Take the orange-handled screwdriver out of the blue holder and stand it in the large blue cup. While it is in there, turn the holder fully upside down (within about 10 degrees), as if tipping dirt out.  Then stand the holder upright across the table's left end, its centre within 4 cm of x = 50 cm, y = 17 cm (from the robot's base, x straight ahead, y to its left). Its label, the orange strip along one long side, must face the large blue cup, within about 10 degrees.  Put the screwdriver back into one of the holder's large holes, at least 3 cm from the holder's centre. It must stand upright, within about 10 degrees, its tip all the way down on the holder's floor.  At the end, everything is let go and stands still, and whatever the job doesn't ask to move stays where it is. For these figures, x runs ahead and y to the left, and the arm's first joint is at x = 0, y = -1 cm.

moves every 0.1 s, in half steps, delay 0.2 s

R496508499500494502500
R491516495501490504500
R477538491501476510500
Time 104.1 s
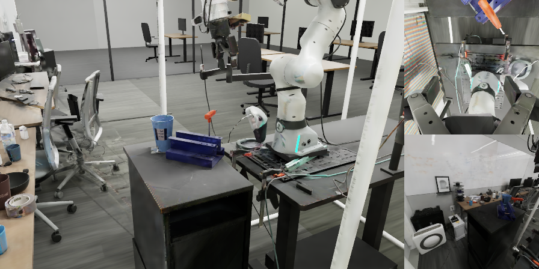C521 R526551539524596487461522590088e622482587

R464560487502464516500
R453584482505450522500
R447598481507442523500
R445604479507438525500
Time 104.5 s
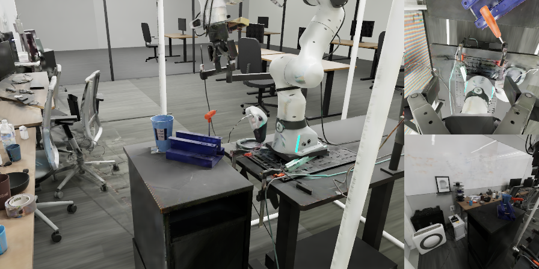C521 R523556537521597489450520584088e620481586

R443604477508436527500
R447596481505438526500
R451586482505442524500
R464566487505456520500
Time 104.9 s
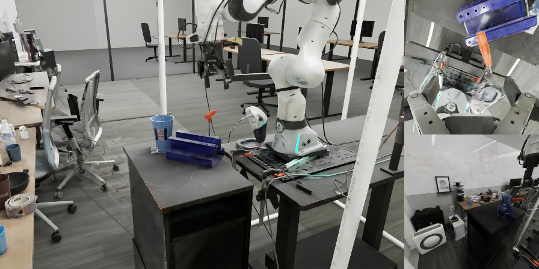C521 R514570534510599497426510566088e614479585

R473548491502466514500
R483526496501478510500
R490510499501488506500
R492502501501492506500
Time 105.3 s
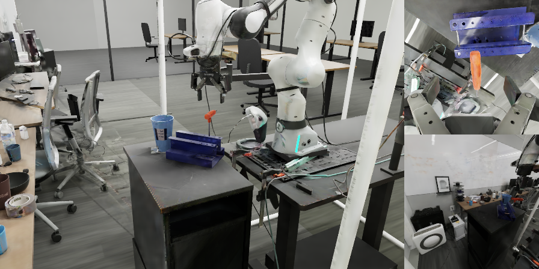C521 R509581531503600500413503549088e610478583

R494500501499494504500
R496500501499496504500
R496500503
hold
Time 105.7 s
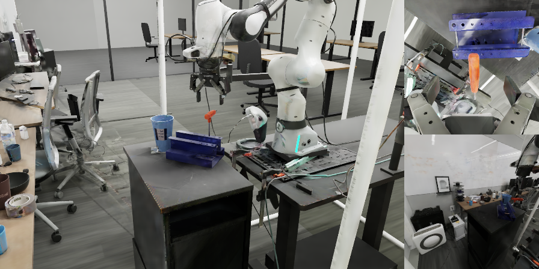C521 R508581531502600500411502546088e609478583

hold
hold
hold
hold
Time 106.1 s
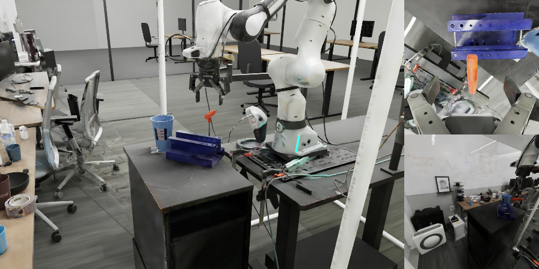C521 R508582531501600500411501545088e609478583

hold
hold
hold
hold
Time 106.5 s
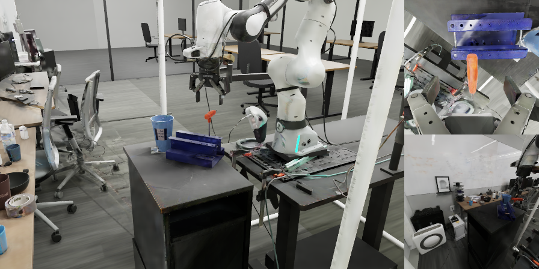C521 R508582531500600500411501545088e609478584

hold
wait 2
R500508500502500500495
R500514500502500500495
R498530500500500500482
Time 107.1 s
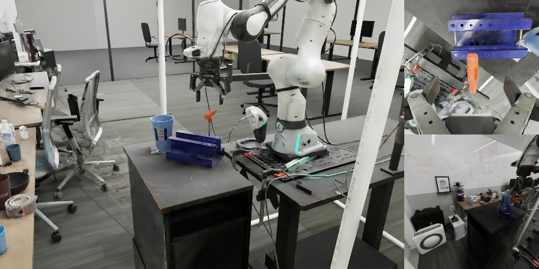C521 R508581531500600499411500545088e610478584

R498544498500502500486
R496556499500502500475
R494562499502502500485
R494552499502502498481
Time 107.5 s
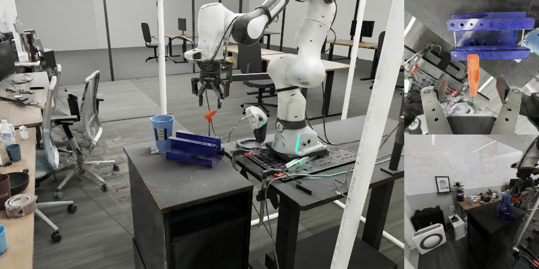C521 R509585531500600499411500545070e609478584

R492542499502502498489
R492526499
R492514499
R492508499
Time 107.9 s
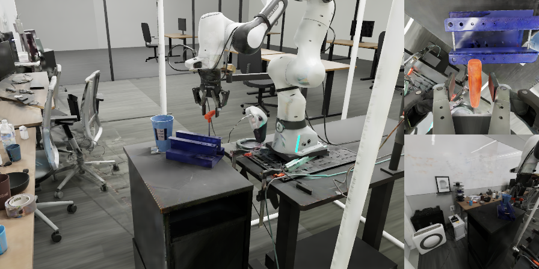C521 R509592532500600499411500545050e607477582

R492506499
R492506499502502500460
R494506499502502500460
R494506499502502500460
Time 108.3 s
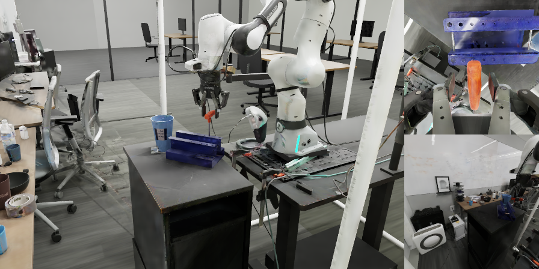C521 R509592532500600499411500545048e606477582

R494504499502502500463
R494502501502502500472
R496498501500502500481
R496498501500502500482
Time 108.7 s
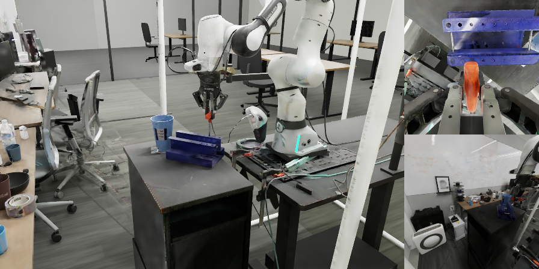C521 R508593531500600500411500545019e605477581

R496498501500500500482
hold
hold
hold
hold
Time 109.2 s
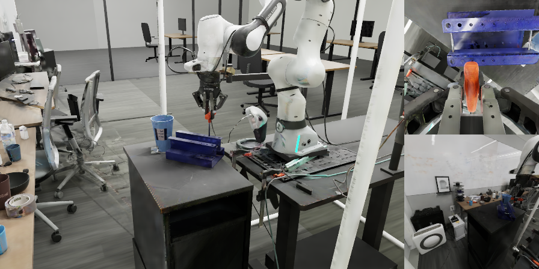C521 R508593531500600500411500545019e605477581

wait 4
R500490502
R500482502
R500460502
R502438502
R506414501
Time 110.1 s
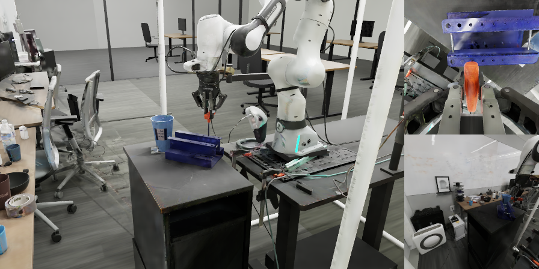C521 R507593531500600500411500545019e605477581

R510396503
R514388502
R516386502
R520388499
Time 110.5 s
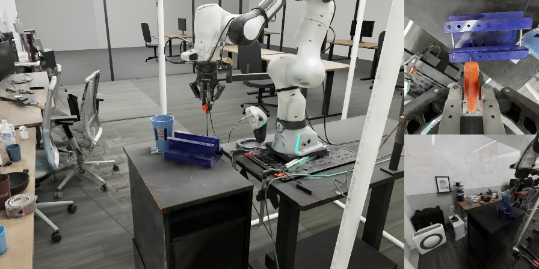C521 R505582531500600500411500546019e607477583

R520392499
R518396500
R514400500501500496490
R489416508501504496490
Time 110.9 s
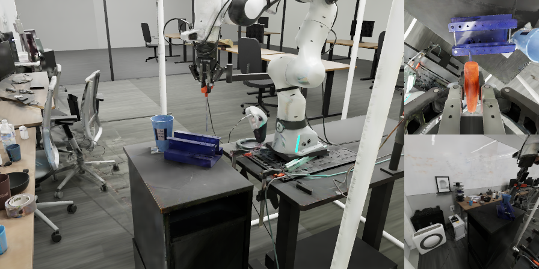C521 R505566532498600499411499546019e612479585

R462432515499510496490
R418458533499518496490
R381478546499526494490
R354496554499530494490
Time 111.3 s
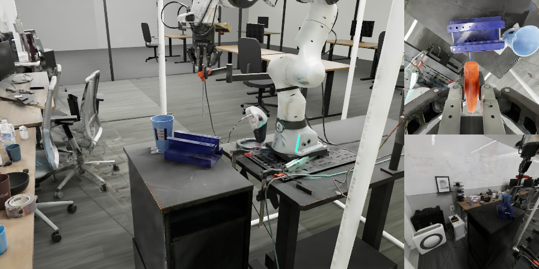C521 R501553534496600499413498549019e611479585

R336504554499532494490
R344520543497528496490
R359534533494526499490
R404566519488518504490
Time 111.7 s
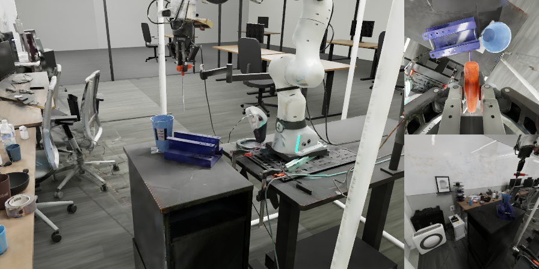C521 R480551544496600499421498561019e599476579

R443590510483512508490
R482612504479506511490
R512624502478502513490
R531628502476498515490
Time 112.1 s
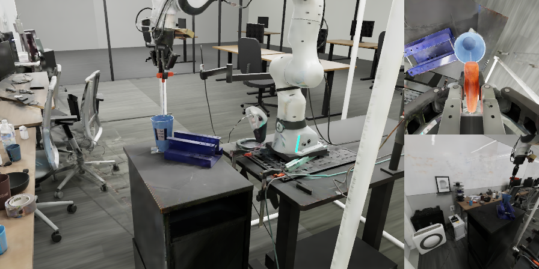C521 R464561551493600496428498570019e586476574

R538626501476498517490
R540610497476498517490
R540594495478498515490
R535568491483496512490
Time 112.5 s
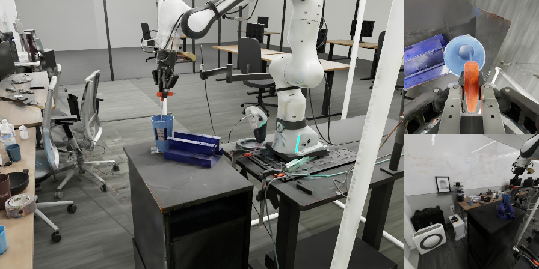C521 R463581553486598488429498571019e585476574

R529550490485496510490
R522532485489498508490
R518522482491498505490
R514512482492498503490
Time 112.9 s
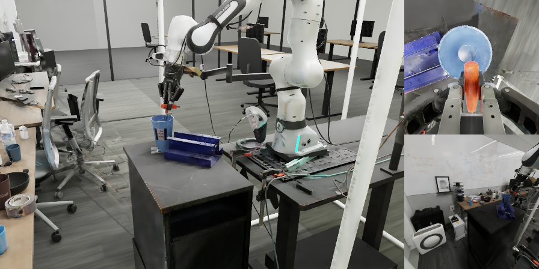C521 R466592555480596482429499571019e584476575

R512506480494498503490
R512504482494498503490
R512504482494498503490
R512504482494498501490
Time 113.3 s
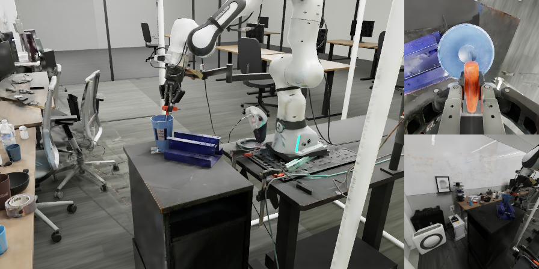C521 R467593555479596480429499571019e584476575

R514504482494498501490
R512504486
R513504490
R513504494
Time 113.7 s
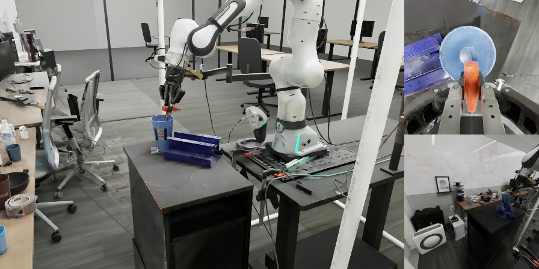C521 R467594554478595479429499570019e584476575

R512502496
R510502497
R506502499
R504502499
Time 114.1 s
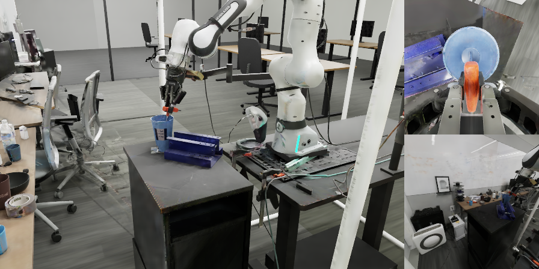C521 R468594553478595478429500570019e585476576

hold
hold
R502502500500500498532
R502502500500500498532
R502502500500500500531
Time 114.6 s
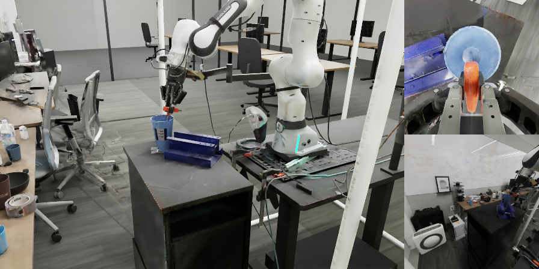C521 R468594553478595478429500570019e585476576

R496496501500500500522
R492492501500500502513
R490490501
R490490501
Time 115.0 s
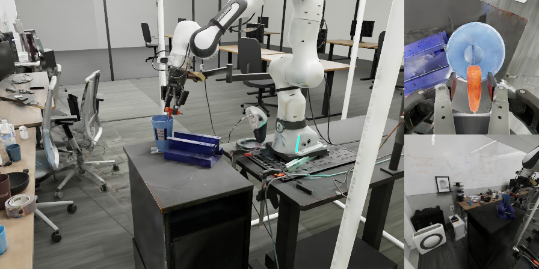C521 R469595552479595478428501570048e585476576

R490492501
R494494501
R496496503
hold
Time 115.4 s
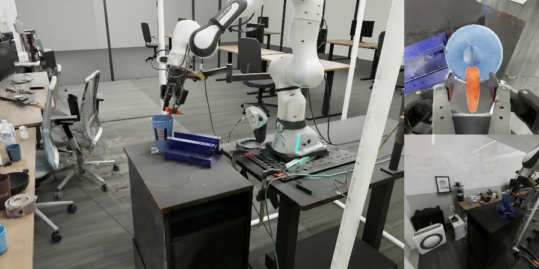C521 R468594552478595478429500570050e585476576

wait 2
R504492503
R507482507
R513460510504496499500
R520440514506492499500
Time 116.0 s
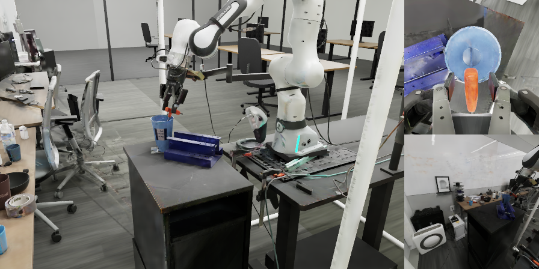C521 R468593552478595478429500570050e586476576

R527438507516480500500
R534444496525468503500
R537470477537452505500
R538492465545438506500
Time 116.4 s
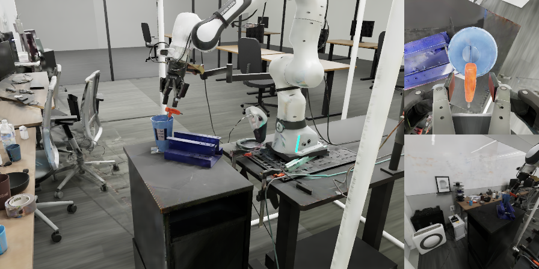C521 R469587554478596480423496564050e590476578

R537512459551428507500
R537524457555422507500
R537526459556420509500
R537526457556420509500
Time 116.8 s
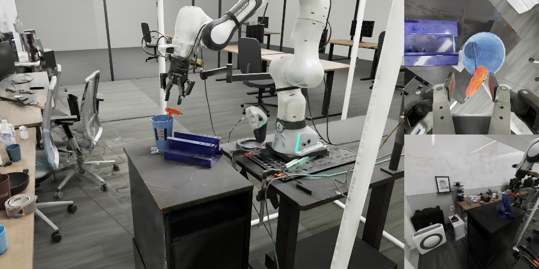C521 R473584548478597494408481534050e594476578

R534524455556420509500
R532522453554418509500
R532522451554418509500
R530522452554418511500
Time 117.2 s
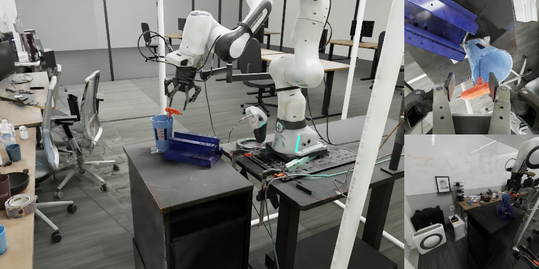C521 R477587541472595512404474487050e595476575

R530522450554418511500
R531522447554416511500
R531526445550418510500
R529530446548422510500
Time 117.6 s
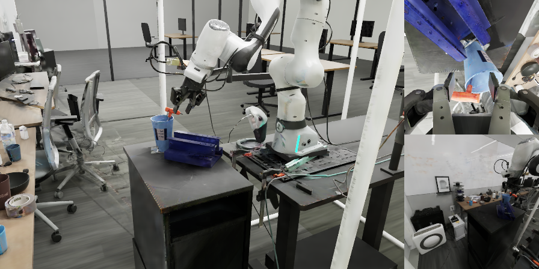C521 R481589535459588525421480442050e596475573

R529546446539436507500
R529562446531448504500
R525578446518466502500
R523590448508480499500
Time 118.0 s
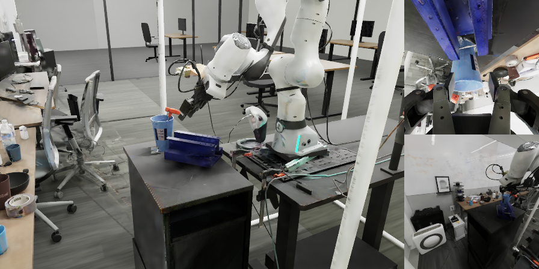C521 R485592528445578529449495414050e596475571

R518582455500490498500
R513570462496494499500
R506546469
R501526474
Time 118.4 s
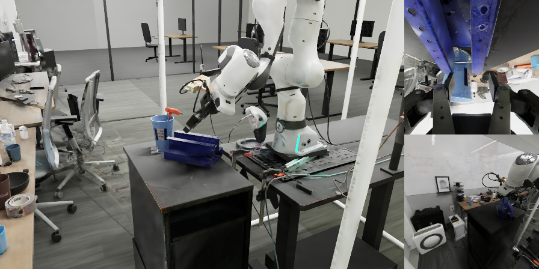C521 R488602524442576528459502409050e590476566

R501516476
R501512478
R501512480
R503512479
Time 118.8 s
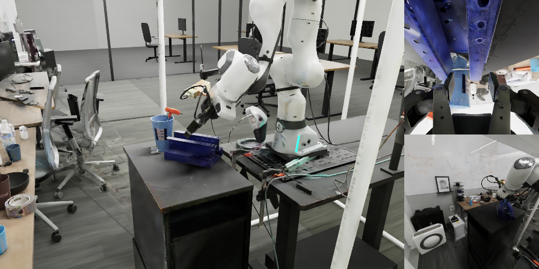C521 R488605523442576528459502409050e587476564

R502512484
R501510490
R499506494
hold
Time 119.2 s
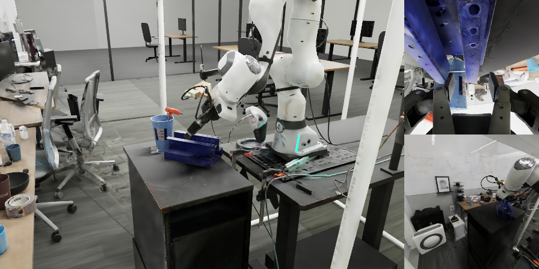C521 R489606521441577526460500408050e586476564

hold
R499498504
R499498504
hold
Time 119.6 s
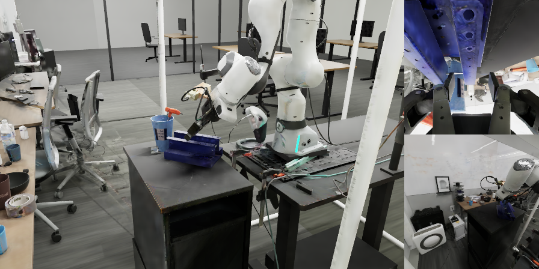C521 R488607520441577526460500408050e585476563

hold
hold
hold
R500502502
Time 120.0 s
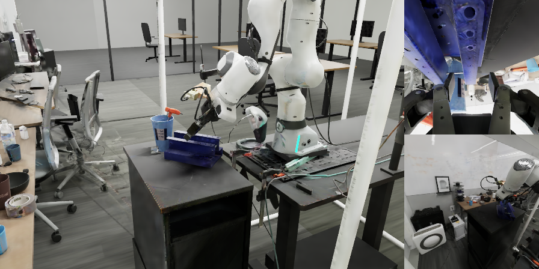C521 R488607520441577526460500408050e585476563

R500508502
R498522502
R496536503
R494548503
R492554503
R492546501
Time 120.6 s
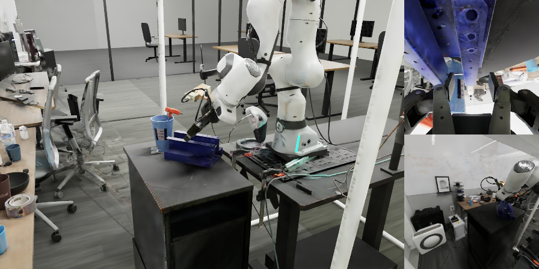C521 R488609521441576525460500408050e584477563

R492536499
R492522497
R494512497
R494506497
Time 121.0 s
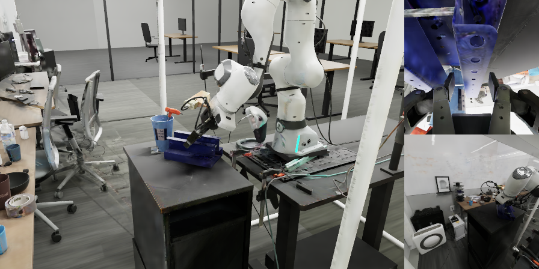C521 R488615521441577526460500408050e579478560

R496502499
R496502499500502500460
R498502498500502500460
R498504500500502500460
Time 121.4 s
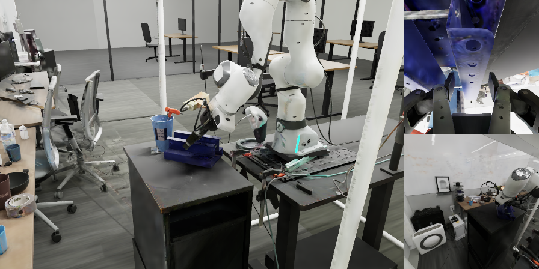C521 R487616521441577526460500408049e577478560

R498504500500502500463
R498502500500502500472
R500502500500502500475
R500502500500502500475
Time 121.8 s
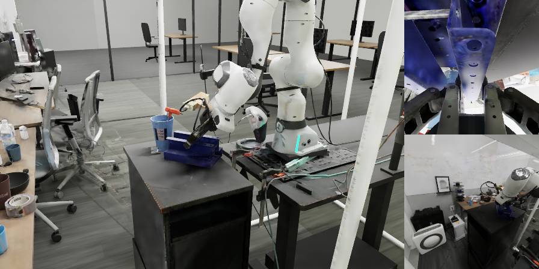C521 R487616521441577526460500408025e577478559

R500502500500502500475
hold
hold
hold
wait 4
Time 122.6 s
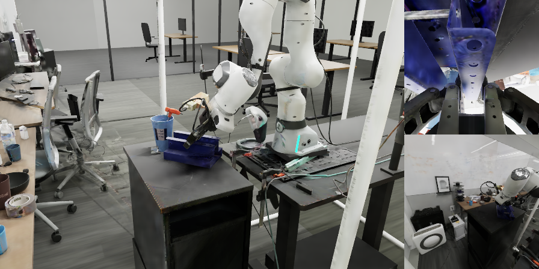C521 R487616521441577526459499409025e577478559

hold
R502498500
R504492499
R510478497
R517462494
R523440489496500503490
R526416484493500507490
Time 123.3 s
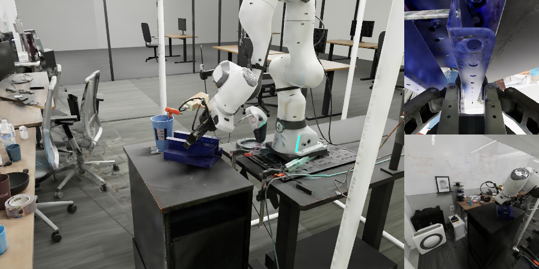C521 R487616520442577526458499409025e577478559

R520396481480504517490
R516382480469506524490
R505380479452514535490
R499382478441518542490
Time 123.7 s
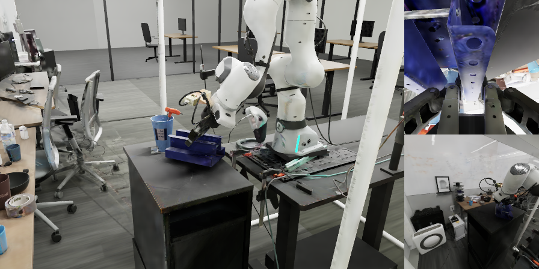C521 R489611516442578523454492411025e581477561

R491388477434522549490
R485392480430524552490
R483394480431524556490
R483394476429526560490
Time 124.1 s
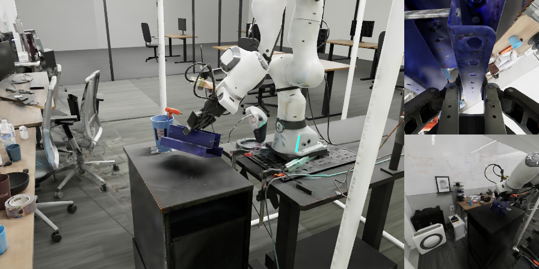C521 R487598510430571508449459424025e590476566

R482390472432526565490
R482384470433528571490
R486380468435526575490
R492380467437524577490
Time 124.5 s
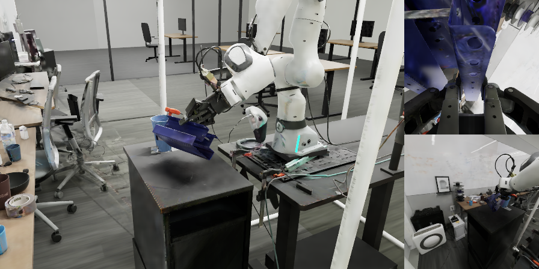C521 R483590506415552499454425453025e594476567

R492384469442524578490
R492390471446524578490
R494396469448524579490
R494402469450524579490
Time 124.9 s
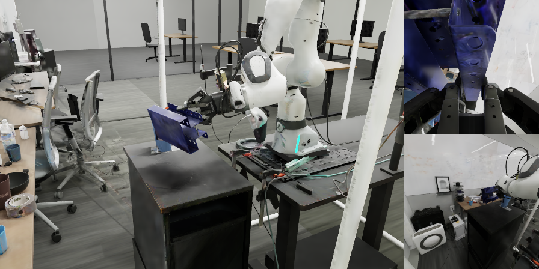C521 R481576501402519503481403487025e593476563

R494406467452522579490
R496410466454520577490
R498412470454518579490
R500412472454516579490
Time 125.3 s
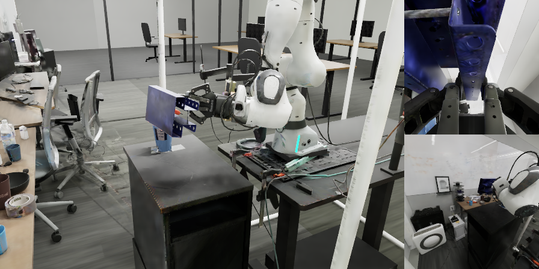C521 R480564497403482513520403513025e581480550

R507410475454512581490
R509410475456510580490
R511406476456508582490
R511404476457506584490
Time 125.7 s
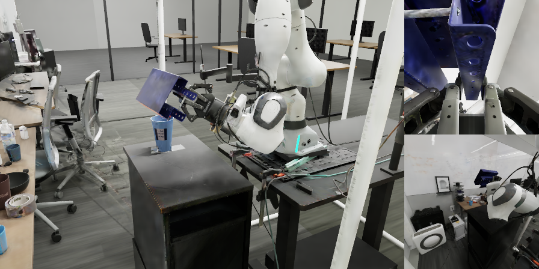C521 R481554493416452527555423533025e565490535

R513404478457506584490
R516404480459506584490
R518414482463506573490
R518422484466506565490
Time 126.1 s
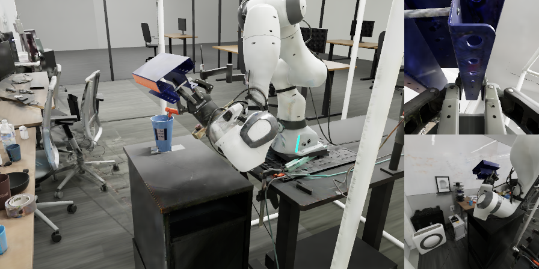C521 R482544489440431540578458546025e556502524

R517436490474506550490
R515444494481508539490
R514456498487508526490
R512462500494506517490
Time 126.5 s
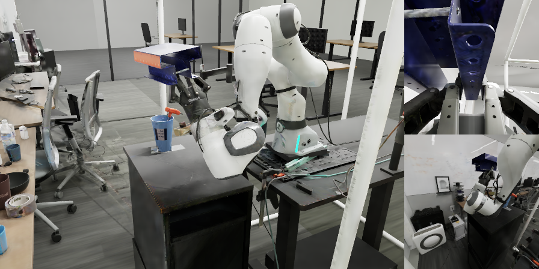C521 R483537487460424552586490550025e552511518

R512464502497506510490
R513464504499506508490
R511462507499506508490
R511462507499506508490
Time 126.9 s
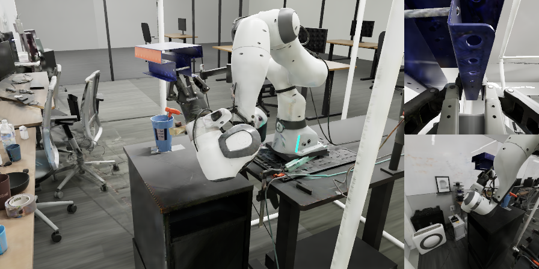C521 R483537486465424555586497550025e551514516

R507466507499504504490
R505474505
R503482504
R500488502
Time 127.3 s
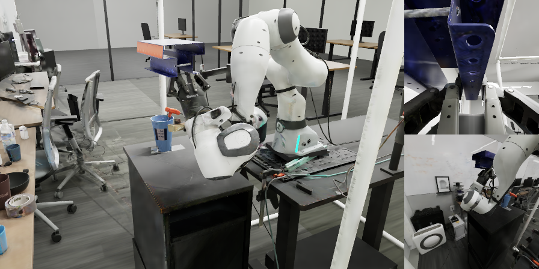C521 R484534486469423556587501549025e551514516

R500494502
hold
hold
hold
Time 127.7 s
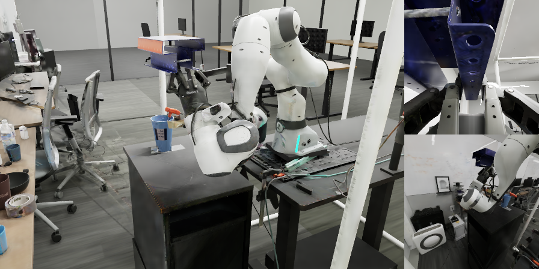C521 R485532487470424557588501548025e552513517

hold
hold
hold
R496498501
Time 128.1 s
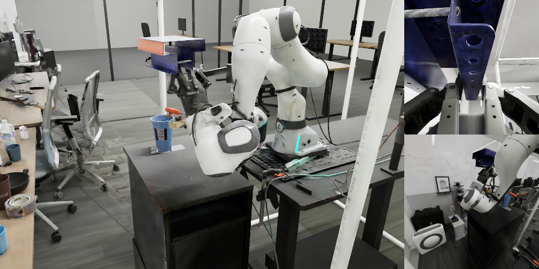C521 R485532487469423556588500548025e552513517

R496500501
R496500501
R496502499
R496502501
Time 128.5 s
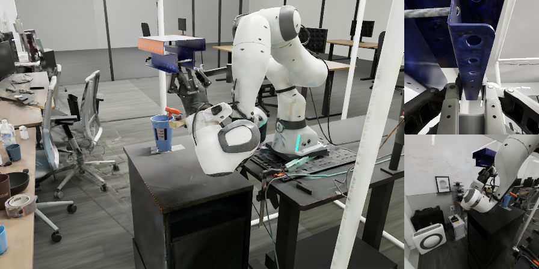C521 R485532487469423556588500548025e552512517

hold
hold
hold
hold
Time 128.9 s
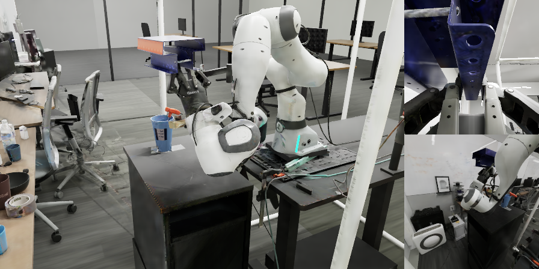C521 R485532487469423556588499548025e552512517

R498506498503500494490
R496510497508500487490
R492522489518500471490
R490530485527500456490
R489542479536500439490
R491548475543498426490
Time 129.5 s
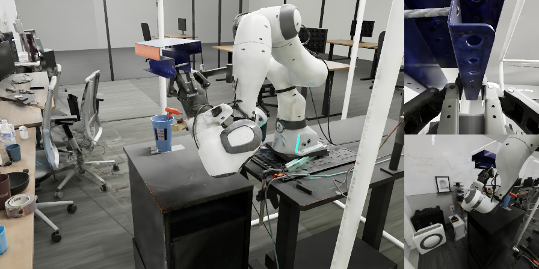C521 R483535486462424553587489548025e553510518

R495550474548498417490
R499550478551498415490
R504548485551500413490
R503546494549502413490
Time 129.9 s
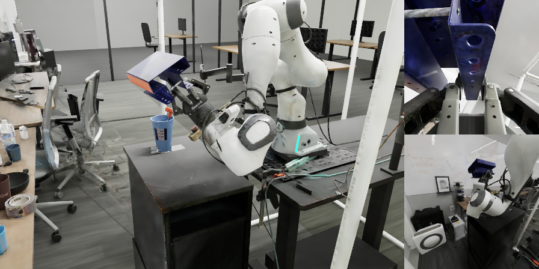C521 R479545480433435537574447542025e558502523

R504544497549502413490
R504542499547502415490
R506542499548498419490
R508540499546494421490
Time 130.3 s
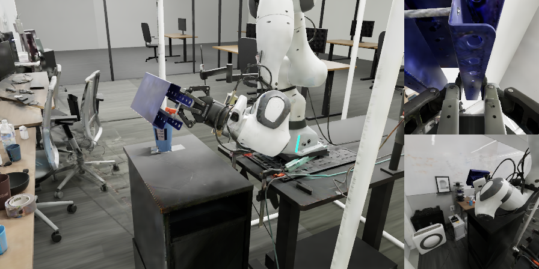C521 R478556476409466522539410522025e568490534

R510538499547484425490
R510534499547478429490
R512530498548468435490
R514528498548460439490
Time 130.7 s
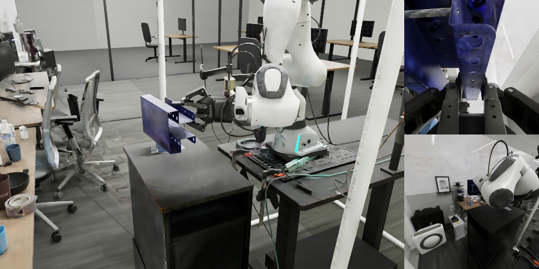C521 R479567474401504511495400495025e578481546

R514526498549454445490
R514522498552450449490
R514522496555450455490
R513520492557448460490
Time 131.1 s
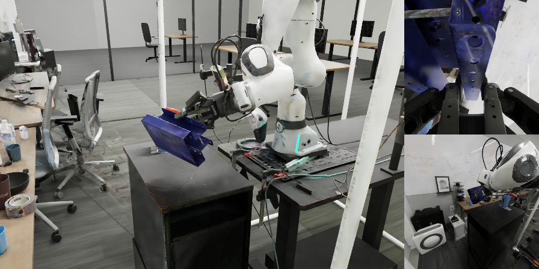C521 R483576473407537494468414461025e586477557

R513522488560448466490
R512524484563448470490
R512526484565446475490
R514528484568446479490
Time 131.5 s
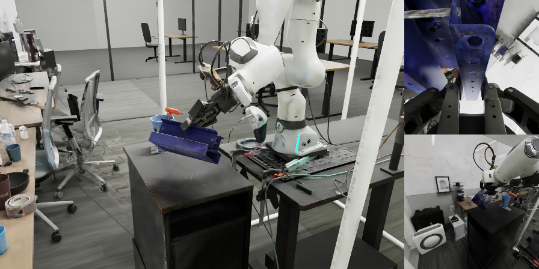C521 R487583474422560485469442425025e588476561

R516536484567442485490
R520544481563438490490
R527554478552430493490
R531562478540426497490
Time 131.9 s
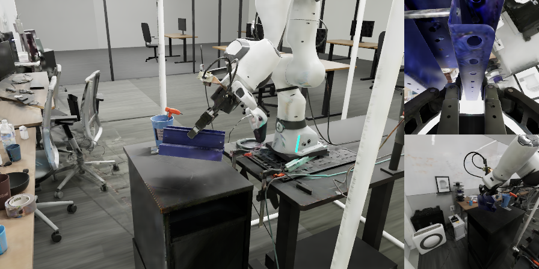C521 R492589474432572488493478403025e587476561

R530568480524430499490
R522570485512436500490
R506572485502456498490
R494572485496474497490
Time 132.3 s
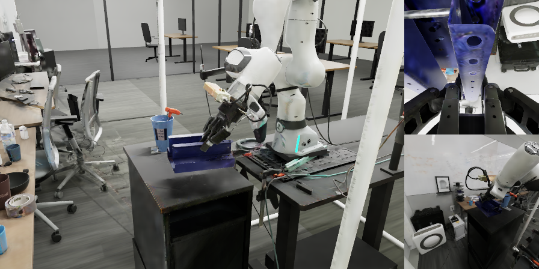C521 R501599473439576479533501406025e584477559

R481564476494490497490
R471556465492500497490
R467538460490506497490
R463526461490508499490
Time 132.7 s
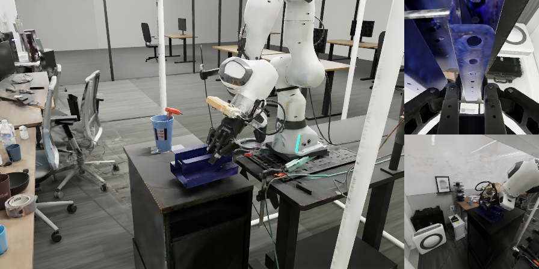C521 R505611476444578471551505414025e578479556

R463512461490510501490
R465506464490510501490
R467506466490510501490
R470506468492510501490
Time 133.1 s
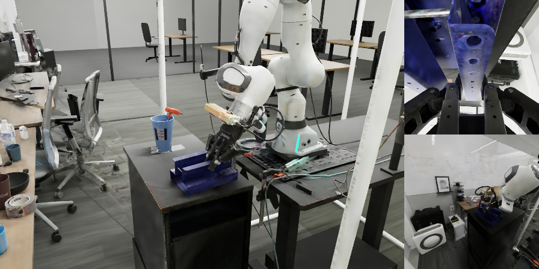C521 R505615476446578470552503415026e573480554

R470506468492510501523
R470506468492510501523
R470506470492510501523
R476508473494510499515
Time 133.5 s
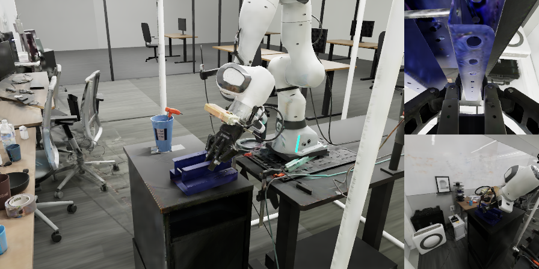C521 R504615475445578469552503415029e573480553

R485512482496506499506
R495512491
R500508498
hold
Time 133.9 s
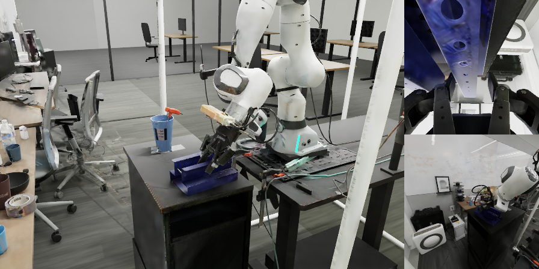C521 R501616471444577469549500413048e570482551

R503496506
R501492506
R501492506
R501492506
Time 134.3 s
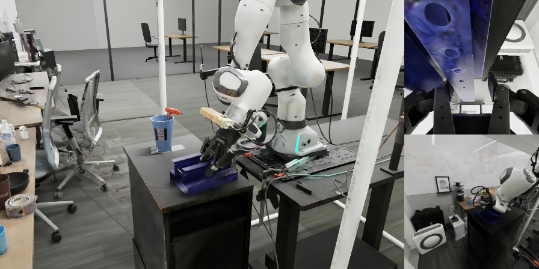C521 R501617471444577469548500413048e569482550

R501492506
R501492506
R501494506
R503496506
R503498506
R503500506
R503500506
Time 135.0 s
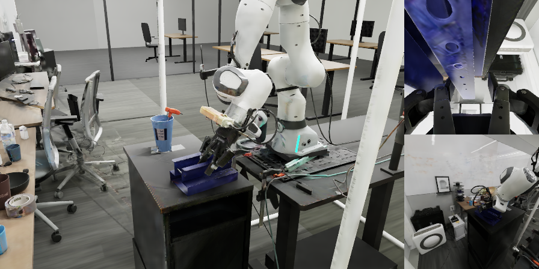C521 R500616471444577469549500413048e569482551

hold
hold
hold
hold
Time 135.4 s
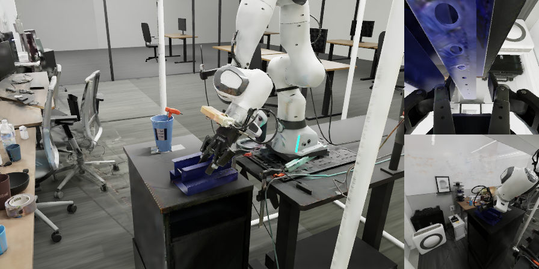C521 R501616472444577469549500413048e570482551

hold
R500492498
R500482498
R500458502500504498500
R501436506501506494500
R502428516500514486500
R501434522500516484500
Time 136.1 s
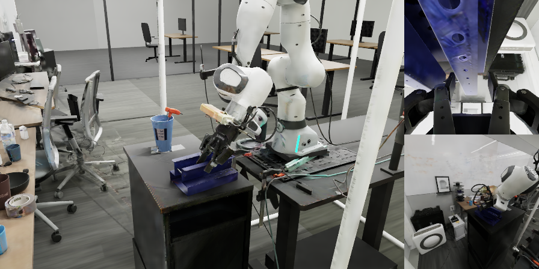C521 R500613472443577470547500412048e572481552

R500440528500518482500
R502452532500518482500
R497458537501522480500
R498464545501528474500
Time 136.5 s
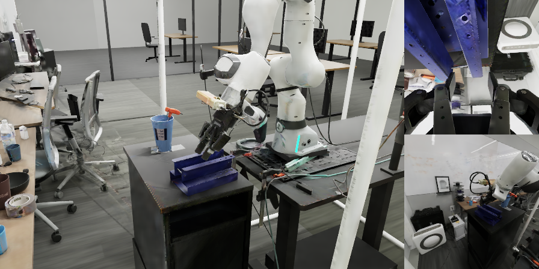C521 R499603474446581476537497407048e579478558

R491464556504536467500
R497470553504534467500
R494460565504548455500
R492452578503562445500
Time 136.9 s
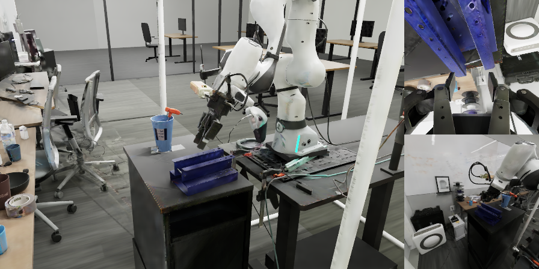C521 R497597480454587483521492402048e585476562

R483442583502572439500
R476436580500576439500
R470440579497582446500
R468448579496586454500
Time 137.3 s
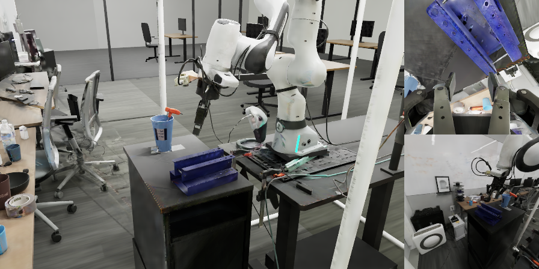C521 R496591493476597497484493402048e590476567

R463458584496594468500
R459466588495600480500
R459470590496604488500
R462470594497606492500
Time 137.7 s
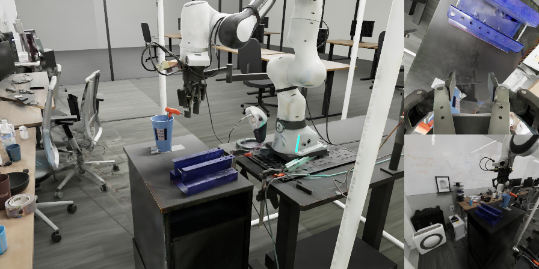C521 R491582508496600501441498419048e589476570

R464472594493606495500
R466476593487604496500
R468490591480600499500
R469504589472596502500
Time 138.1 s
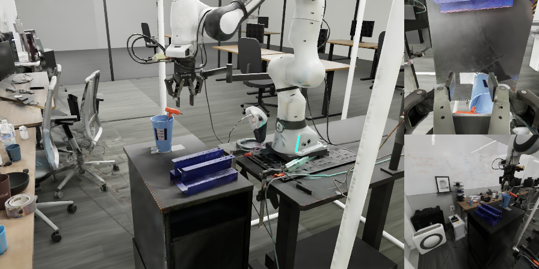C521 R485578524498600500408498462048e590476572

R471520585465592507500
R469530583461590511500
R469534583459590513505
R469534583460590515505
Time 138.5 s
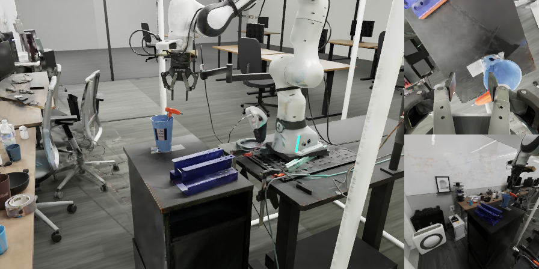C521 R480578538495599488401496511048e593476575

R471528574464582515505
R475524568468574514500
R480516551475556511500
R483510539481540509500
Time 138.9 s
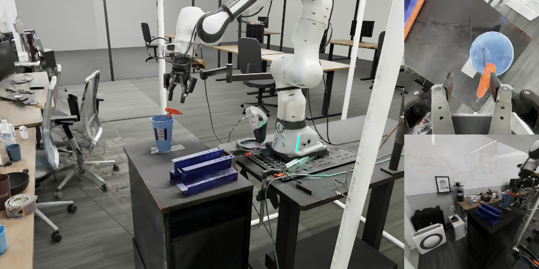C521 R475583551480595474415497553054e597476579

R487504522489524506500
R488498514495514505500
R489496508499508504500
R489496506499506504500
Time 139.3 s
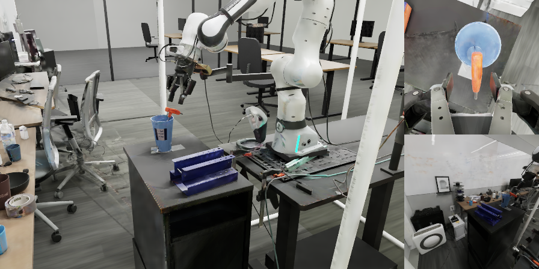C521 R474586556472591470427501569054e599476580

R489496506
R489496506
R493498505
R494500503
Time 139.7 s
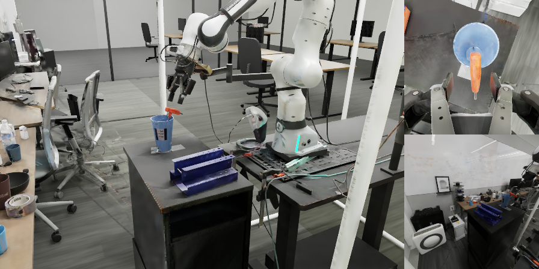C521 R474585556471591470429501571054e599476580

R496502503
hold
hold
hold
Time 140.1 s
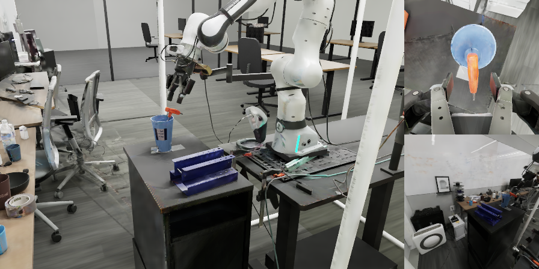C521 R473585557470590470430500572054e599476580

hold
hold
hold
hold
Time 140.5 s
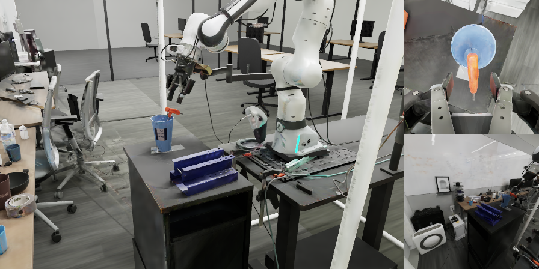C521 R473585556470590470430500571054e599476580

R496508501
R496512497
R491526493500498500500
R486538488
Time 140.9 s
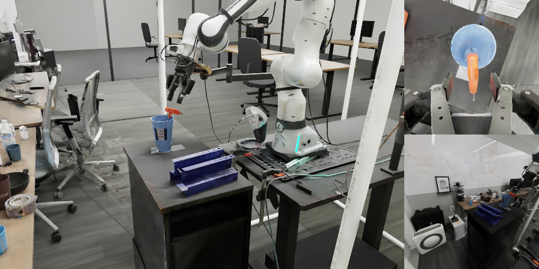C521 R473585557470590470430500571054e598476580

R482548482500496500492
R479554479500496500492
R482546482500498500493
R482534488
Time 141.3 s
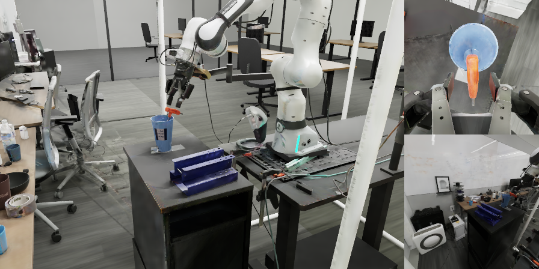C521 R472590555469590469429500571049e594476579

R485518492
R485504494
R487496496
R487492496
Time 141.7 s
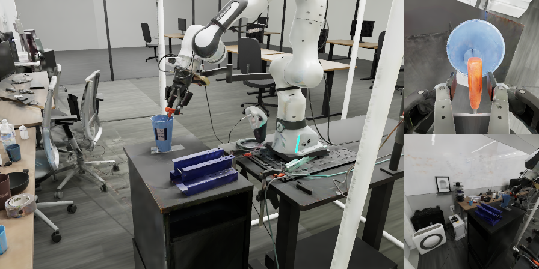C521 R471596554470590470429500570046e589476577

R487494496498498500460
R487494496498498500460
R491496495500498500460
R494498497500498500467
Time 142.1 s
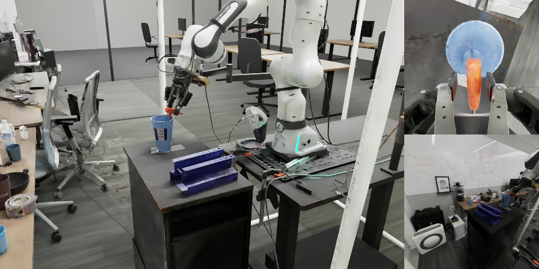C521 R470596554469590470429499570038e589476577

R498500498500498498477
R500502498500500498482
R502502498500500498482
R502502498500500498482
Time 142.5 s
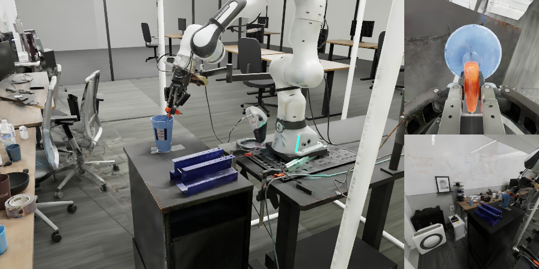C521 R469595554469590469429499570019e588476577

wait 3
R504502497
R504502497
R504502497
R504502497
R504502497
R504502497
R504502497
R504502497
R504502497
R506496501
R508488503
R511466507504498497490
R511444511506500497490
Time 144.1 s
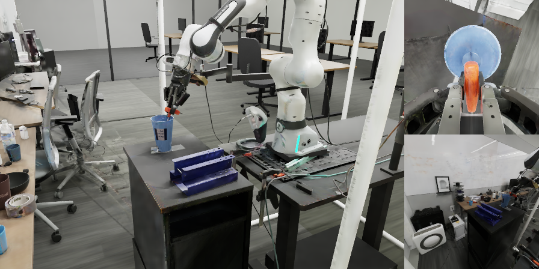C521 R469595553470590469429500570019e588476577

R505408507511500492490
R494376503515502488490
R479350495520502483490
R468338488526502480490
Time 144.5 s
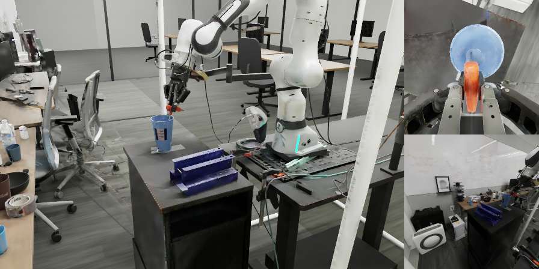C521 R471591553476593473427501569019e590476577

R461338483529502478490
R457344481533504475490
R472372469529504478490
R484396458526502480490
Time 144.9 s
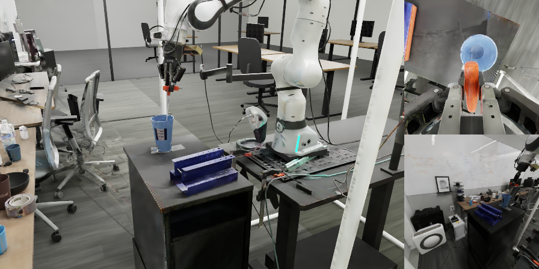C521 R469569549489598485427502568019e592476575

R522438435519502487490
R556466418513502492490
R590490401508500497490
R615500396
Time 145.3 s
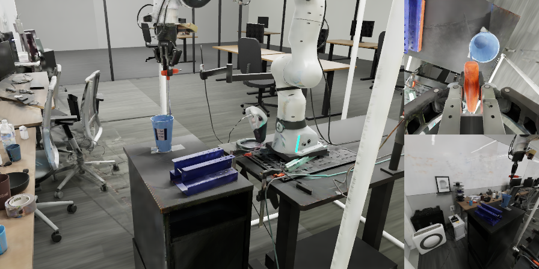C521 R471555541500600498428502569019e588476571

R634504396
R644506400499500508490
R645510404497500508490
R641514405493502509490
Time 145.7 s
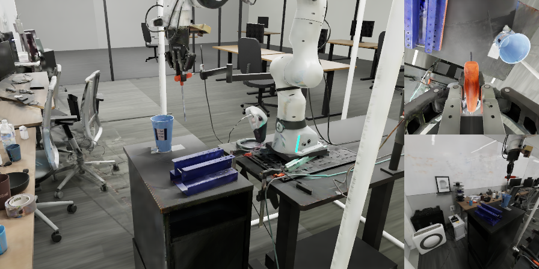C521 R486556523504600502428502569019e592476571

R624526415491502509490
R605536424491502509490
R573542444491502509490
R549544459489502509490
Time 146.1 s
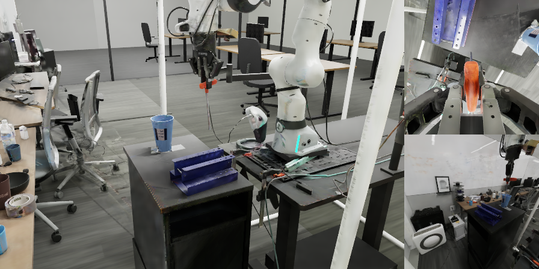C521 R507560508504600504428500569019e602476573

R523534477489502509490
R508524487489502508490
R501508492489502508490
R499498492489502508490
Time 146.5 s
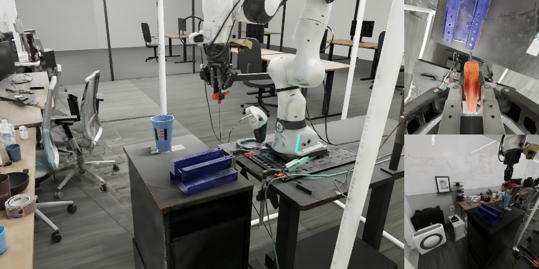C521 R515567503504600505428499569019e605476574

R497494490489502508490
R497492490489502508490
R497492490489502508490
R499492496491500507490
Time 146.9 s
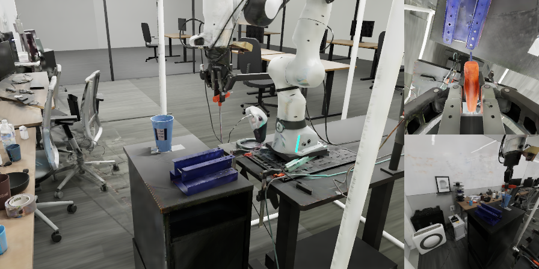C521 R515568502504600504428500569019e605476574

R500494500495500505490
R500496502
hold
hold
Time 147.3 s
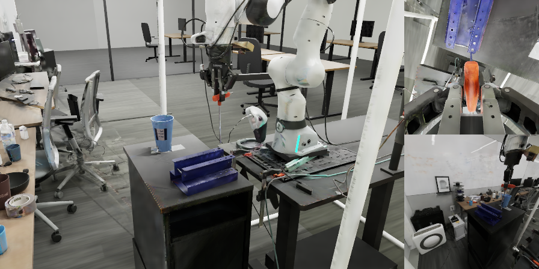C521 R515567501501600500428500570019e607477575

hold
hold
hold
hold
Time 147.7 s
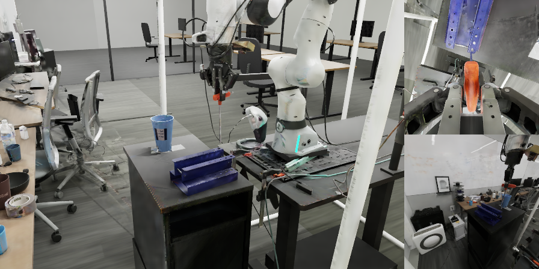C521 R516567502500600500429500570019e608477576

hold
hold
hold
hold
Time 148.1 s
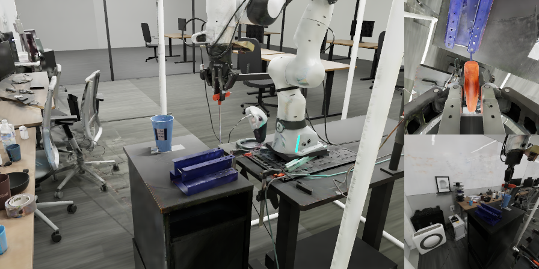C521 R515567502500600500428500570019e608477575

hold
hold
hold
R498496498
hold
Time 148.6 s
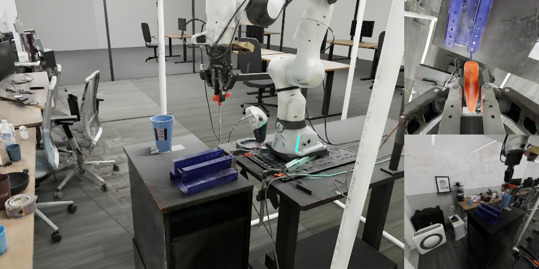C521 R515568502501600500428500569019e608477575

hold
hold
hold
hold
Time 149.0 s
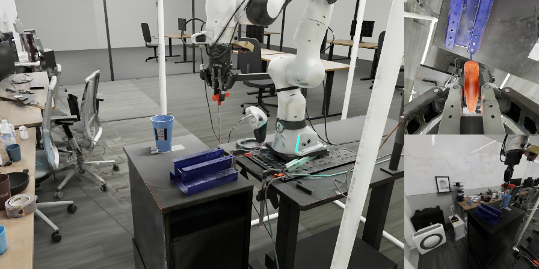C521 R515567501500600500428500569019e607477575

R503508504500498502490
R503512508
R505518509499496504490
R503518510499496506490
R505522509
R505522509
R505520509
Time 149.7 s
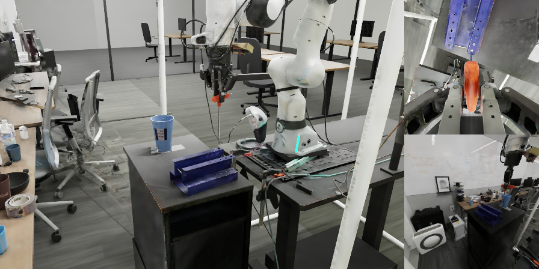C521 R515569501500600499427500568019e607477575

R505514507
R505510507
R505506507
R505506507
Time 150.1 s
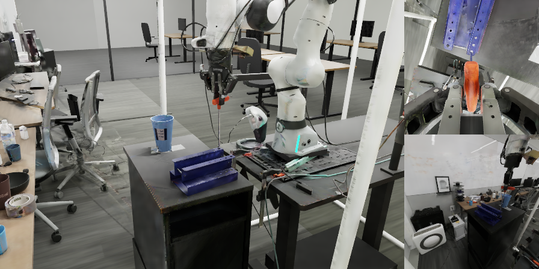C521 R515571502499600499427500568019e607477575

R505506507
R505506507
R505504507
R505500507
R505498505
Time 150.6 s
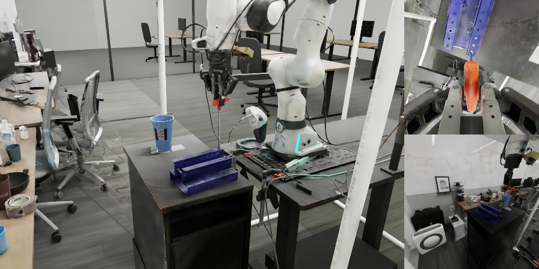C521 R515572502499600499427500568019e608477575

R503496504
hold
hold
hold
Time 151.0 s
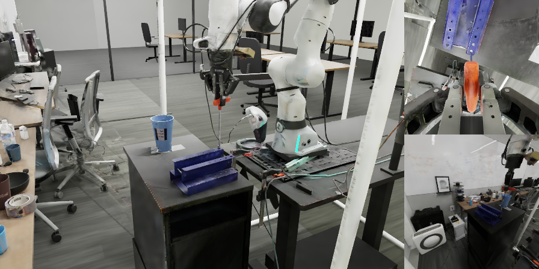C521 R516572503498600499427499568019e609477576

hold
hold
hold
hold
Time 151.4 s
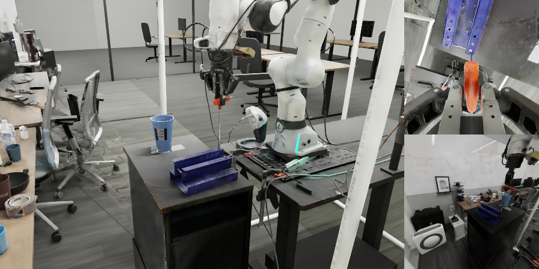C521 R516571503497600499426499568019e609477576

R497502494
R495504493
R495506493
R495508495
R495510495
R496510497
R497510496
R497510496
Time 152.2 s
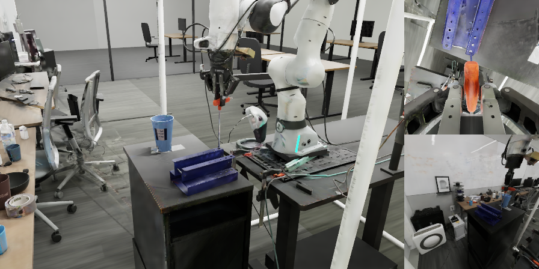C521 R516572502497600499426499568019e609477576

R497512496
R497516496
R497520496
R496522497
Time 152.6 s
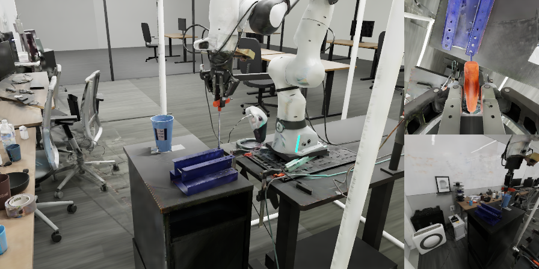C521 R516573502497600499426499567019e609477576

R496522499
R496522499
R498522498
R497520496
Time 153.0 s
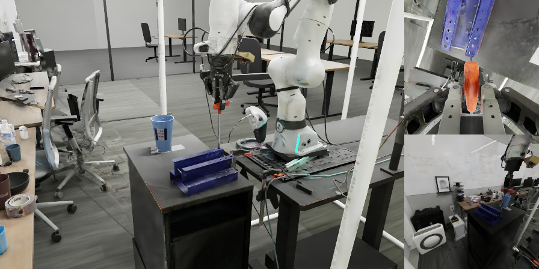C521 R515575502497600499426499567019e608477575

R497522496
R497522496
R497522496
R500522498
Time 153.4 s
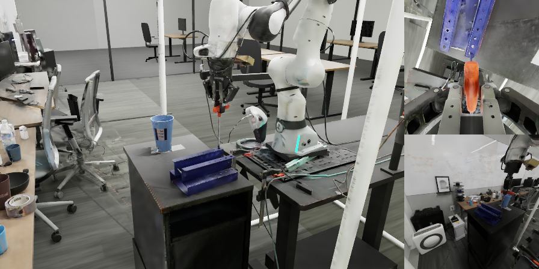C521 R515578503497600499426499567019e607477575

R500522498
R500516498
R499514496
R497512496
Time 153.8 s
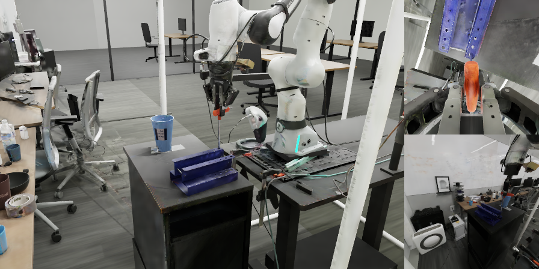C521 R515581503497600499426499567019e607476574

R497512496
R497512496
R497510496
R497508496
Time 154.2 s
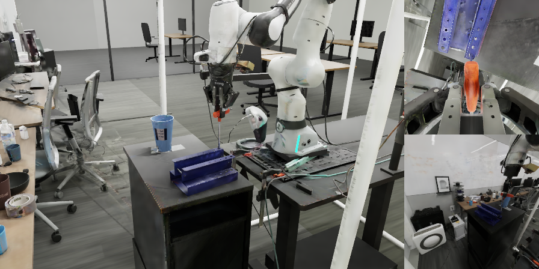C521 R516582503497600499426499567019e606476574

R497506496
R497506496
R497504496
R498502498
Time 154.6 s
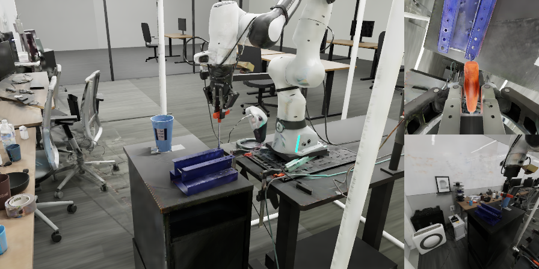C521 R516583503497600499426499567019e606476574

hold
hold
hold
hold
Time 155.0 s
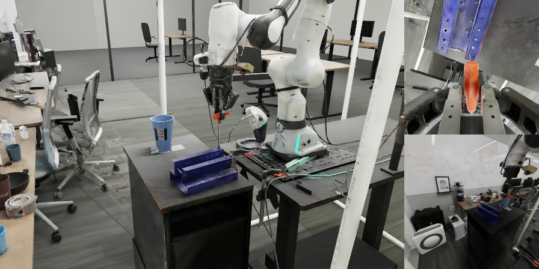C521 R515584503498600499426499567019e605476574

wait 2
R498500498
R498504498
R500508498
R500510498
R500510500
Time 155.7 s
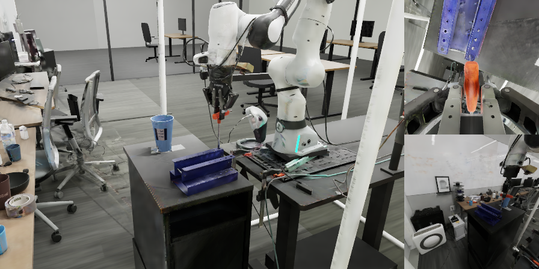C521 R515584502498600499427499568019e605476573

R498510500
R500510502
R500512502
R500518502
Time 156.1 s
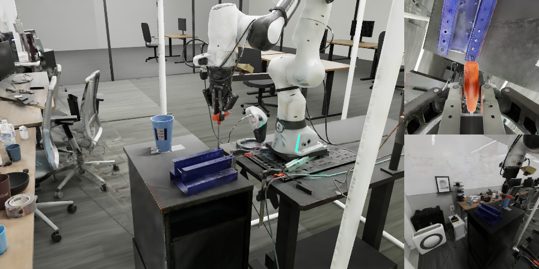C521 R515585502498600499427499568019e604476573

R500522502
R501524504
R500500500
hold
hold
hold
R500504502
R501506504
R503512504
R503518504
R503520504
R503526504
R503532506
R500500500
hold
hold
hold
R500504502
R503506506498498500490
R503512506
R503518506
R503520506
R503526506
R503532506
R500500500500500500490
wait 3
R501504504
R503506506
R503512506
R503518506
R503520506
R503526506
R503532506
R503536506
R500500500
hold
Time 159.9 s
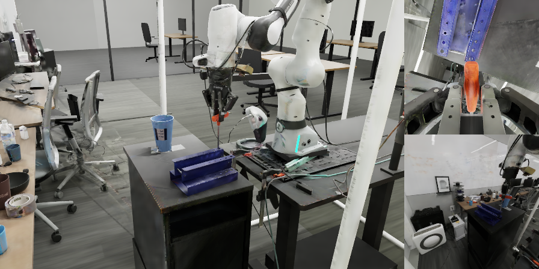C521 R515585502497600499427499568019e604476573

hold
hold
R503504504500498500490
R503506506498498502490
R503512506
R503518506
R503520506
R503526506
R500500500500500500490
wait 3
R503504504
R503506506498500502490
R503512506
R503518506
R503518506
R503522506
R503522506
R503522506
R503524506
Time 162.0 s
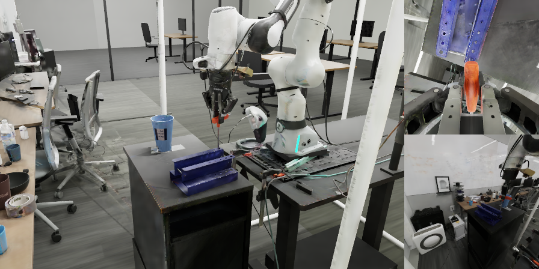C521 R515587502497600499427499568019e603476572

R505524505
R505522505
R505518505
R505516505
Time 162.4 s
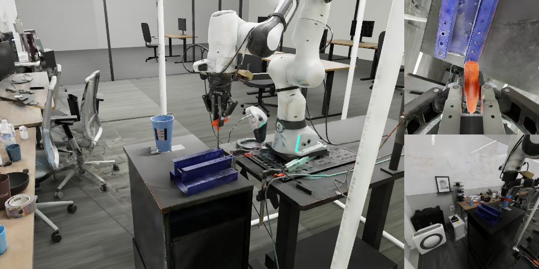C521 R515590502497600499427499568019e602476572

R505514505
R505512505
R505512505
R505512505
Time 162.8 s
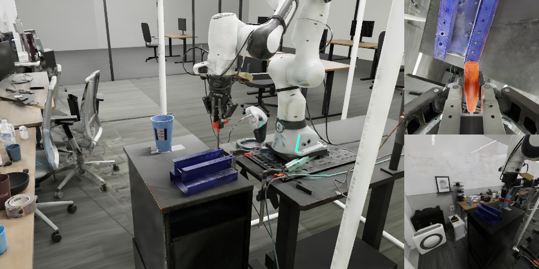C521 R515591502497600499427499568019e602476571

R505512505
R503514506
R503514506
R503512506
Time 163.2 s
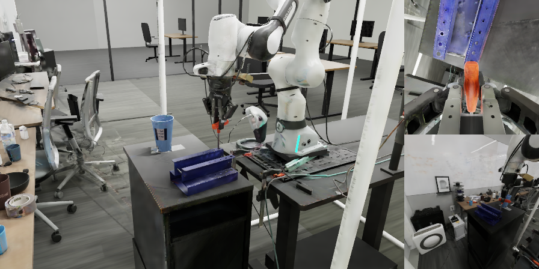C521 R515592502497600498427499568019e601476571

R505510505
R505508505
R505506505
R505506505
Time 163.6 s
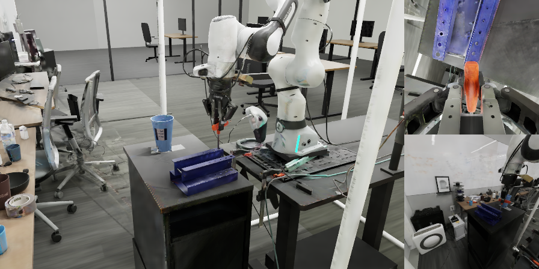C521 R515593502497600498427499568019e601476571

R505506505
R500500500
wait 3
R500500500500500500540
R500500500500500500540
R500500500500500500540
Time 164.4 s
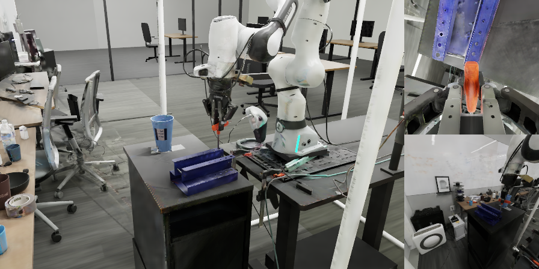C521 R515593502497600498427499568019e601476571

R500500502500500500537
R500500502500500500528
R500500500500500500519
R500498500500500500510
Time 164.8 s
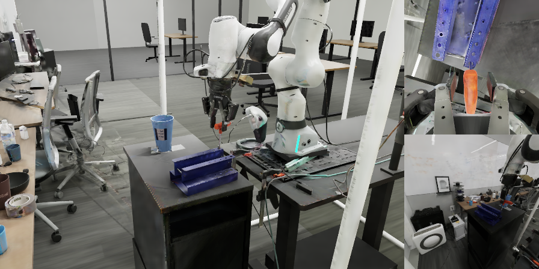C521 R515593502496600498427499568050e601476571

hold
hold
hold
hold
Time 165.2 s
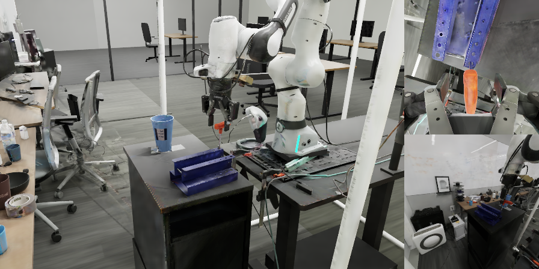C521 R515593502496600498427499568066e601476571

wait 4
R500490500
R500482500
R502458502500500500514
R504436501500500498514
R513408506502500498519
R520390512501500496510
R528390514501500496509
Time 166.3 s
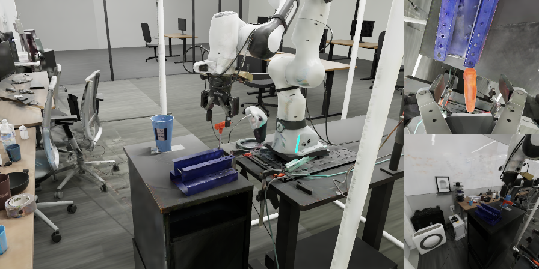C521 R514589501495600498427498568078e603476572

R532396516
R530422514
R528444510
R523470507499500494500
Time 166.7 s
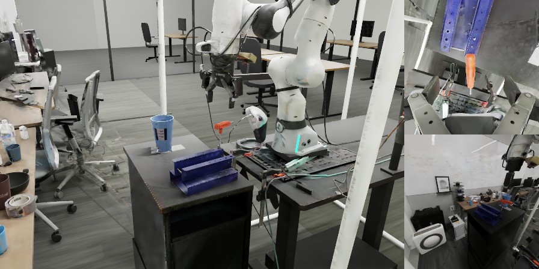C521 R516573503494600499427497568088e611477577

R519486504499500492500
R514494500499500492500
R514496500499500492500
R514498498499500492500
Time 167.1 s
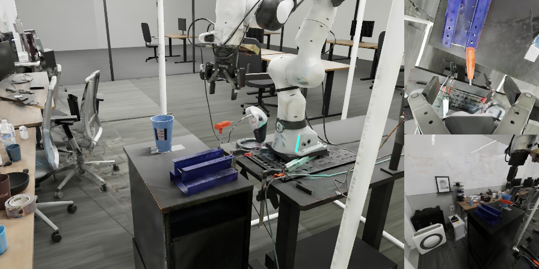C521 R518568504493600499427496568088e614478579

R514498498499500492500
R510496497499500492500
R506496497497500494500
R501496496
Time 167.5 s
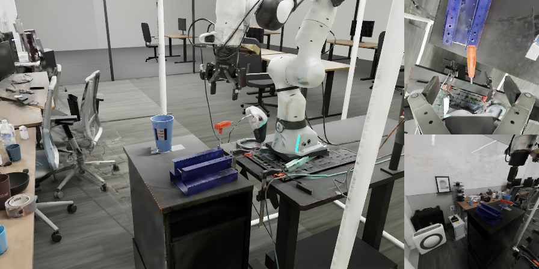C521 R519569504495600499427497568088e614478579

hold
hold
hold
hold
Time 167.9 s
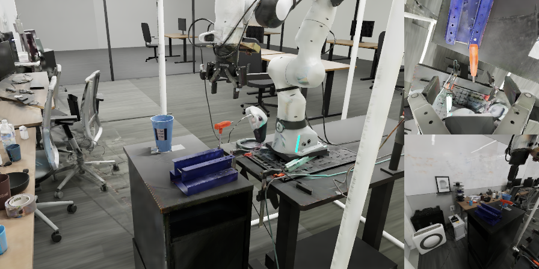C521 R519568504496600498427499569088e614478579

hold
hold
hold
hold
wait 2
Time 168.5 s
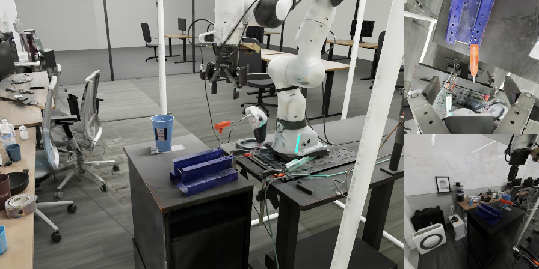C521 R519568504497600498427499568088e614478579

hold
hold
hold
hold
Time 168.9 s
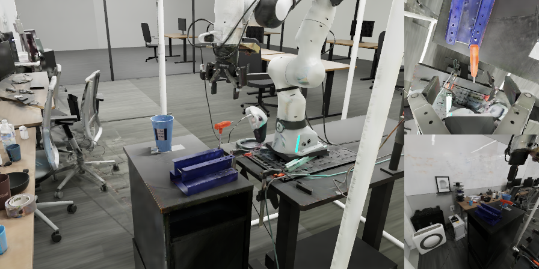C521 R519568504497600498427499568088e613478579

hold
hold
hold
hold
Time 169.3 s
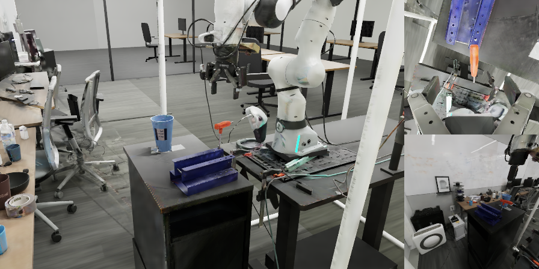C521 R519568504497600498427499568088e613478579

done
